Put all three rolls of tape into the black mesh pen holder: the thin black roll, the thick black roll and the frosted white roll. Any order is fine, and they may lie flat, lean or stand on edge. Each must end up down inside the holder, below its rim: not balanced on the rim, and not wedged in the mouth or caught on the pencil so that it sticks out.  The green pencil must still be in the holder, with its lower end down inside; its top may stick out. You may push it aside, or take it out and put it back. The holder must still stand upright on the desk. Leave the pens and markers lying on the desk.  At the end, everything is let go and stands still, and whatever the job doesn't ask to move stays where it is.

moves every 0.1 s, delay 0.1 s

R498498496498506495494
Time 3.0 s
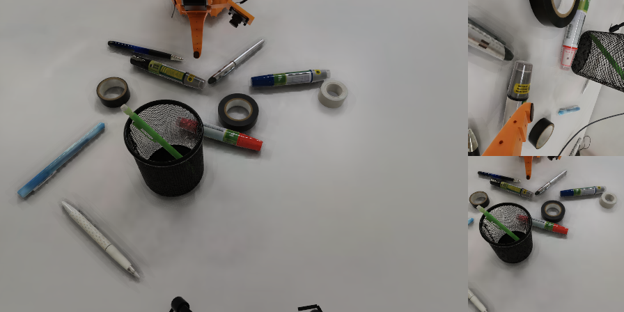C561 R487598341503567426500426433134

R496496493497512489494
R496495492496513487489
R495495492495513488492
R495495492495512488489
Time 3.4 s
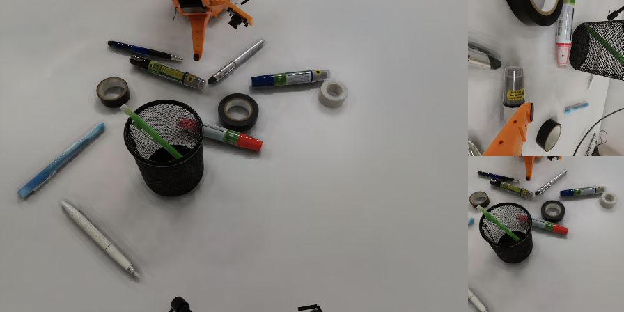C561 R486597338502563423478425438123

R495495492495512487493
R495494492495512487490
R495494491495512487493
R495495491495511487489
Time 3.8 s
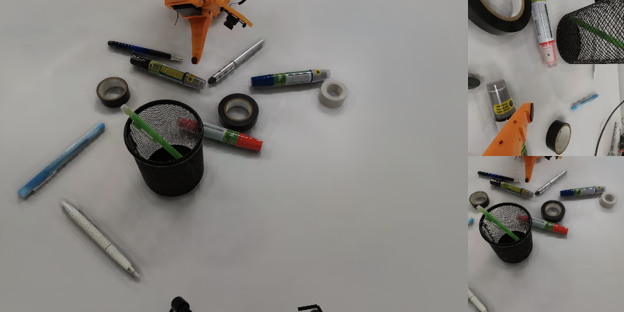C561 R485595336501559419457427447113

R495495492496511487492
R495494492495511486489
R495495492495511486492
R495495492495511487489
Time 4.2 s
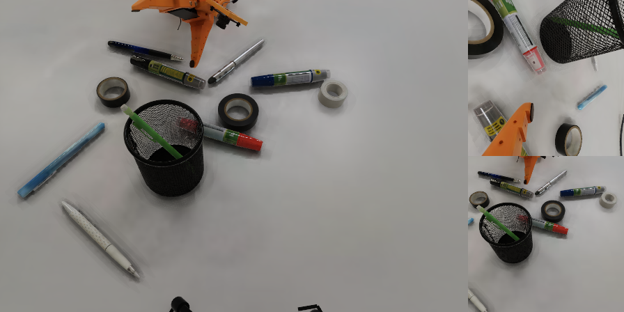C561 R483593332499554416434437461099

R494495492495511487493
R494495492495511486489
R494495492494510486492
R494494492494510487489
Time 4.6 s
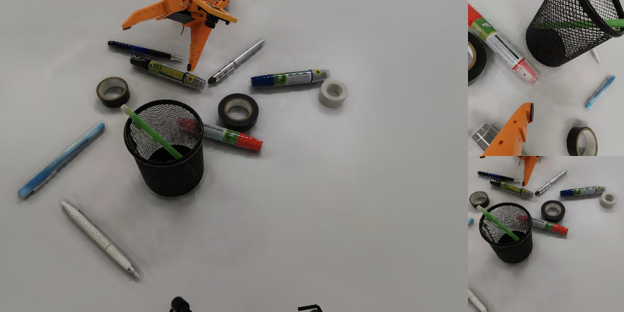C561 R482592329497549413419448473089

R494494492495510486493
R494494492494510486489
R493495492494510486492
R493495492494510486489
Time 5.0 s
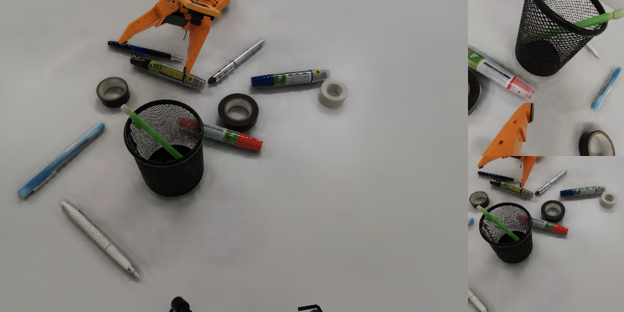C561 R480590326494543410406467490074

R493494492494509486493
R493494493494509486489
R493494493493509485492
R493495492493509485489
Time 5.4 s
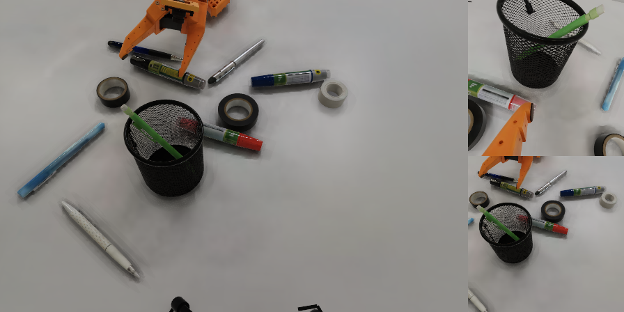C561 R478588323492538408401487504062

R493495492493508486493
R493495493493508486489
R492495493493508485492
R492494492493508485489
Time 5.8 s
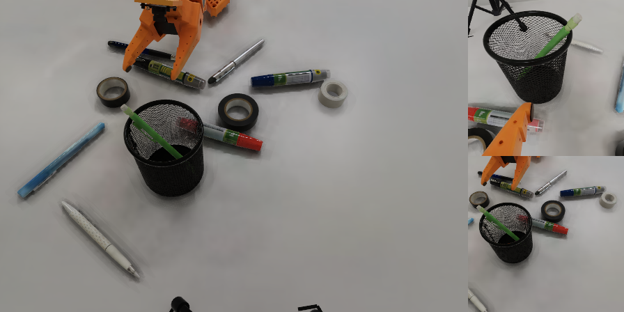C561 R477587321489533406401507514052

R492494492493508486493
R492494493493507486489
R492495493493507485492
R493495494493507486489
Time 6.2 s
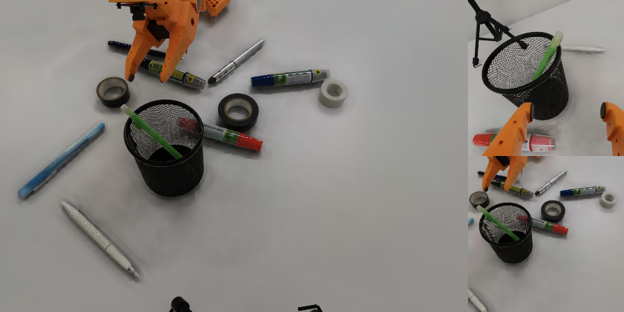C561 R474585317486526405408533522038

R493495494493506488493
R494495495494505491495
R493496496495505491492
R493495495494505489493
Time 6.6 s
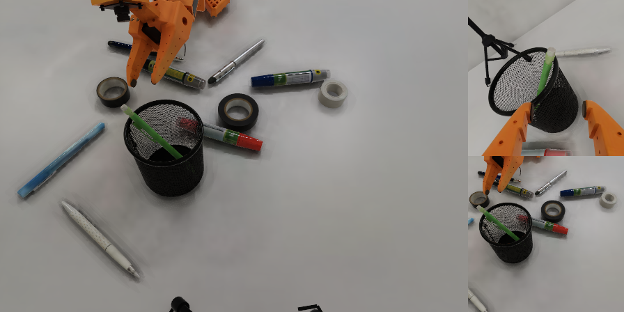C561 R473583315484522404416548525029

R494496495494504491500
R495497498496503496500
R496498500
R497498499
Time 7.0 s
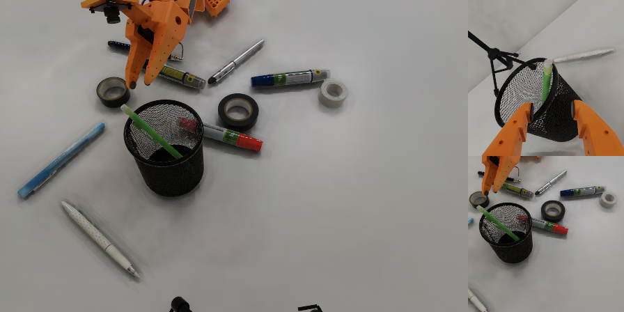C561 R472583314483520404420555526025

R497499500
R497499500
R497499500
hold
hold
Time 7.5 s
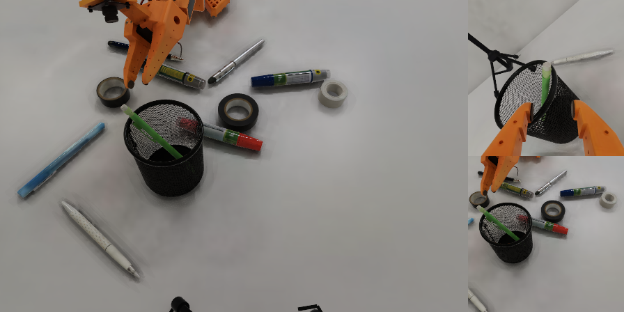C561 R471582314482519403421556526025

hold
hold
hold
R498500492
R497502486
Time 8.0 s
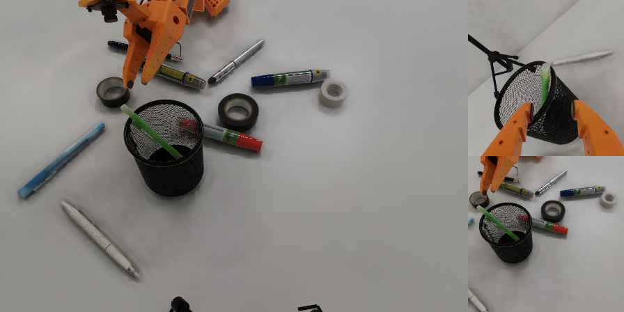C561 R471582313482519404421556526025

R497501486
R497501489
R498502491
R498503493
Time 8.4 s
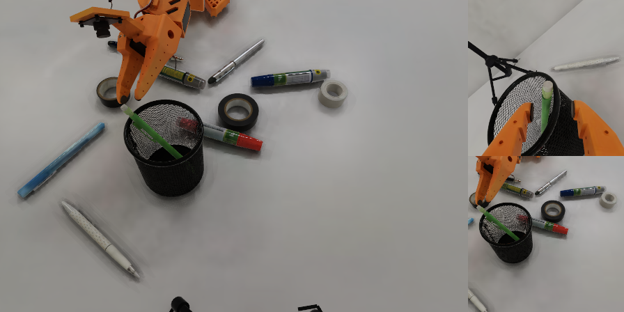C561 R470583308482519404421556526025

R499502493
R499502493
R499501493500500501500
R499501495
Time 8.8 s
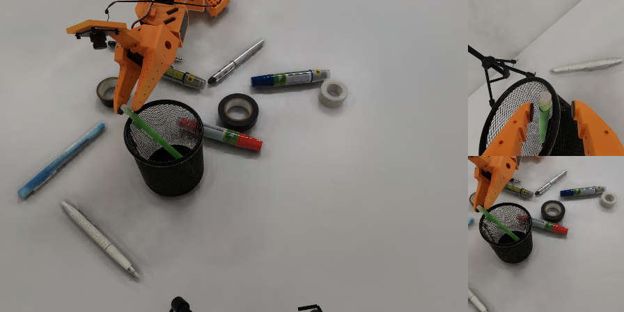C561 R469584305482519404421556526025

R499501497501500501475
R500500499501500501475
R500501500501500500487
R500501500501500500494
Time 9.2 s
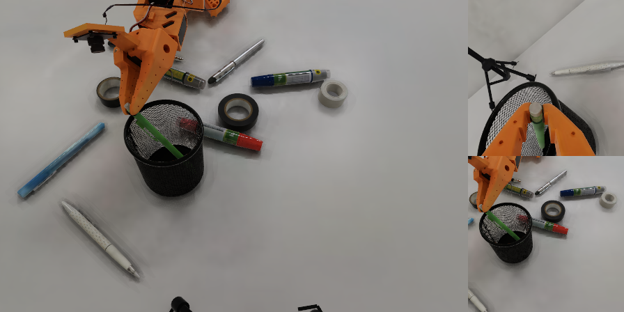C561 R469584304481518403421556526007

R500501500501500501494
R500501500501500501494
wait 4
R495485504500502500494
R490470507499504500494
R489457508498505500494
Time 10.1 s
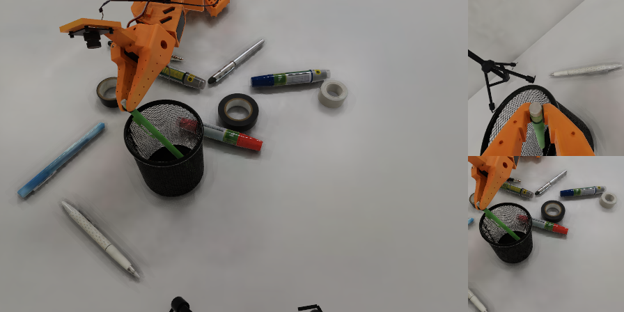C561 R467579305479518404422556528007

R490453507499504500494
R492447506498503501494
R494445505499503501494
R493458505504502504494
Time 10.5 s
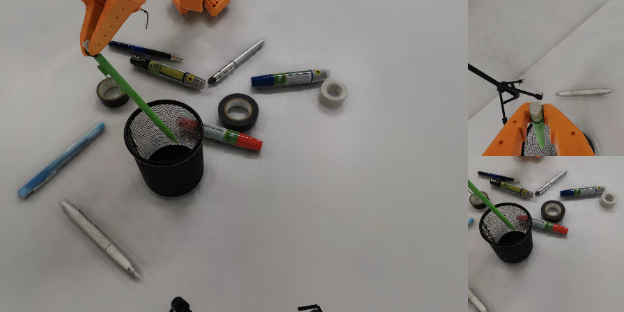C561 R463558307474519405423556532007

R491471506509501508494
R491487507513500510494
R491497506514499511494
R492503505515499511494
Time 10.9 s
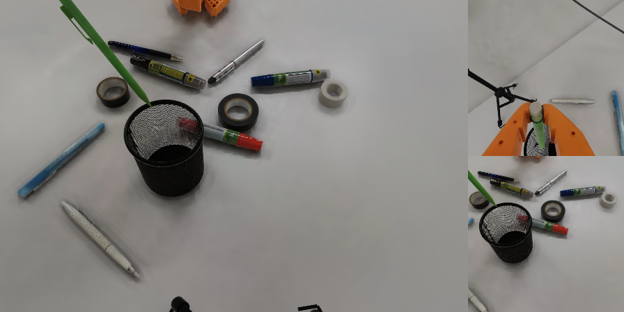C561 R459550310470527409417539540007

R493504505515498510494
R493506506516497510494
R493507506516497510494
R493508506516496509494
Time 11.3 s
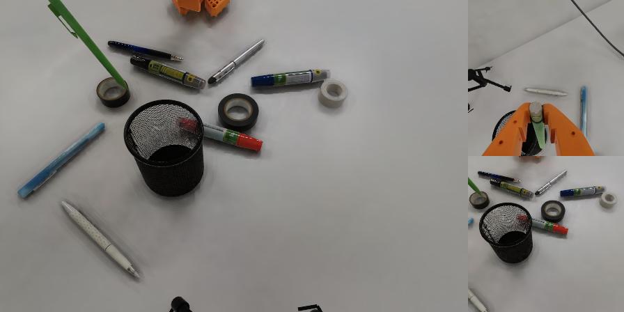C561 R457551311467539414411519542007

R493509507516496508494
R493510507515496508494
R494511506516495508494
R494513507517494507494
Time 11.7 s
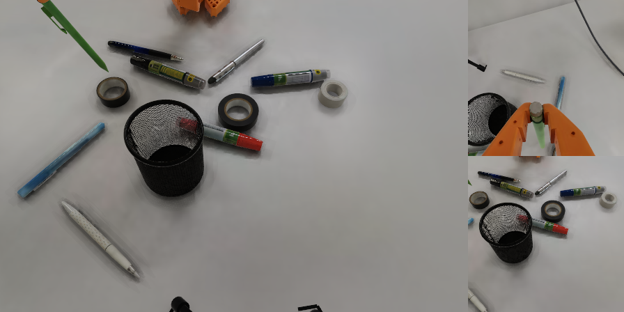C561 R453555314466554423407495537007

R494513507516494506494
R494515507517494505494
R494516507517493505494
R494519508517493504494
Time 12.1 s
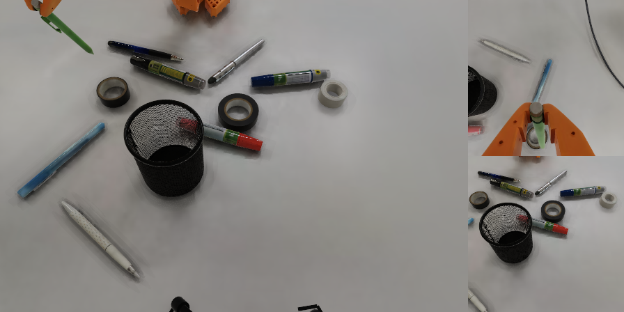C561 R450560316467567434406478525007

R495520508517493503494
R496523508518492502494
R496525509518491501494
R496527510518491500494
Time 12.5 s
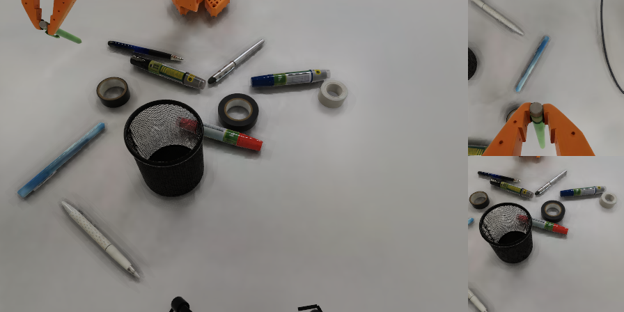C561 R448567318469578445405469508007

R496527509518491499494
R496528509518490498494
R496525509516490498494
R496525509516490497494
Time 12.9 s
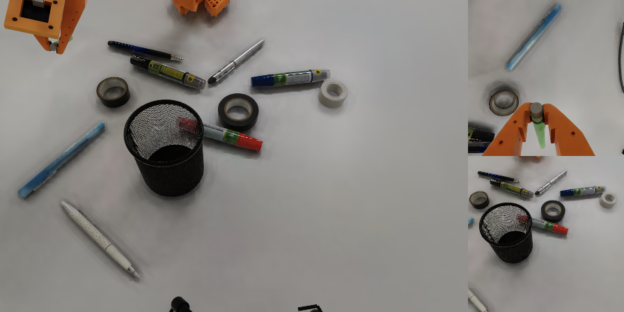C561 R445578321475589461406468487007

R497526509516489496494
R497525509515489496494
R497525510515489495494
R497531508513491495494
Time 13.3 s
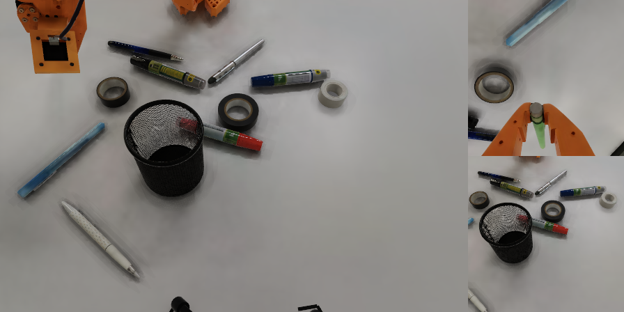C561 R443589324484596478409478466007

R498532506510494495494
R500523504507496497494
R501519497
R502518494500498500494
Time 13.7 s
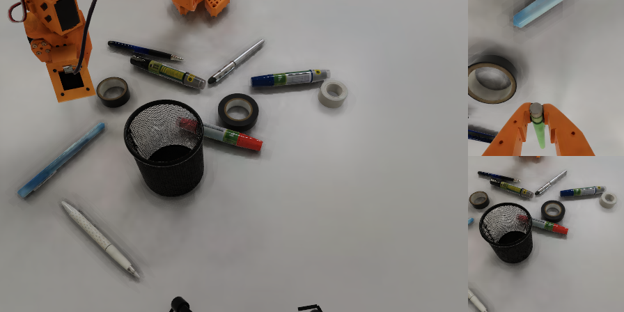C561 R443598326490599487410486459007

R504518495
R504514495
R502512496
R502513497
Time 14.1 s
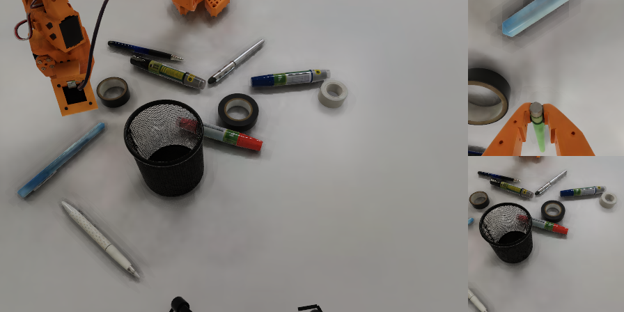C561 R442603325490599487410486459007

R502512497
R503512498
R503512498
R503511497
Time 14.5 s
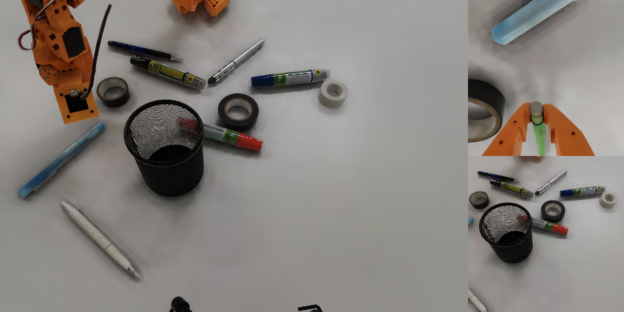C561 R442606324490599487410485459007

R503510498
R503507498
R503505498
R503504498
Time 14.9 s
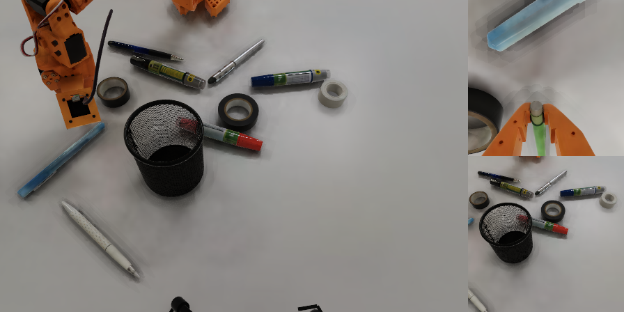C561 R442608324490599487410486459007

R503504498
R503504499
R503504498
R503503499
R502501499
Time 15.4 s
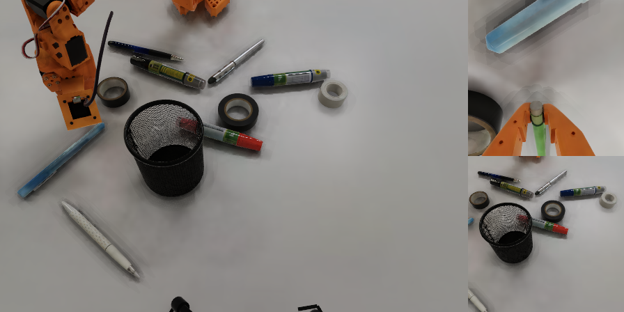C561 R442609324491599487410486458007

hold
hold
hold
R500500500500500500514
R500500500500500500512
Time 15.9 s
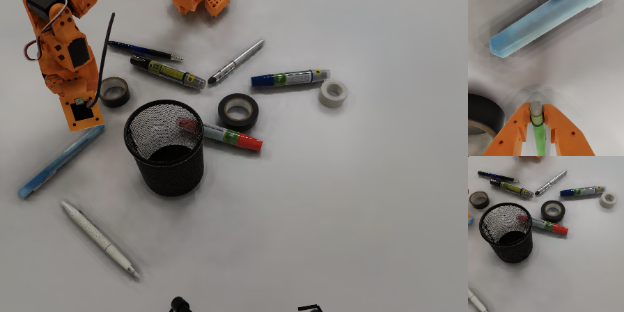C561 R443609324491599488410486458008

R500499500500500500509
hold
hold
hold
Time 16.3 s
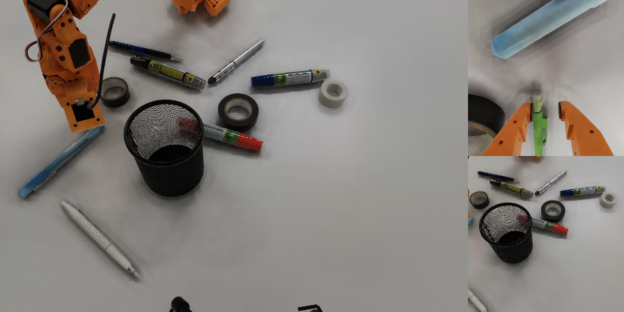C561 R443609324491599488410487458017

hold
R500479500499499501506
R501458499498498502506
R509450502495494504505
R515453503492490507500
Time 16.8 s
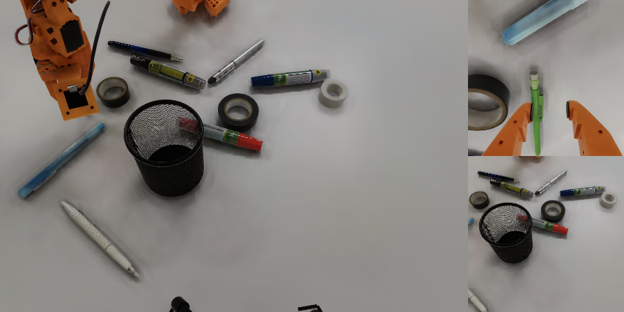C561 R443597323487598482412481457023

R520458507492487507500
R520460508491487508500
R520461509492487508500
R520462511492487507500
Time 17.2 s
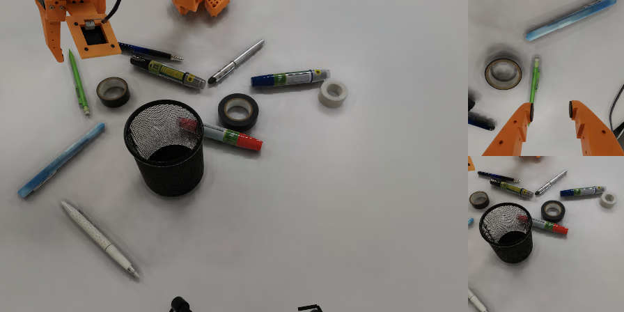C561 R450582325481593468423466446023

R520462512492488507500
R520461512492488508500
R512477508496492505500
R504491504
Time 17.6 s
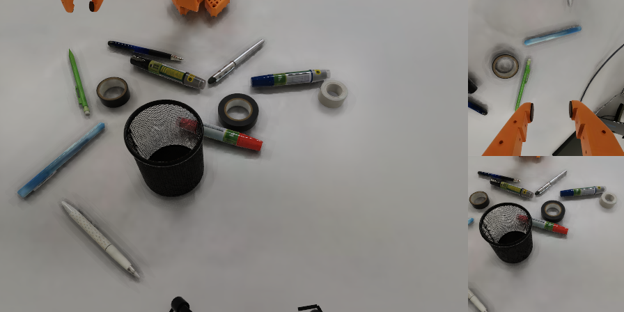C561 R458566328477585453438450439023

R502499504
R502500504
R502500503
R502500503
R501499503
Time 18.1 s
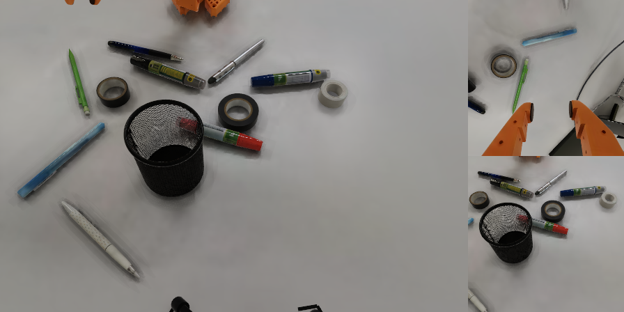C561 R458566329478586454438451439023

hold
hold
hold
hold
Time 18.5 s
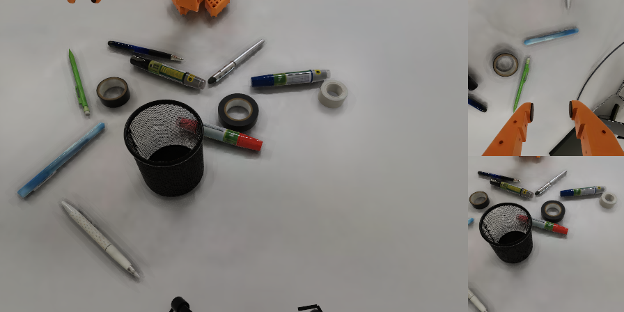C561 R458566329478586455438451438023

R501501499501499500500
R505504496502494501500
R510508491505487502500
R515513487508481503500
R519518484511476504500
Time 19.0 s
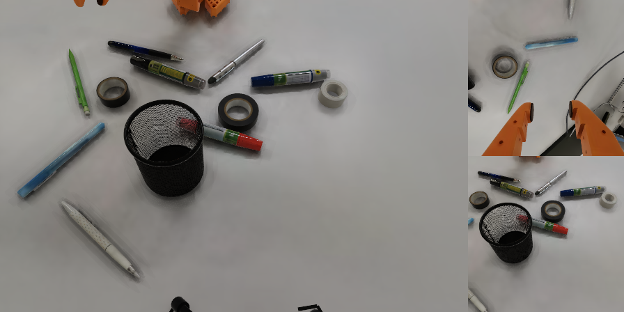C561 R462568326482588456452453426023

R524520483511471505500
R529523485512467505500
R533525486513464506500
R536527487513462506500
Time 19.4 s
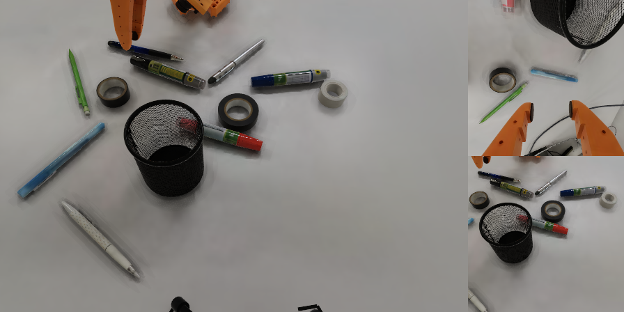C561 R474576320494594465499465406023

R538529491513461506500
R539530495512461505500
R539529499512461505500
R537528502511462505500
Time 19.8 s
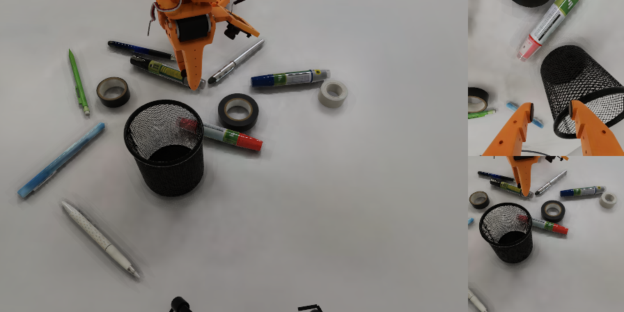C561 R488586317501598479549482415023

R534527506510465504500
R530525509509468504500
R525522509508472503500
R521519507506478502500
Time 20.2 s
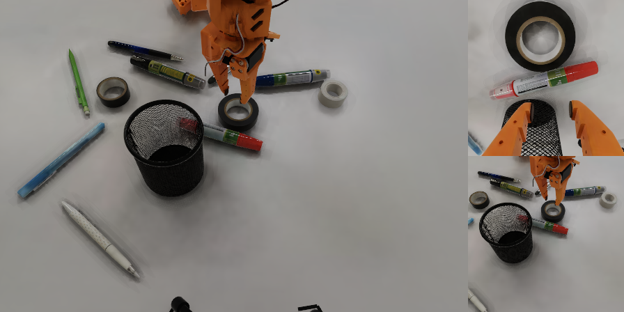C561 R503597321501600495588497453023

R515514505504484501500
R509510503503491501500
R504506500501497500500
R501503499
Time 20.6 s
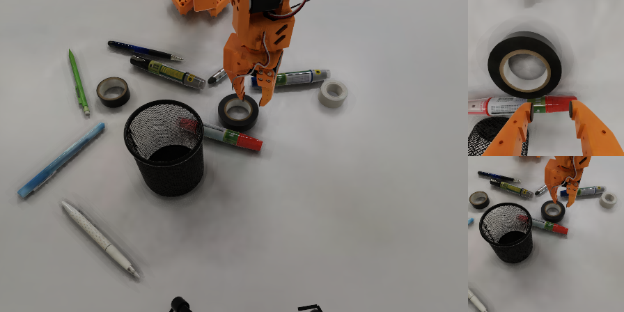C561 R507600322500600499594499467023

R500503500
R500504500
R500503500
R500503500
R500503500
hold
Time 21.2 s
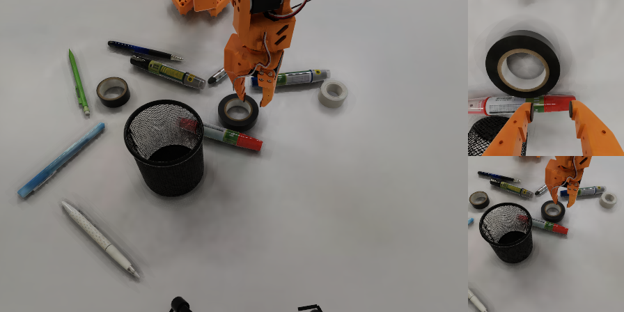C561 R507600322500600499595499467023

hold
hold
hold
R503509501499500500500
R505516502
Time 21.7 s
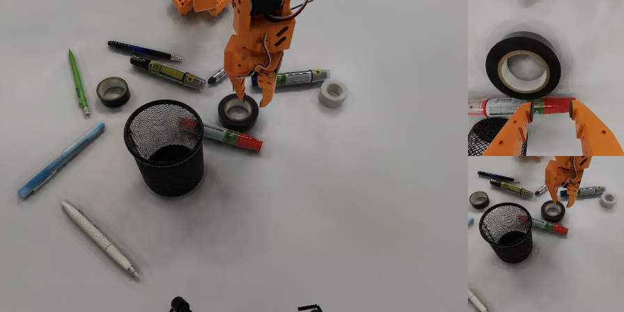C561 R507602323500600501595501468023

R505511501498499499500
R502508500
R501508499498500499500
R501508499
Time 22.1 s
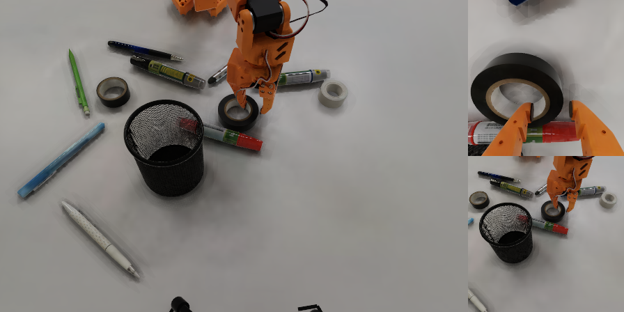C561 R508607324499600501595501469023

R502507498499501500500
R502507499
R501506499
R503505499500499500500
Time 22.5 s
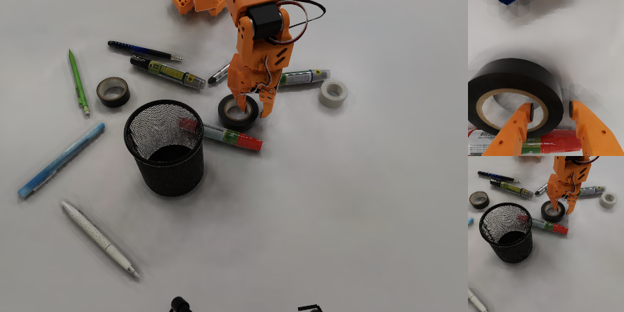C561 R508609324500600501595501470023

R506504498500498500500
R506503498
R503500499499500500476
R501500499499500500476
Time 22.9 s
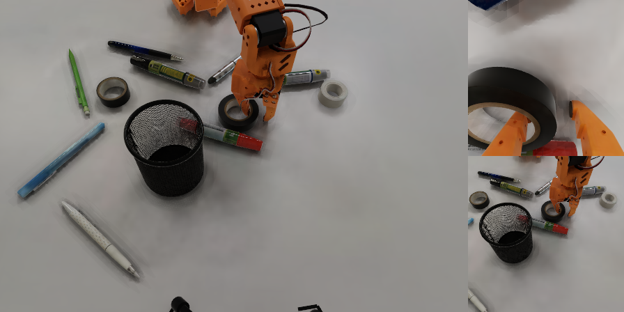C561 R510611323500600501596501471019

R501500500500500500487
R501499500500500500488
R501500501500500500488
R500500500
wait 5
R502497501499499500490
R503495503498498499490
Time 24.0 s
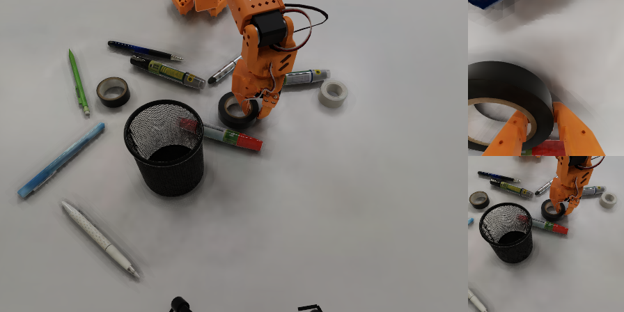C561 R510611323500600501596501472013

R502485503
R501475500
R501472499
R500472501
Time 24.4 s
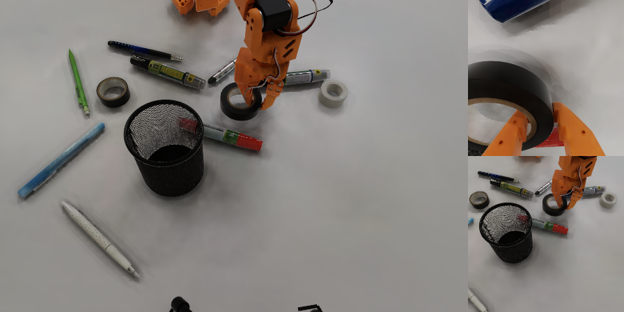C561 R511604325500600500596500474013

R495476493495506498490
R490480486491513496490
R488482487491515496490
R488481487491514496490
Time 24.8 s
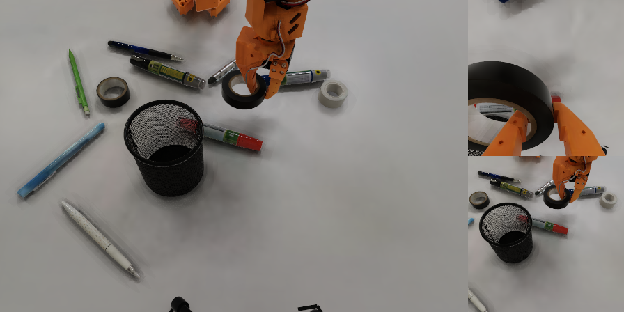C561 R510596322503600492593494465013

R490481487491513496490
R489481488490514495490
R488481489491514495490
R488482489491513495490
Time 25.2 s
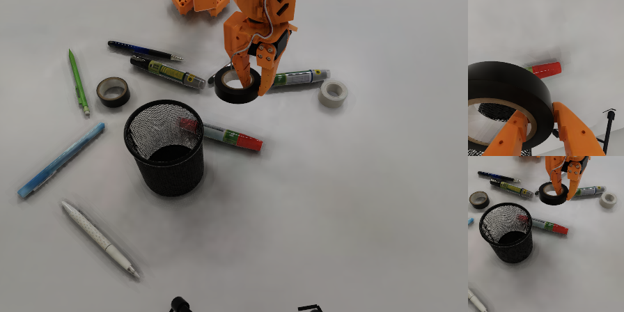C561 R507590318507598480586484451013

R488483489491513495490
R488480488490513495490
R488480487489513495490
R487480487489513494490
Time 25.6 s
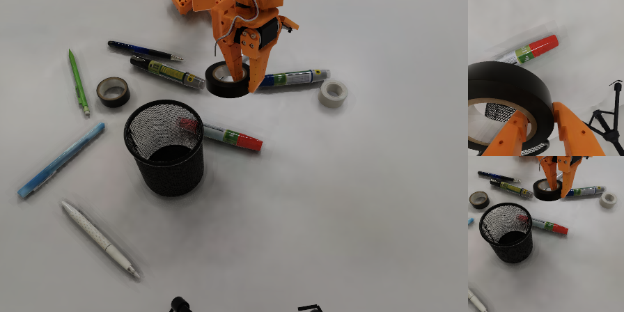C561 R504584315508595470576475440013

R487480487489513494490
R487479487489513494490
R486482489490513495490
R485488491494513495490
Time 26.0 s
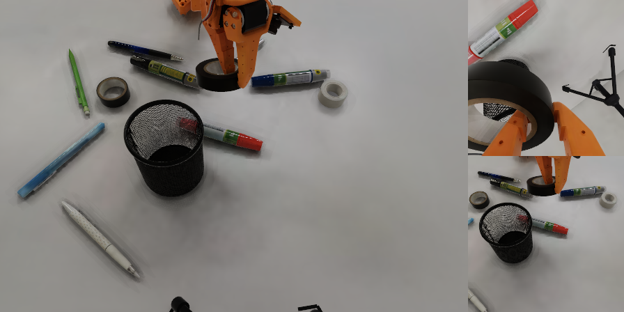C561 R501578310509590457563462432013

R490493494497508497490
R493496497498504499490
R495501500
R495501500
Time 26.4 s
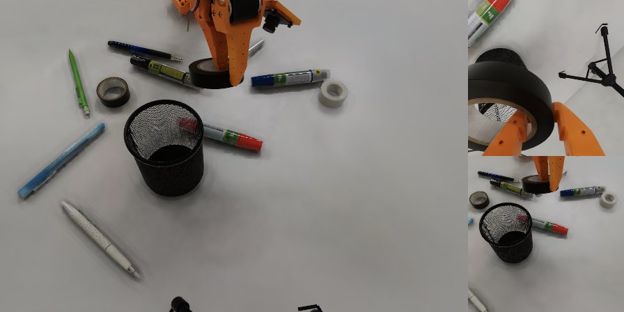C561 R499575309509587452558456431013

R495499500
R495496499
R496498500
R498499500
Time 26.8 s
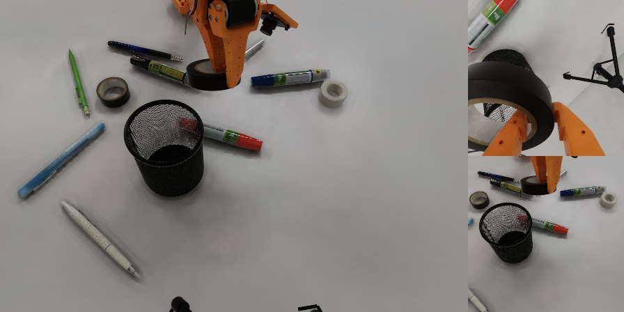C561 R498575309508588452557457430013

hold
hold
R496500496499504498490
R487497487494514494490
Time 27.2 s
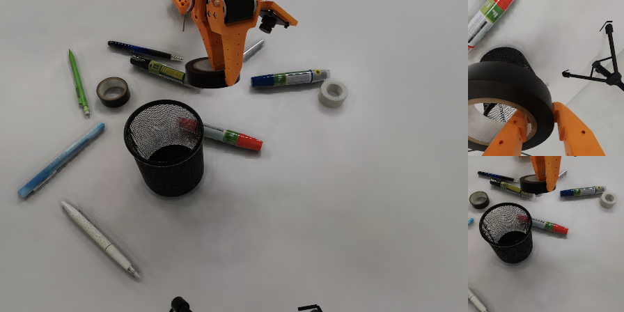C561 R498575309508587452554456429013

R476495478489524489490
R468491472484530486490
R465490474483530485490
R468490479484525487490
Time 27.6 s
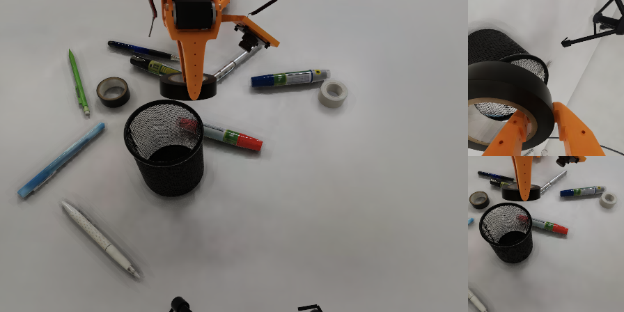C561 R487572301502578437518438424013

R479494487490516492490
R492499494496506497490
R498499497
R500499497
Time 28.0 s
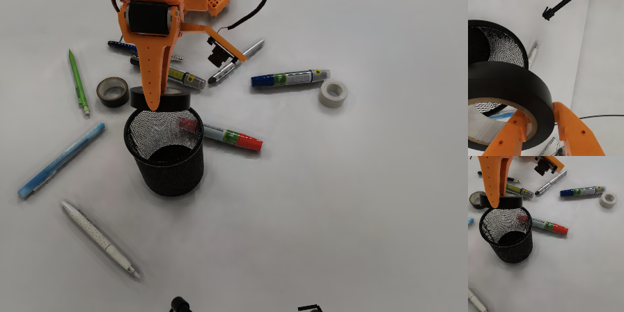C561 R480570297496571429497429430013

R500499497
R500500498
hold
hold
hold
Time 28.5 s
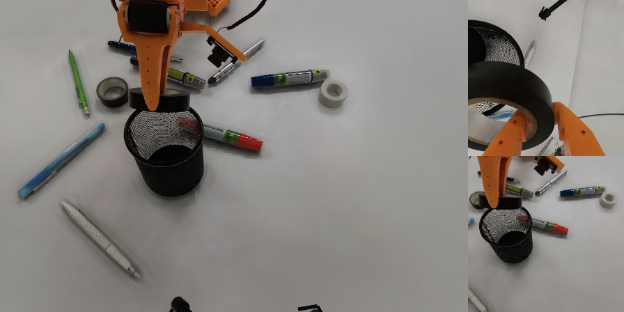C561 R480570296496570428497428430013

hold
R499515497504500500490
R499530494507500499490
R498531494508501499490
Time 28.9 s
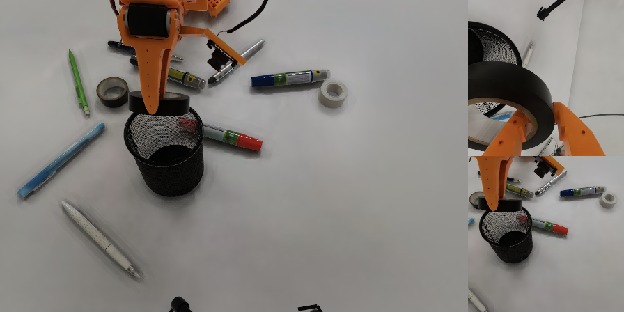C561 R480574295496571430496430429013

R498526497508501499490
R499522498506500500490
R500517499505500500490
R500514499504500500490
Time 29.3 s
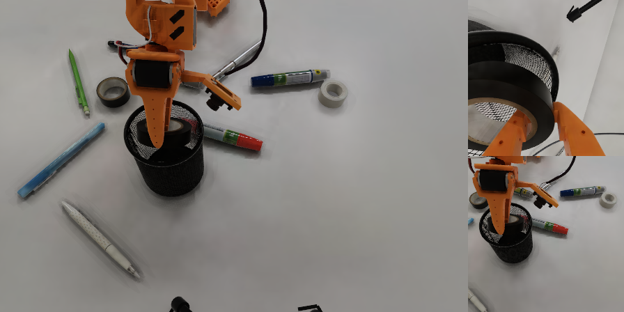C561 R479584294496578438495438422013

R500511500503500500490
R500508500502500500490
R500508500502500500490
R500509500503500500490
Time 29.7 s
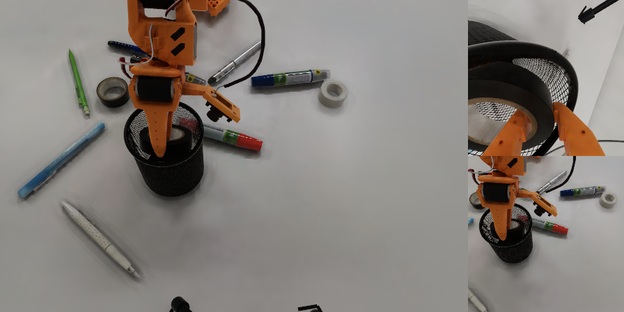C561 R479588294496580441495440420013

R500508500
R500507500503500500490
R500506500
R500503501
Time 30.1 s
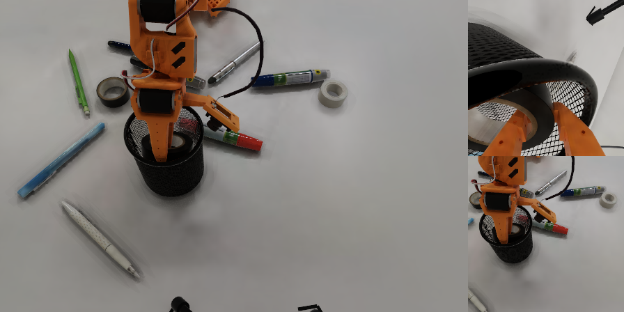C561 R479591293496581442495441419013

R500503503
R500503503
R500501502
hold
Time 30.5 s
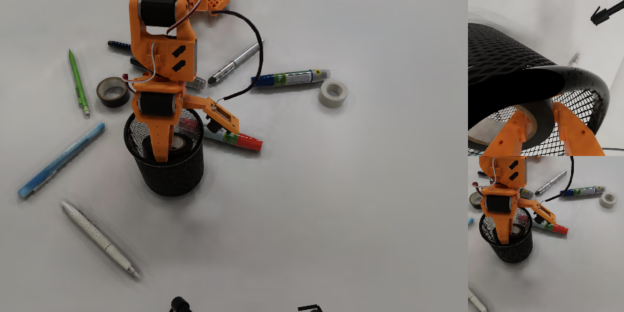C561 R479592293496582443495443418013

hold
R500500501501500500514
R500500501501500500508
R500501501501500500505
hold
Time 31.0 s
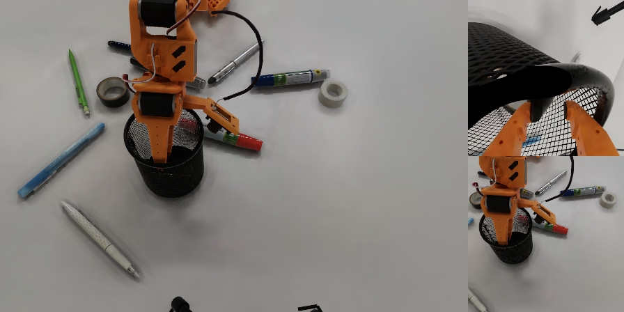C561 R479592293496582443495443418020

hold
hold
R500487508
R501473514501500500500
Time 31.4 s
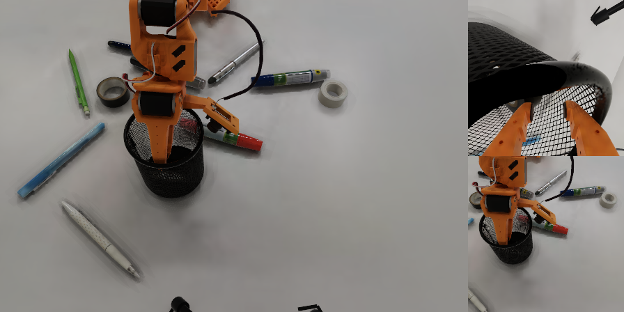C561 R479590294496582442495442419020

R507466514499498500500
R513467510496497500500
R519466507492497498500
R524465504489497496500
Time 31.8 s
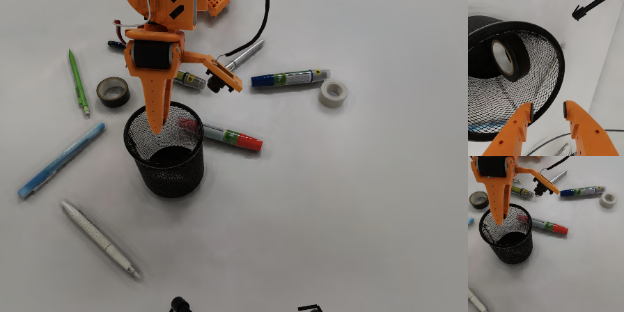C561 R481576298497578437494437422020

R518481503494497498500
R508495503
R504500502
R505500502
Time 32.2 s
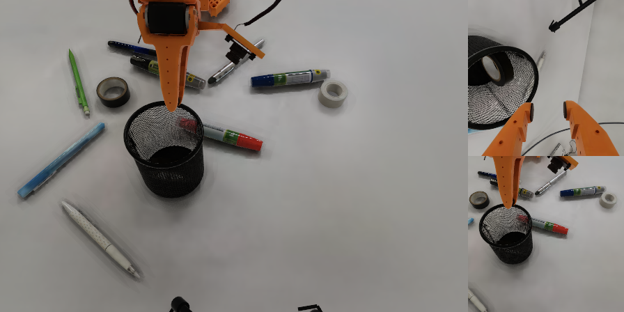C561 R485571298500573432494432427020

R505501502
R504502502
R503502502
R502501501
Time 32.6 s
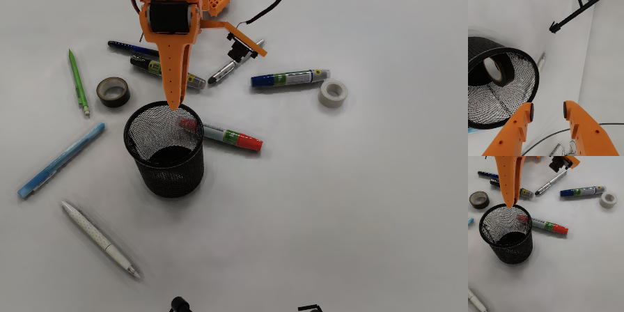C561 R485571298500574433494433426020

R502499500
hold
hold
hold
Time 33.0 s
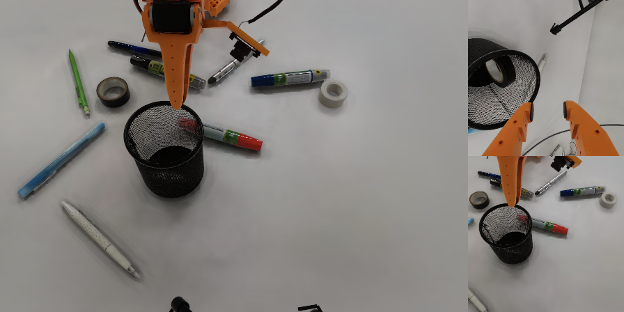C561 R486571298501574433495433426020

R505503501502499499500
R519510502505498496500
R537518505509496493500
R552529512515495492500
R562535521519494493500
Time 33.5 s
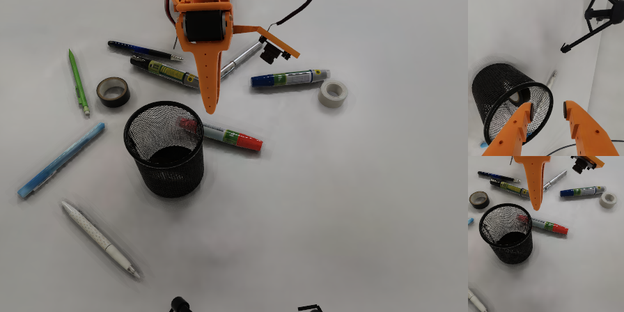C561 R497575300509579439492440421020

R564537530521494495500
R562538539522495498500
R555536544521495502500
R545533546519496505500
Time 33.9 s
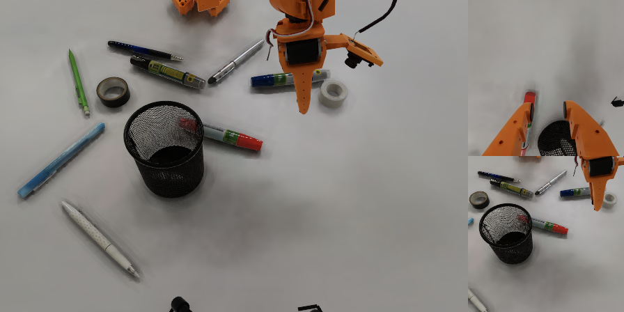C561 R526592316519594470495471405020

R535527542514497505500
R524519534510498505500
R512512521506499504500
R503507508503499502500
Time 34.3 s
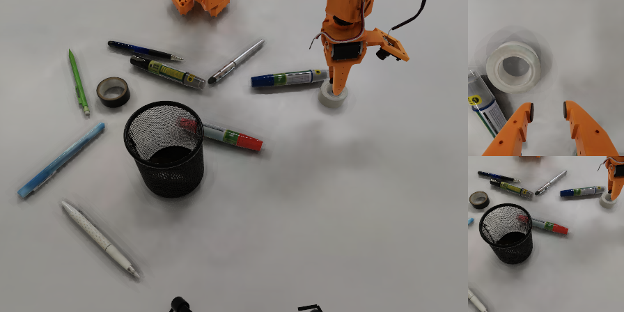C561 R538600330514598486499486401020

hold
hold
hold
hold
hold
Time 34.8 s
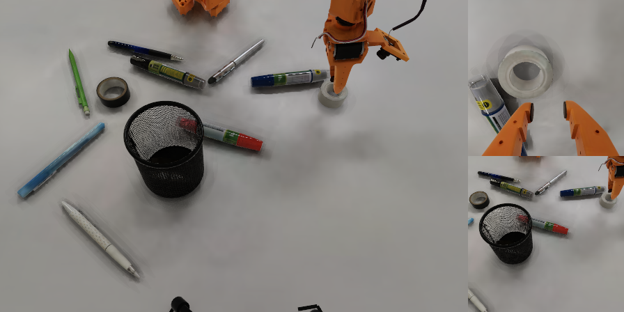C561 R538600330514598486499486401020

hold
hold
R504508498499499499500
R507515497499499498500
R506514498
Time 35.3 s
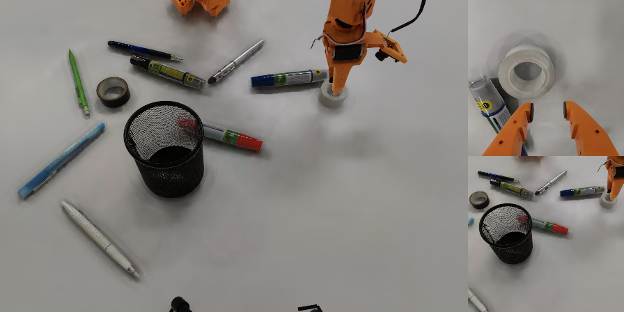C561 R538603330513598487499487401020

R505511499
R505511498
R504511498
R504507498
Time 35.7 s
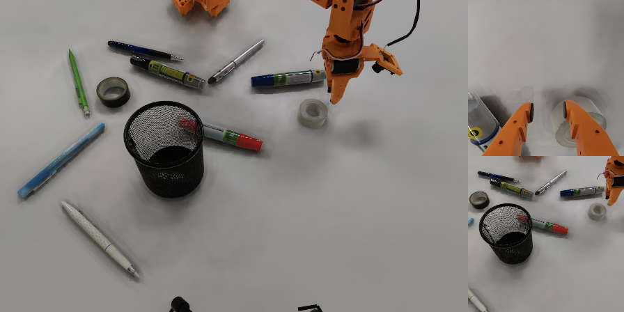C561 R539608330511599489500489401020

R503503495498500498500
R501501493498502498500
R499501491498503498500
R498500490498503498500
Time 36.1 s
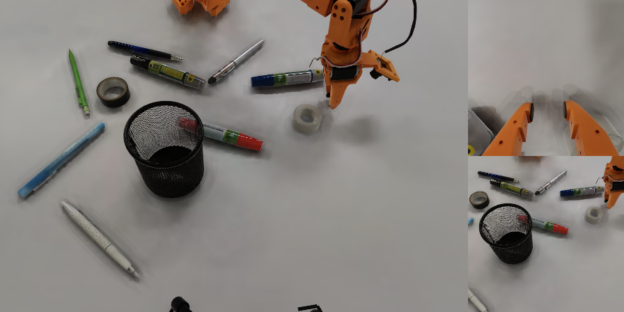C561 R539609330513598488500488401020

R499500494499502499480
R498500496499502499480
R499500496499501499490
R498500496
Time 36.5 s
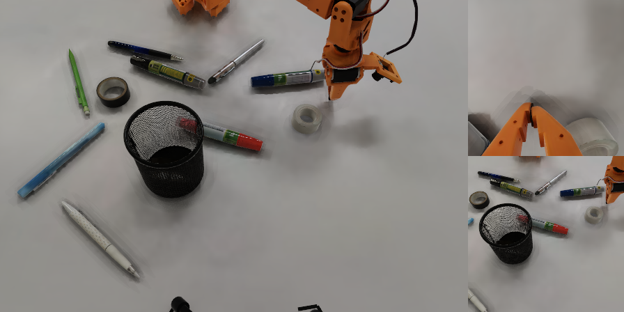C561 R540610329513598488499488401000

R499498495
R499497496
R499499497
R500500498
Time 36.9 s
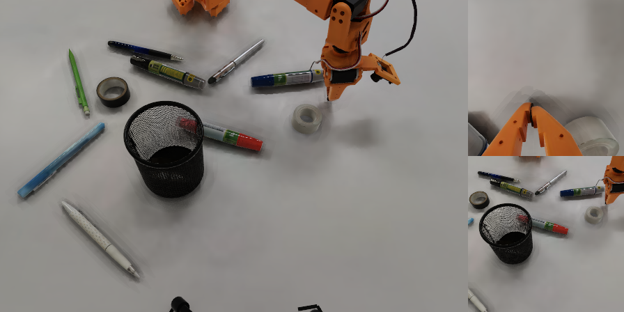C561 R539610329513598487498487401000

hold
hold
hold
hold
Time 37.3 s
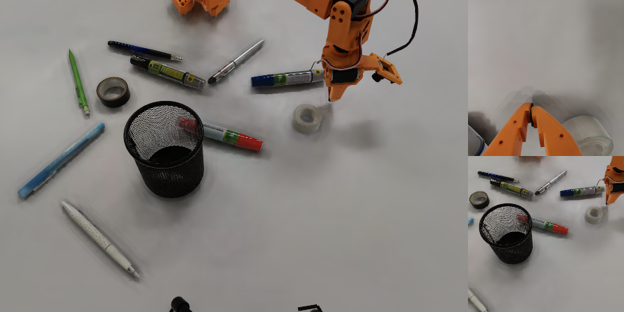C561 R540609328514598486498486401000

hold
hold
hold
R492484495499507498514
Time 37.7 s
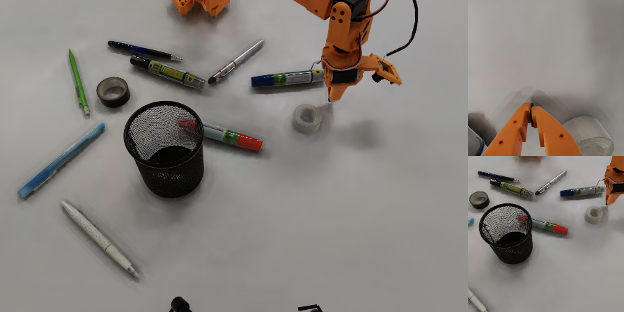C561 R540609328514598486498486401000

R485468490498512496511
R482473487498514497513
R480491492502512500507
R482496493502510501500
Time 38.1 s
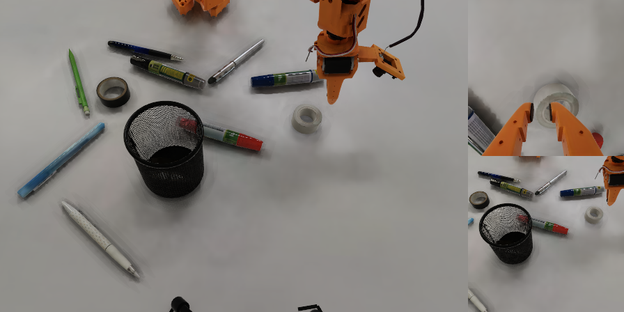C561 R533601323516597481480484403014

R490497496501506500500
R493497497501505500505
R492497497501506500505
R490499498502506501500
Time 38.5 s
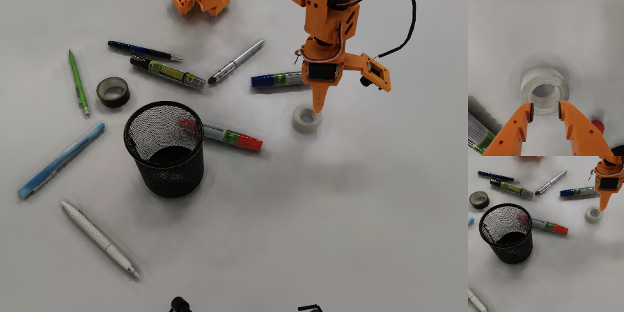C561 R529601320514597480472485405019

R491499499502504501500
R492498499501504501500
R492497499501505500500
R493498499501504500500
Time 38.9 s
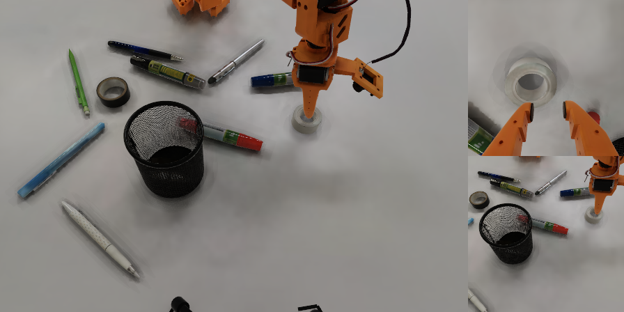C561 R527600319514597479466485407020

R494499499501503500500
R497498501
R499498501
hold
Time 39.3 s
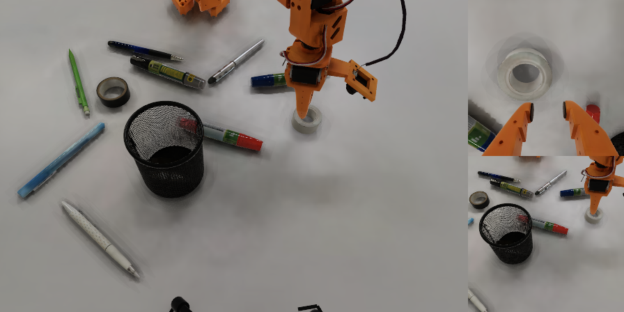C561 R525600319512597481465486408020

hold
hold
R504507500
R507512499500499500500
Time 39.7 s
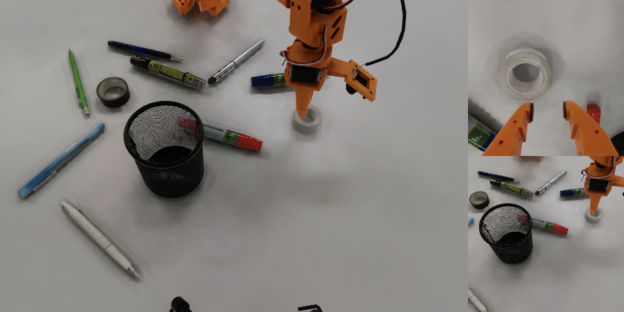C561 R525600319512597481463486408020

R508513499499498500500
R508513499498498499500
R506508499
R505507500
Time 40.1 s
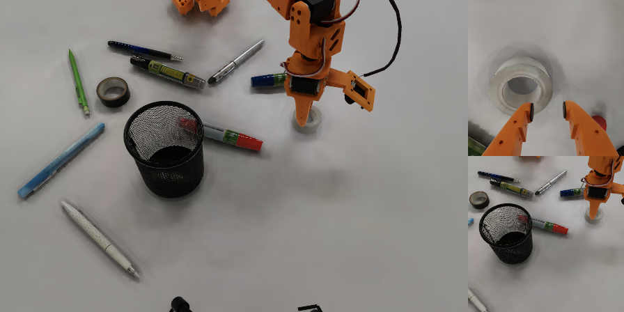C561 R526605318513597480463486408020

R505508499
R506509499
R506508498
R506507498498498499500
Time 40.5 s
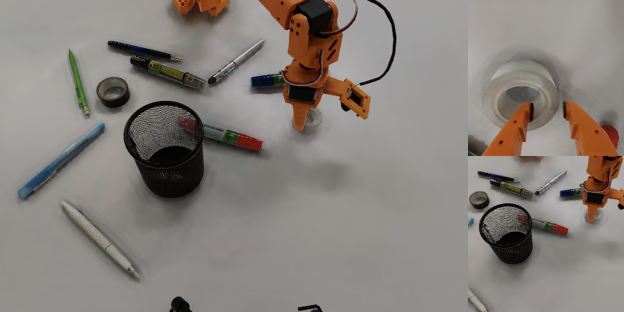C561 R526608318511598482463487408020

R505503499498498499480
R504502500498499499480
R505501500498498499490
R504501501499498500491
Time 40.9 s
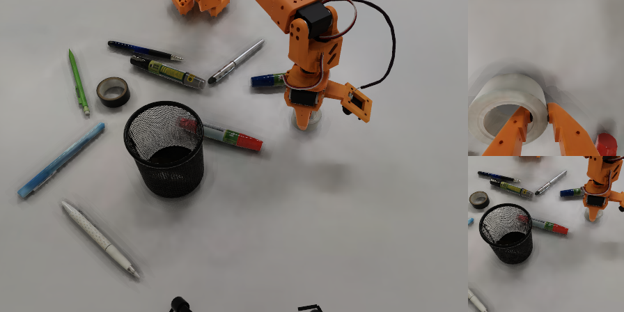C561 R526609317513597480463486408010

R504500501499498500491
R504501501499498500491
R504501501
R503500500
hold
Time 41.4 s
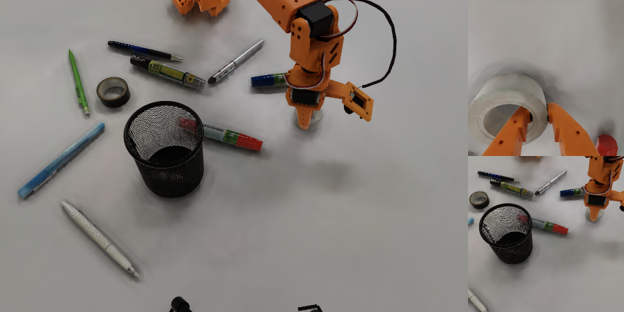C561 R527609317513597479464485408010

R501502501
hold
hold
R500502501
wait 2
R499477501498501498491
R499453501495501497491
R490448490489499495491
R479458481486499496491
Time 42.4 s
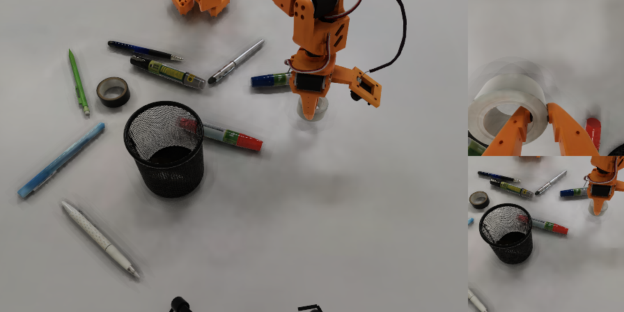C561 R528597316518594472465480409010

R474463481486499498491
R472465483486500499491
R474463485486499499491
R474464486486500500491
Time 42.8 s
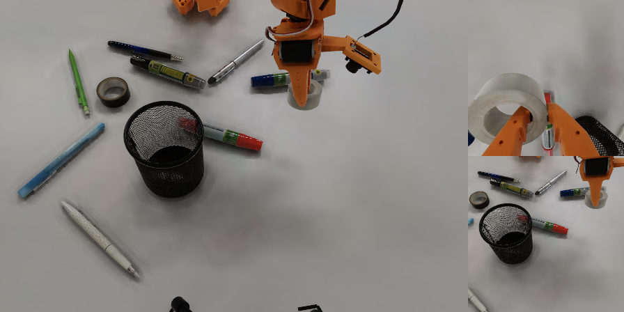C561 R520587311520590460468467411010

R482476492492501500491
R491486498496502499491
R494495502
R493498502
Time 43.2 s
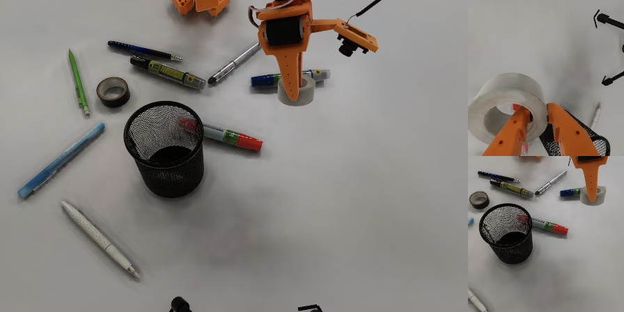C561 R516579307521584449469457415010

R494495501
R494494501
R495496500
R497498500
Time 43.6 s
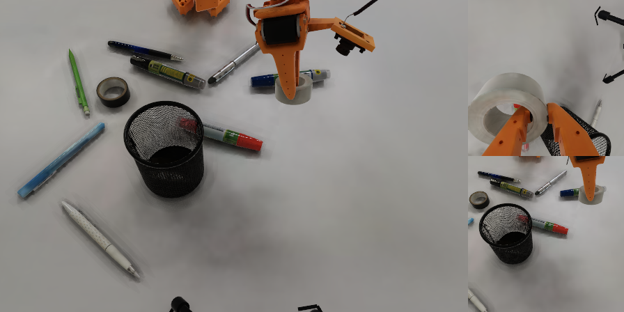C561 R515578307521583449468457416009

hold
hold
R495499498500500501491
R487497492496499503491
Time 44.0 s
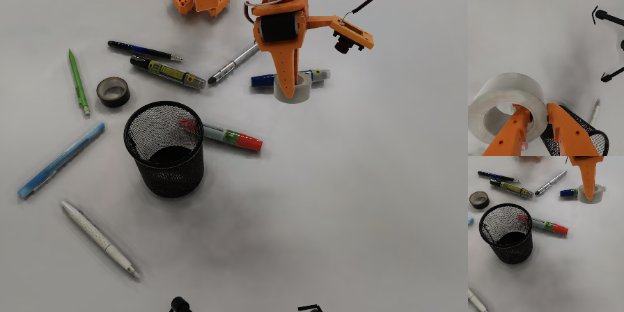C561 R515578307520583449468456416009

R475496486493498506491
R464493481490497509491
R457489479487497511491
R454486479485498512491
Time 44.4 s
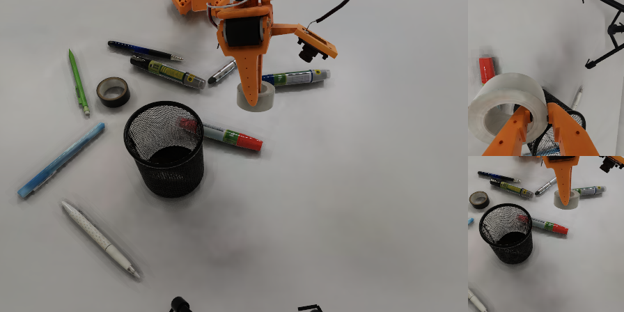C561 R500577302511581442480445419009

R453486483487499513491
R457487487488499513491
R465489490490500511491
R479492495494500507491
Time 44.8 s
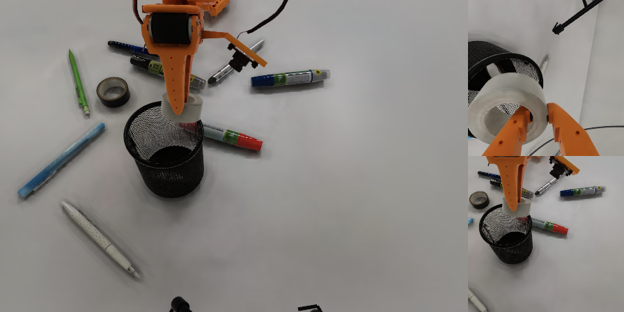C561 R482573297498573432494432427009

R493494496495500503491
R499496496496500500491
R500495497497500500491
R500497497
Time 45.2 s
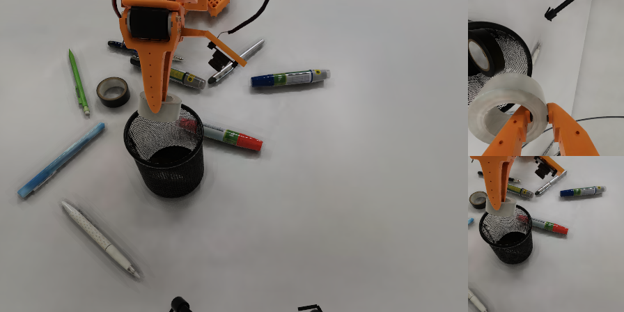C561 R480571296496572430496430429009

R500499498
hold
hold
R500515498504500500491
R499530497509500499491
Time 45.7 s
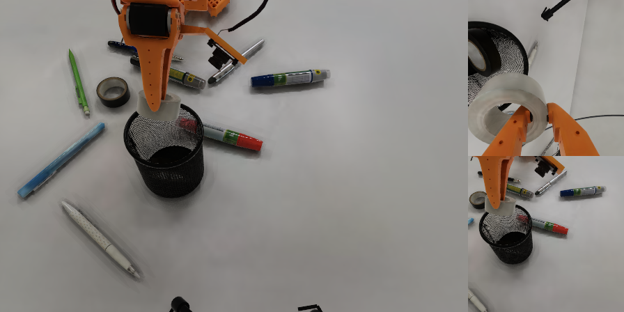C561 R480572296496571430496430429009

R499532496509501499491
R499526496506500499491
R500521496504500500491
R500519496504500500491
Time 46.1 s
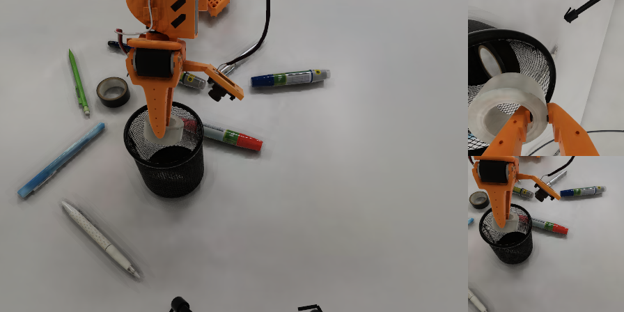C561 R480583295496579438495438422009

R499515497
R499507498501501500491
R500505498
R500507498
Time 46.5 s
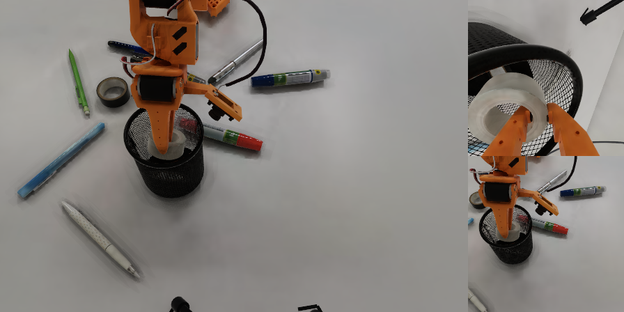C561 R480588294497581441495441420009

R499508499501501500491
R499508498
R500508497501500500491
R500508498
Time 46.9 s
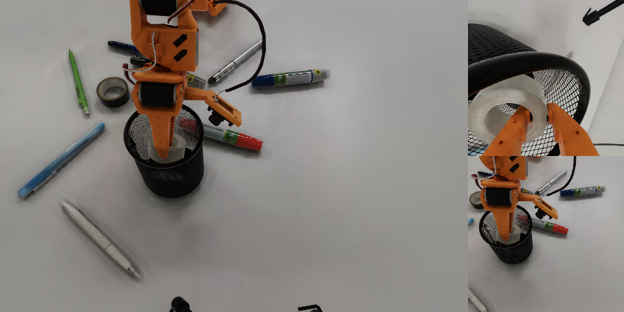C561 R480591293497581442495442419009

R499506499
R499505500
R499504500
R500505501
R500505501
R500504500
R499503500
R500503500
R500502500
hold
R500502500
hold
R500501500501500500514
R500501501501500500507
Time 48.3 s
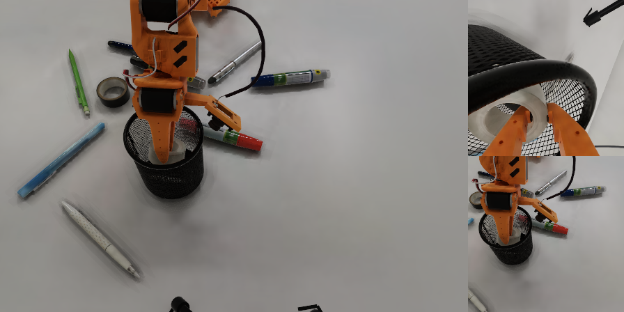C561 R480591292497580441495440420011

hold
R500497501
R500498500
R500498500
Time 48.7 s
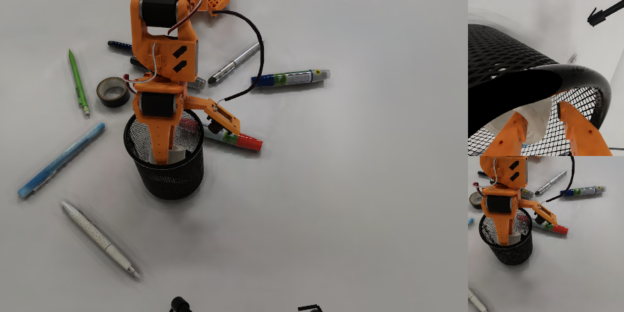C561 R480592293497581442495442419017

R501481508
R501464516
R494455517496502501500
R488456515494503502500
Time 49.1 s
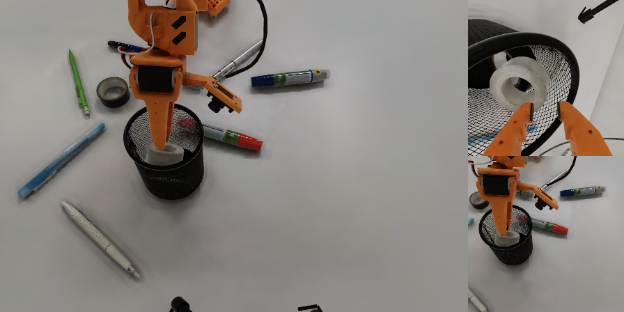C561 R479581296496579439494439421016

R480460516493504503500
R477459516491505505500
R486474511495503503500
R496492504
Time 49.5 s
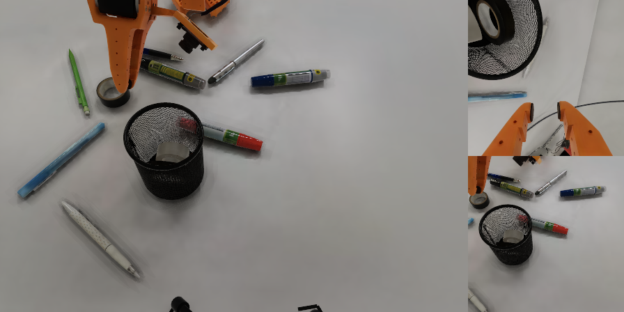C561 R471568302489574434492433426016

R501498501
R501499501
R501498502
R501499502
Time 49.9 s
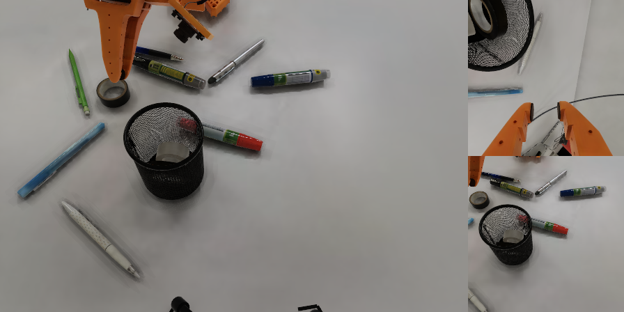C561 R471567302489573433493432427016

hold
hold
hold
hold
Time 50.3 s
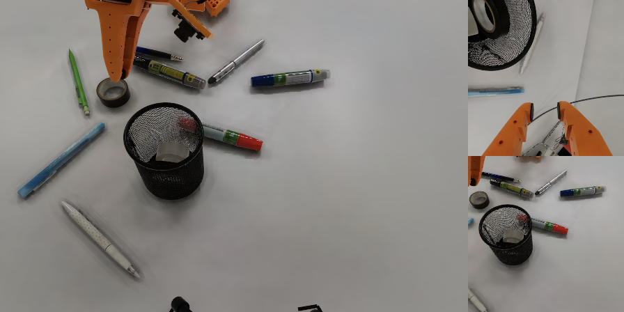C561 R471567303489574433493433427016

R492512504506502500500
R474542516522506499500
R456571536540510495500
R456580554549511489500
R469567559543510485500
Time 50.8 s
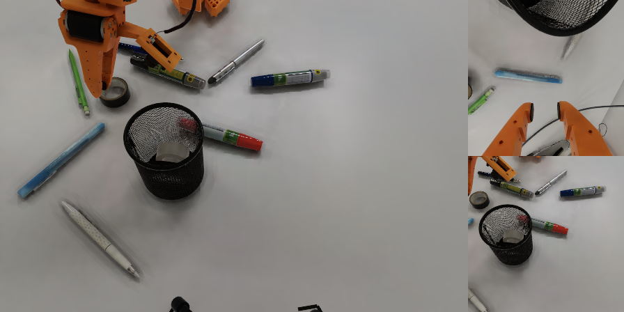C561 R457590316489596475481473405016

R484541543528507487500
R495517519512503494500
R499505504503501499500
hold
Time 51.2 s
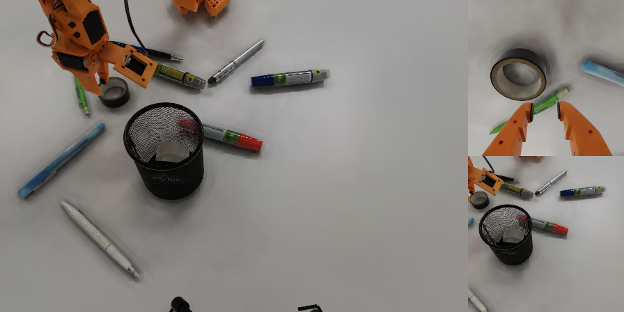C561 R453600326500600500474500403016

hold
R500502501
R499502501
hold
R498508500
R498514499499501501500
R498516499
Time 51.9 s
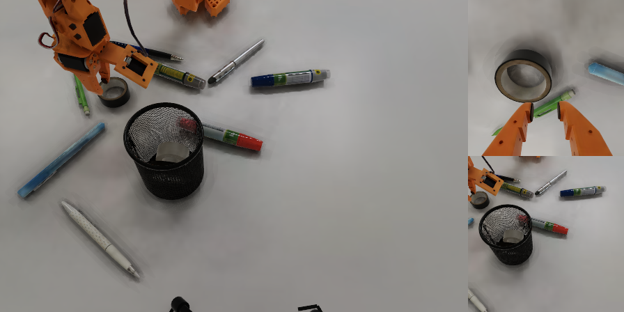C561 R453603327501600503474503404016

R497511497497500502500
R497509497497500502500
R498508497
R498507497
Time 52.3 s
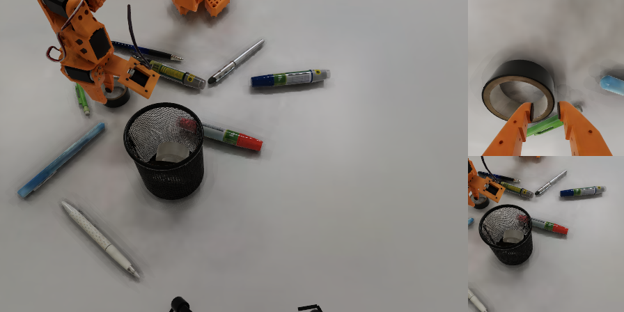C561 R453607328501600502473502404016

R498507497
R498508498
R499507498
R499504497499500501484
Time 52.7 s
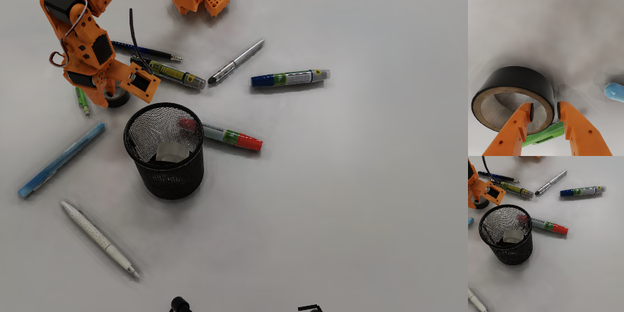C561 R453610328500600501473501404016

R499502497499500501484
R498501497498500501492
R499501498
R499501498
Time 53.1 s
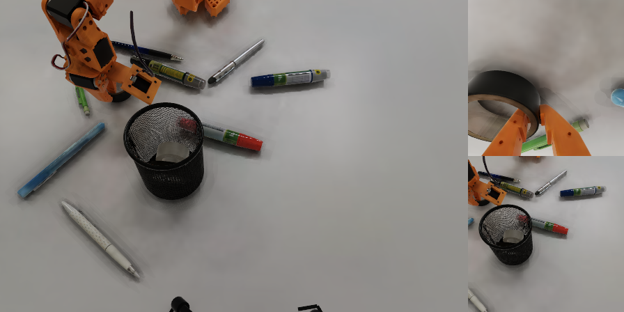C561 R453610328501600502473503404005

R498500497
R498500497
hold
hold
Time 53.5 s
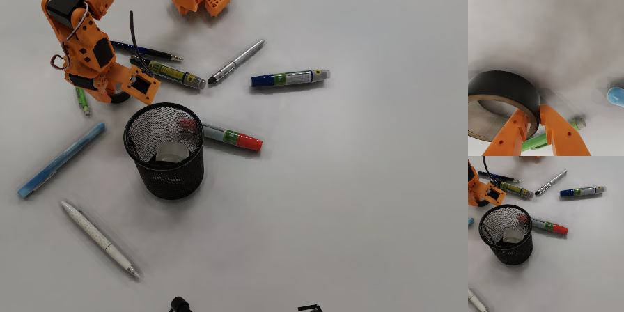C561 R453610327500600501473501404005

hold
R500476500
R501452500499500501496
R506455492493499504496
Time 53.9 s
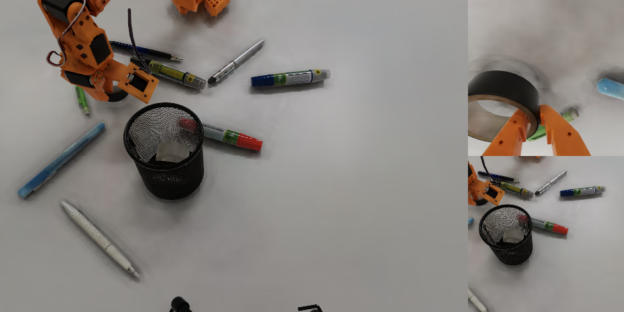C561 R452603327500600500473500404005

R510466481486497507496
R513472482486496506496
R514471482486495506496
R513472482485496506496
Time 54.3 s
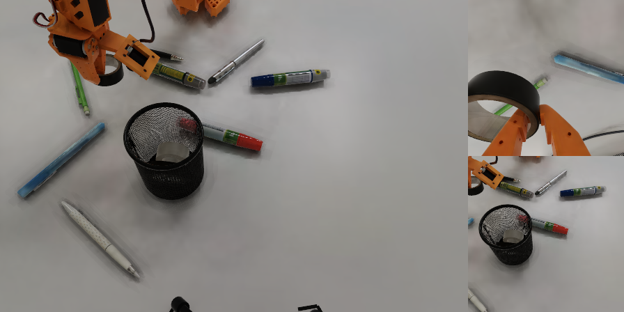C561 R454593322493599486477485404005

R513472481484496505496
R514470481484496505496
R515470481484496504496
R516472482484496504496
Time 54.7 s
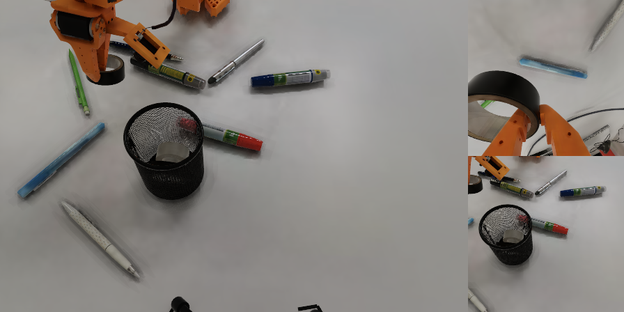C561 R459581314486592464484462409005

R517475484485496503496
R512483490491497502496
R506490496496498501496
R504496500
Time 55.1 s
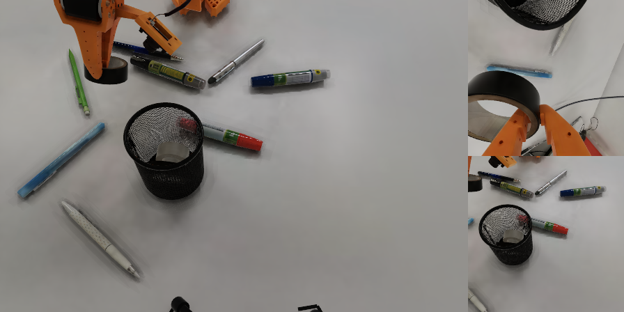C561 R462574309484584449489447416005

R505500501
R505500502
R504498502
R503499501
R502500500
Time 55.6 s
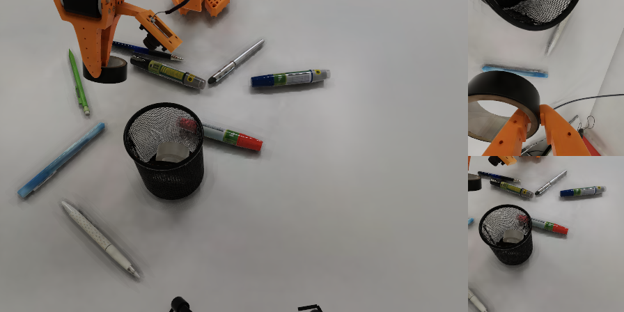C561 R462574308484585449489447416005

hold
R505499496498499499496
R516497484492497499496
R528495473486494499496
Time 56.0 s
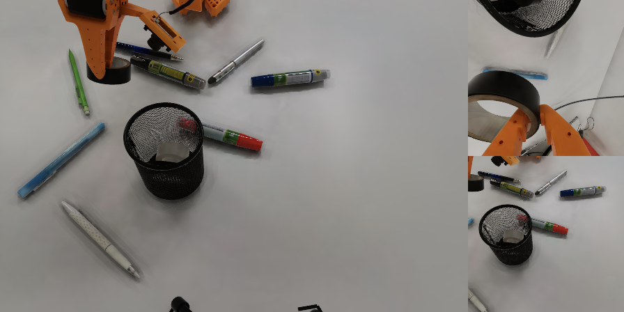C561 R466574307487584447490446417005

R535492467481492498496
R536493472483492497496
R525496482489494498496
R510500493496498499496
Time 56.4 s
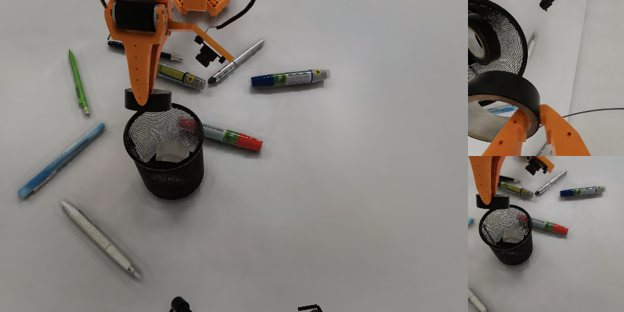C561 R479570296495569428496427431005

R501501497
R499501498
R500500498
R500500498
R499500498
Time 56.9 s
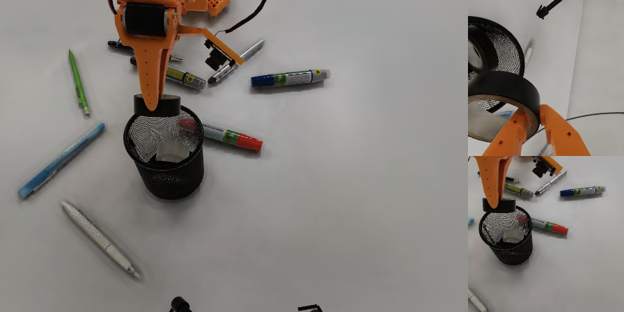C561 R479570295495568427496427432005

hold
hold
hold
hold
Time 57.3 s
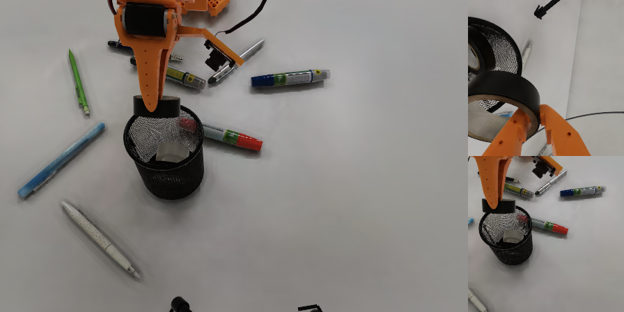C561 R479570295495568427496427432005

hold
R501515497504499500496
R502527494507499500496
R502524496507499500496
R502517498504499500496
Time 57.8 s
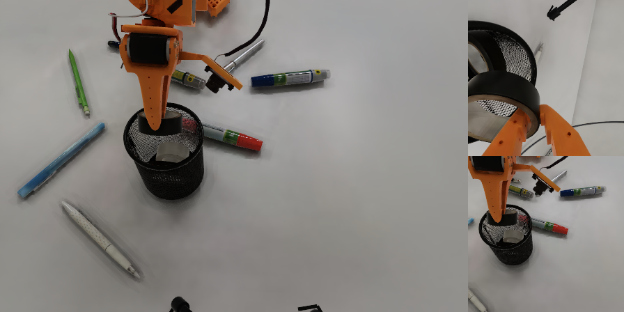C561 R480579294496574433496433426005

R501516498503500500496
R501517499504499500496
R501514499504499500496
R501507499
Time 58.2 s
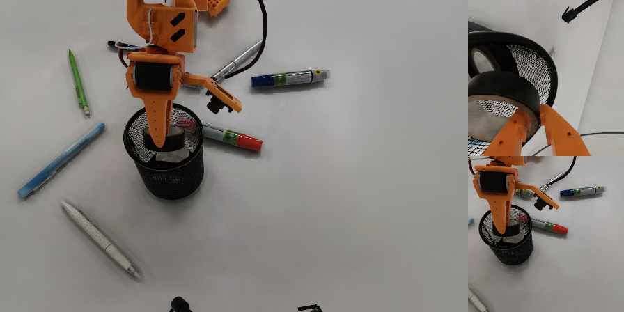C561 R480585293496577437496437423005

R501506500
R501504500501500500496
R501505499
R501504499
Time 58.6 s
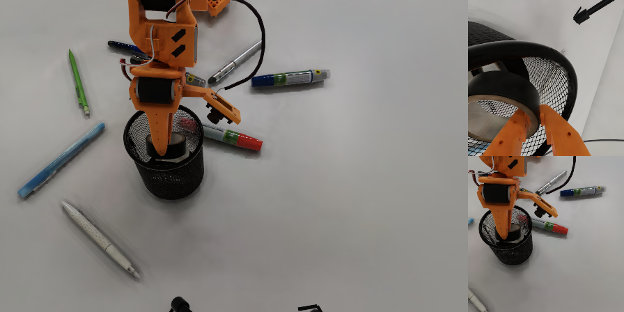C561 R480588293496579439495439421005

R501506500501499500496
R501506500
R501503499
hold
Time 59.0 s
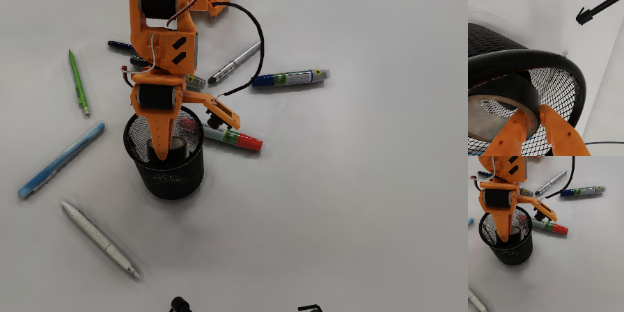C561 R479590292496579438495438422005

hold
hold
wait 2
R501500500501500500514
R501500500501500500511
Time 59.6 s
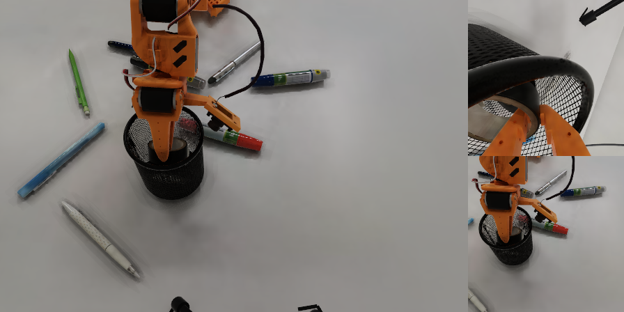C561 R480591292496579438496438422006

R500499501500500500508
hold
R500501502
hold
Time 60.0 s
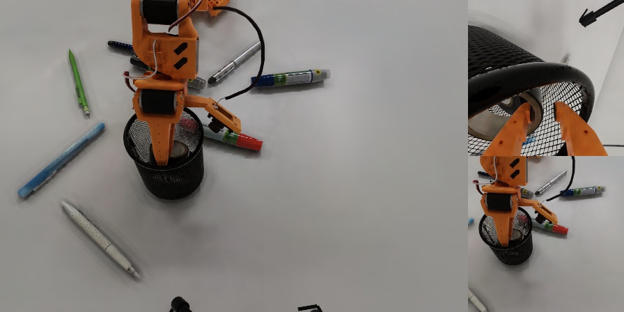C561 R480591292497579438496438421014

R500481509501500500507
R500462517500500500507
R490454516495505499507
R478455512491511498500
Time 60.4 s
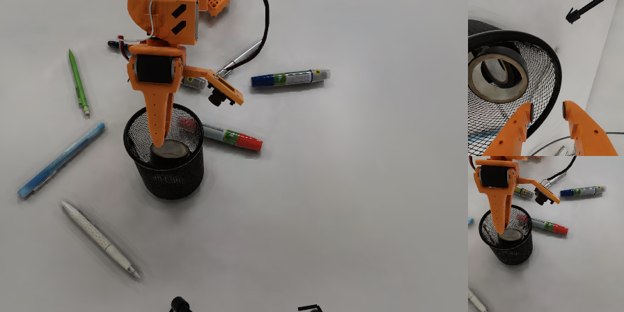C561 R480578296496576436495435424021

R483475507495509498500
R490491503498504499500
R496501502
R496502502
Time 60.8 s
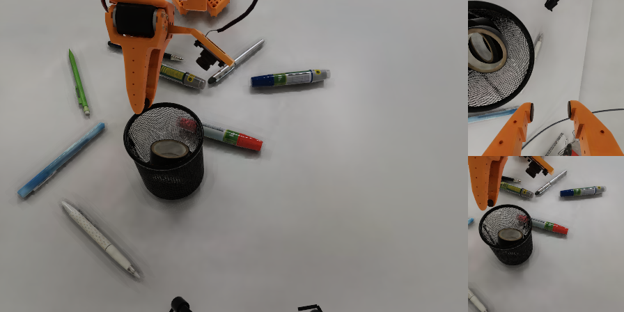C561 R477572297494573432490431428023

R496502502
R496502502
R497500502
R498502501
hold
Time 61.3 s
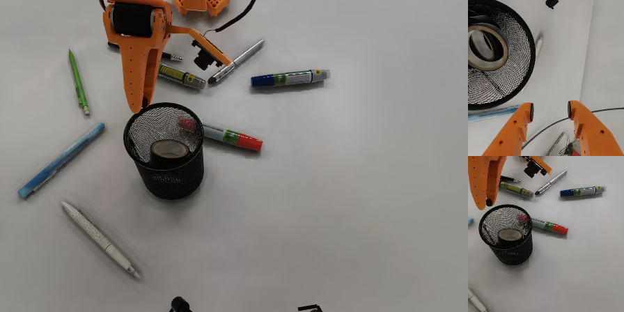C561 R476572298493573432489432428023

hold
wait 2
R495505502503503498500
R479518508509513494500
R461535517517525489500
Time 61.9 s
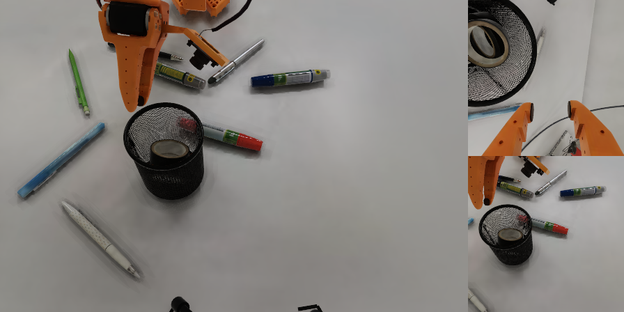C561 R472572299490575434480434428023

R450549528524534484500
R449555540528539482500
R454550548527541482500
R464543549525538483500
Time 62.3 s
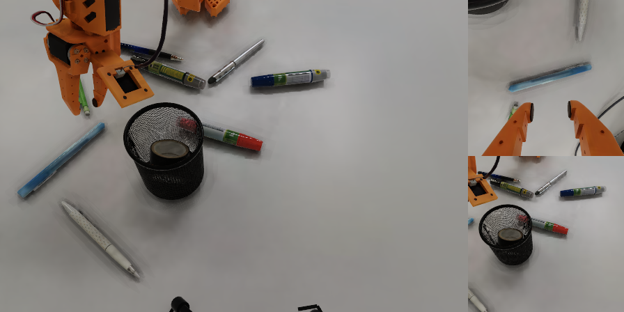C561 R451593314486595472427471438023

R476534543520531486500
R488520527512519491500
R497507511505506496500
R501504502
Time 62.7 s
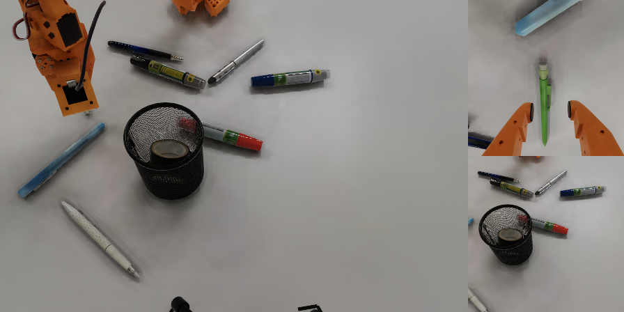C561 R444601326494600493409492460023

R501503501
R501503502
hold
hold
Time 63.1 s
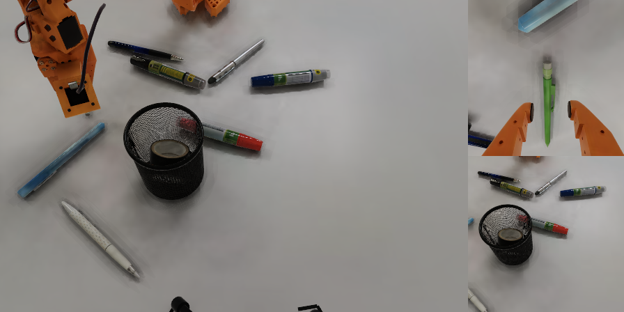C561 R444602326496600495409494460023

R499508499500501500500
R497514499
R496515498
R495512496
R496510496
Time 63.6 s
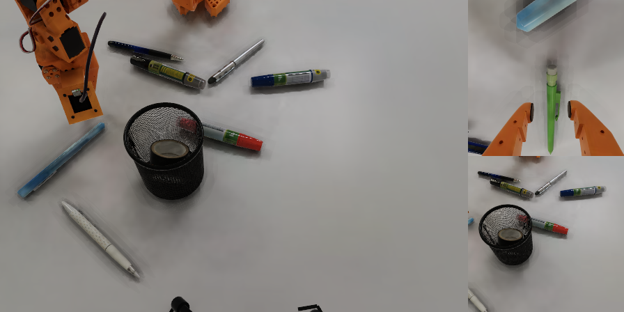C561 R444607327498600498408498461023

R496509496
R497508496
R497508496
R498509497
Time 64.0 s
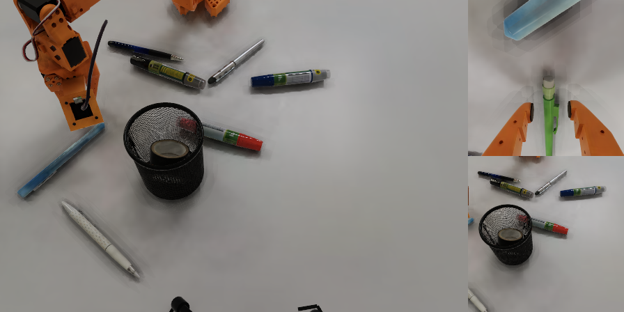C561 R444610326498600497408497461023

R498507498
R498504498498501501477
R498502497498501501477
R498501497498500501488
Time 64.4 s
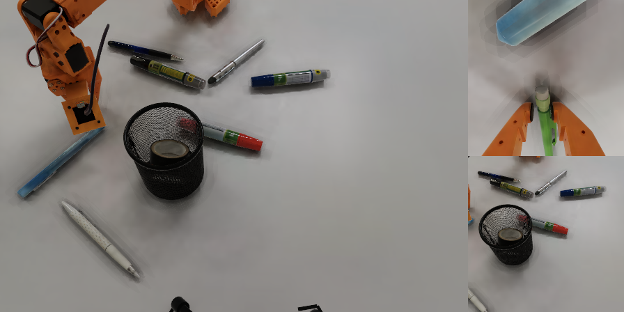C561 R444611327498600498408497461010

R498501497498500501493
R498502498499500501493
R498501498499500501493
R499501499
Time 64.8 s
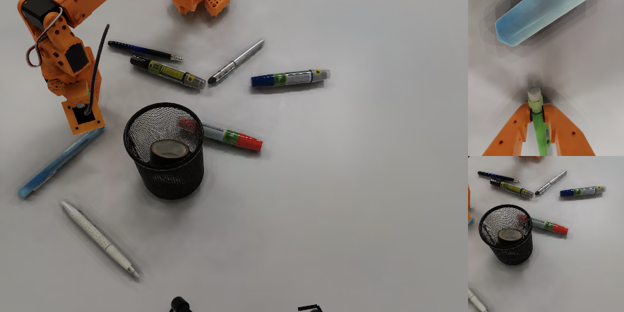C561 R444611326498600498408497461007

hold
hold
hold
hold
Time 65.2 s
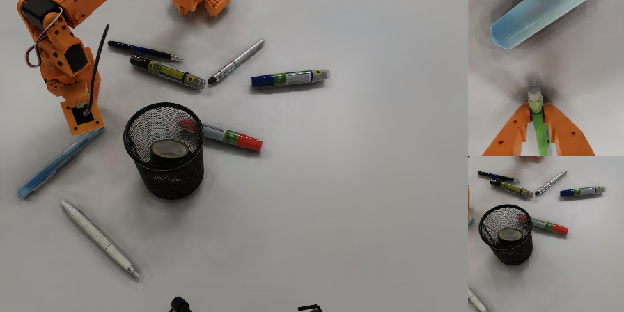C561 R443611326497600497408496461007

R501487500499500501493
R501473501497500502493
R501465501496500503493
R500463500496500503493
R502478503
R501491502
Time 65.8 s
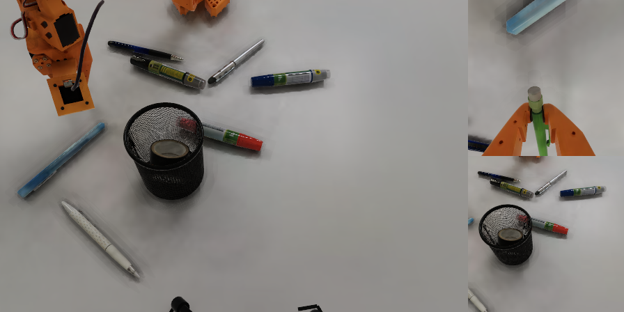C561 R443600325492599490408489462007

R503496503
R503496504
R503497504
R503497504
R502496502
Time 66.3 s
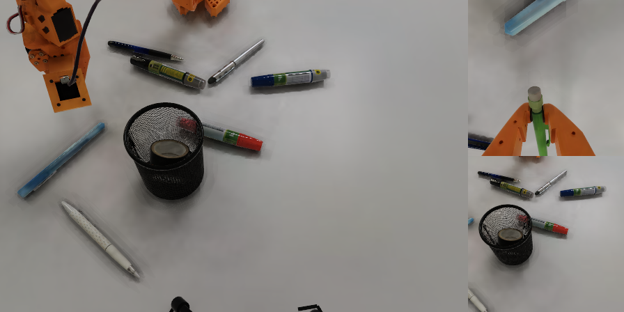C561 R443599325492599490408489462007

R501498501
hold
hold
R508484493493501504493
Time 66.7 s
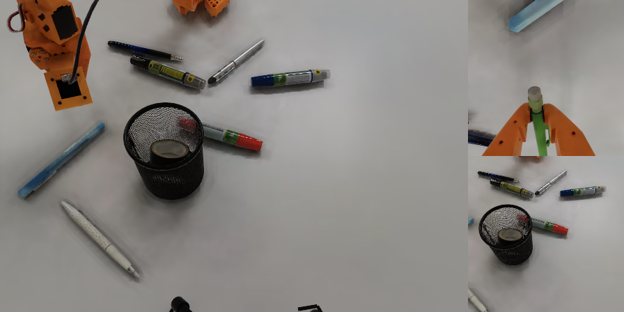C561 R443599325493599490408489462007

R515470485485502507493
R515465482481502509493
R516465482481502507493
R514464484480503506493
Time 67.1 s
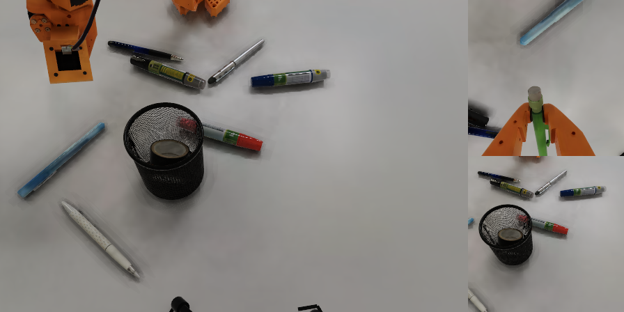C561 R448585323484595473407476473007

R515464483480502505493
R516465483480502504493
R516465483478501503493
R516466484478501503494
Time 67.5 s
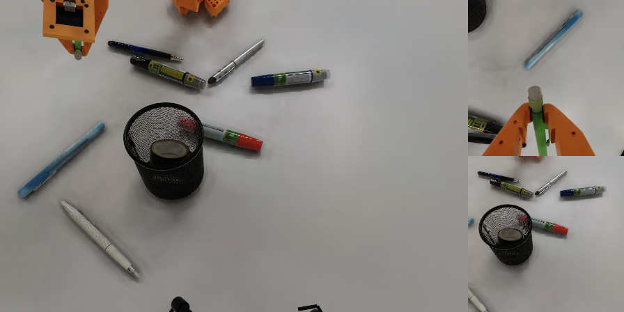C561 R454572318478585452407467485007

R516470485479501501493
R516473485479500500494
R516474486479500499493
R517479486480500498494
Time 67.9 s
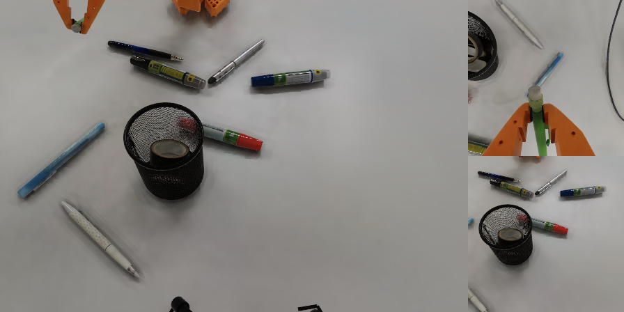C561 R459561314476569432406465498007

R517480486479499497494
R517482488480499496494
R517484488481498496494
R517486488481498495493
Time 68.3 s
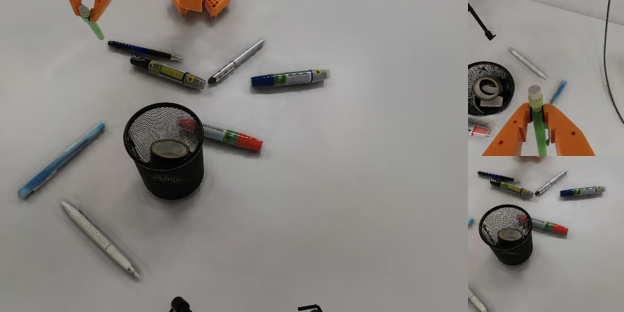C561 R465554310479550416404472507007

R517488489481497494494
R518489489481497494494
R518490490481496493494
R512493494488497497494
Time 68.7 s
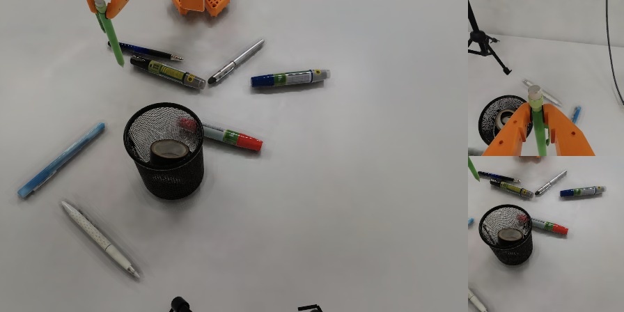C561 R471551306484529406402484511007

R511493495490497497494
R512490493487497495494
R513492494488496495494
R509494496492497498494
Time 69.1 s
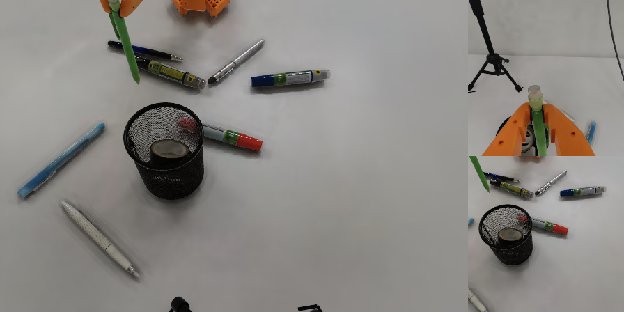C561 R474549304488519403401491511007

R508494497492497498494
R509492496490497497494
R511493496491496496494
R511493496491496496494
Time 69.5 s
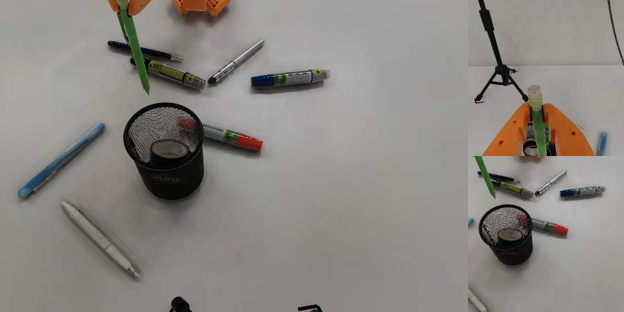C561 R476548303490512401401496510007

R510494496492497497494
R508496497494497499494
R505497498496498500494
R504498498497499500494
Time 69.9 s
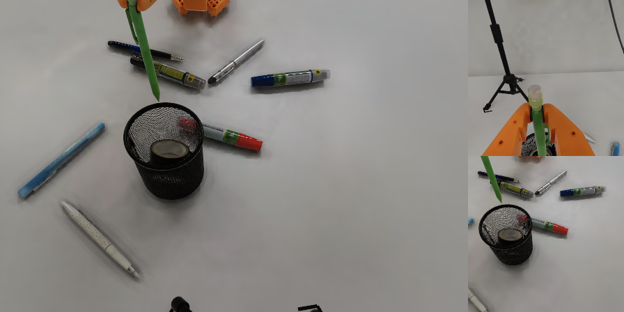C561 R477547302492507401400499508007

R505497499497498500494
R504497499
R504497498497499500494
R503498499
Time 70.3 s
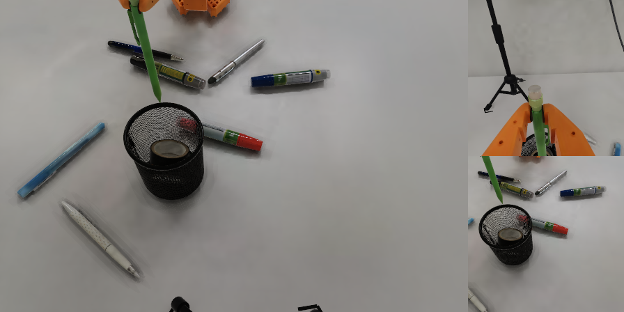C561 R478546302492505400400499508007

R502499499
hold
hold
hold
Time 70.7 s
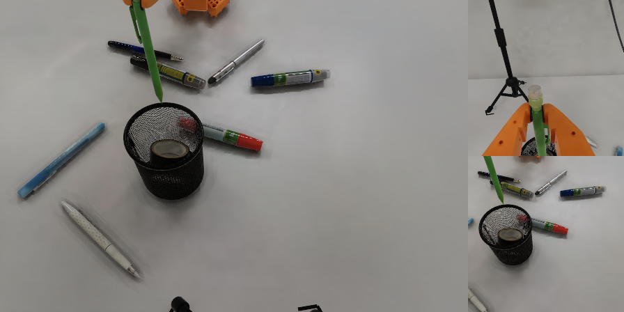C561 R478546302493504400400499507007

R500514502
R499529505
R499535506
R500531505
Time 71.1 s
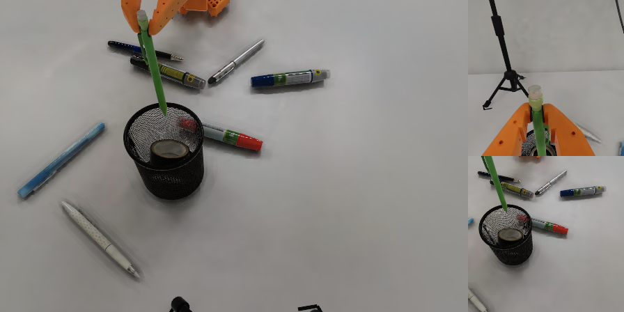C561 R478554303493504400400499507007

R499529503502500499494
R499524502
R499520501
R499520500
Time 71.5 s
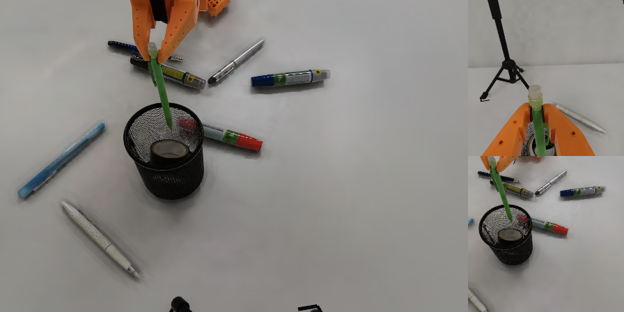C561 R478564304493503400400500507007

R499519500
R499511500
R498509500
R497510500501501500494
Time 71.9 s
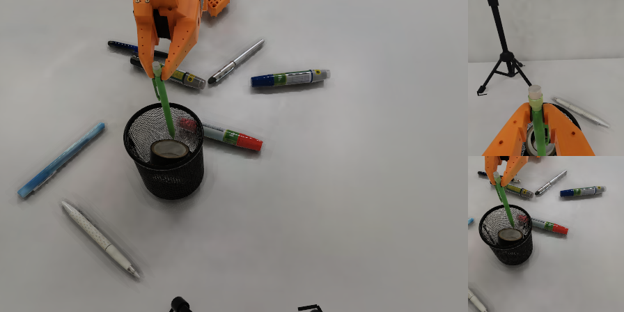C561 R478568304493503400400500507007

R496512500
R496510500
R495510501501502500494
R495510501
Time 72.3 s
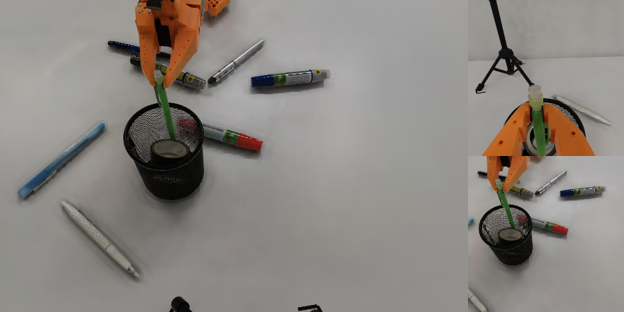C561 R478571304493503400400500507007

R496509501
R497506500
R497503500
R497503500
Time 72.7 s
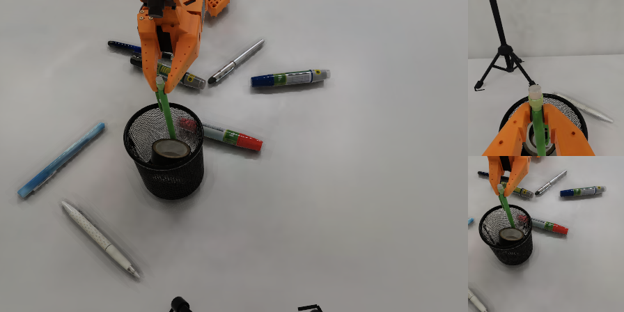C561 R478573304493503400400500507007

R497502500
R498502500
R498501500
R498501500
R498501500
hold
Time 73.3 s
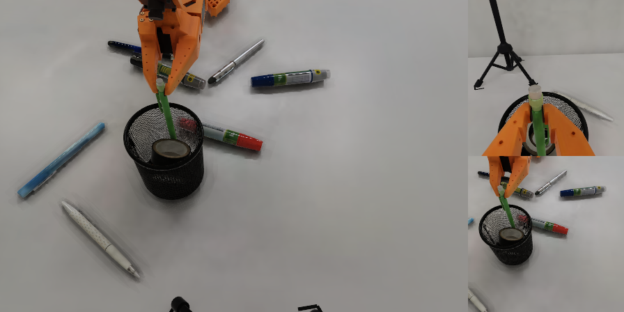C561 R478574304493504400400500507007

hold
hold
R500500500500500500519
R500500500500500500519
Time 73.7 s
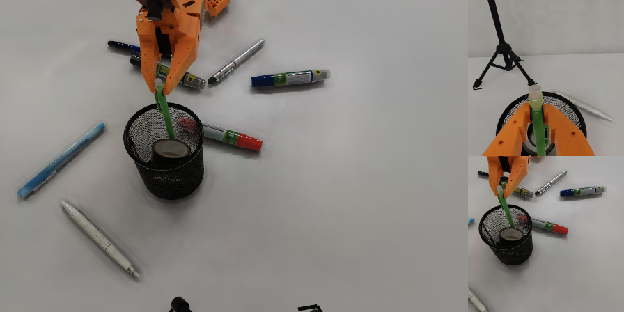C561 R478574304493504400400500507008

R500499500500500500515
hold
hold
hold
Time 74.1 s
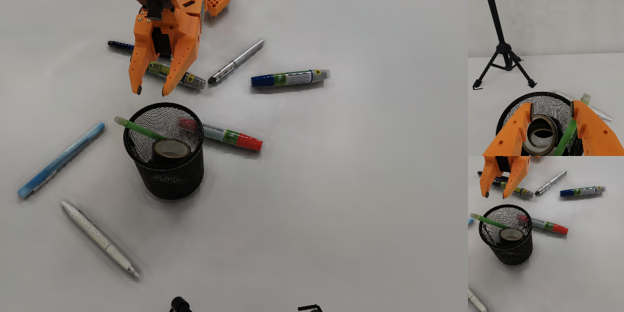C561 R478574304493504400400500507024

hold
R501486511502500500512
R502472522503500500512
R505464525507499500521
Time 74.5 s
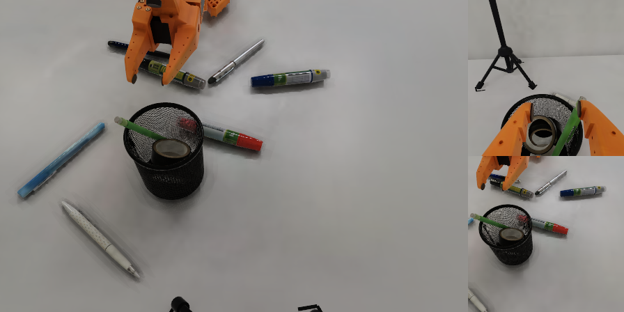C561 R478567308493504400400500507034

R508464523511498500515
R507475512505498500509
R503490504
R502502501
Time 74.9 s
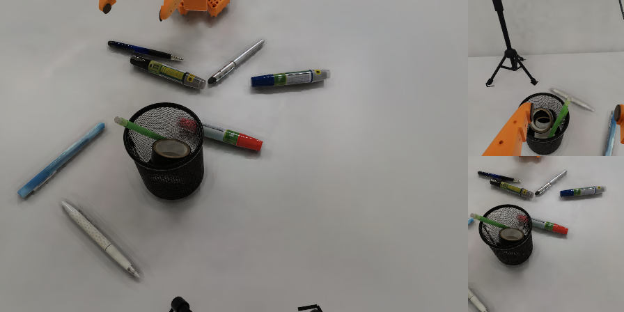C561 R478558314492513401400500508048

R502503501
R503503501
R503503500503499500500
R502502500
hold
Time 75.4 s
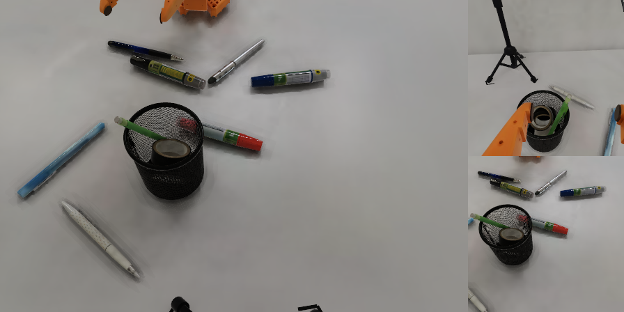C561 R479559314492515401400500508048

hold
hold
hold
hold
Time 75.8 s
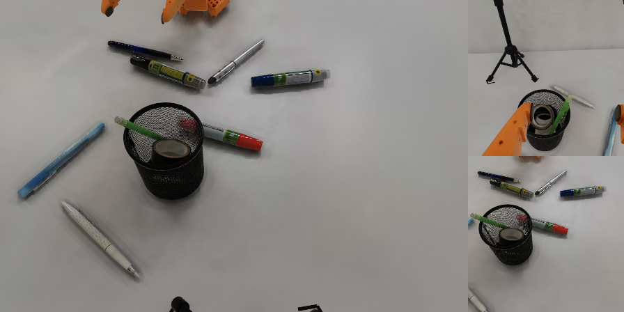C561 R479559314493515401400500507048

hold
hold
hold
hold
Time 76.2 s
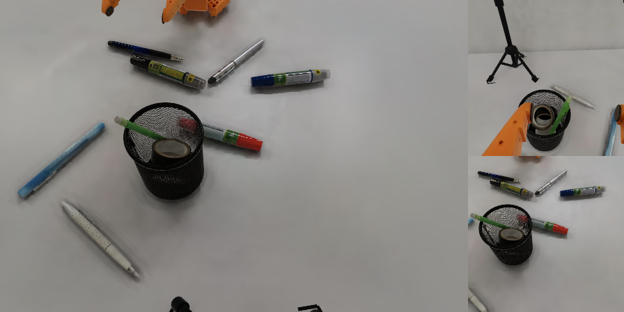C561 R479559314493515401400500507048

hold
hold
hold
hold
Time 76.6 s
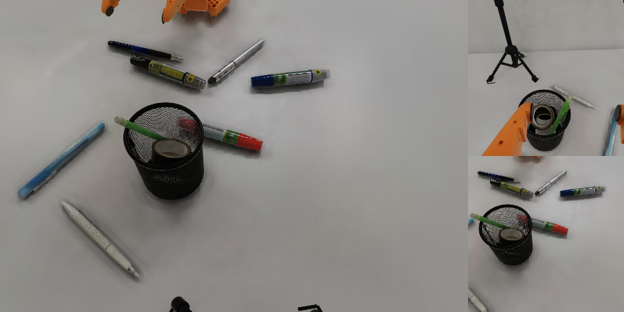C561 R479559314493515401400500507048

hold
hold
hold
hold
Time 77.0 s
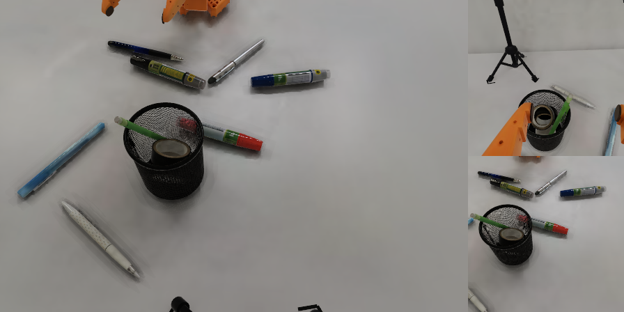C561 R479559314493515401400500507048

done
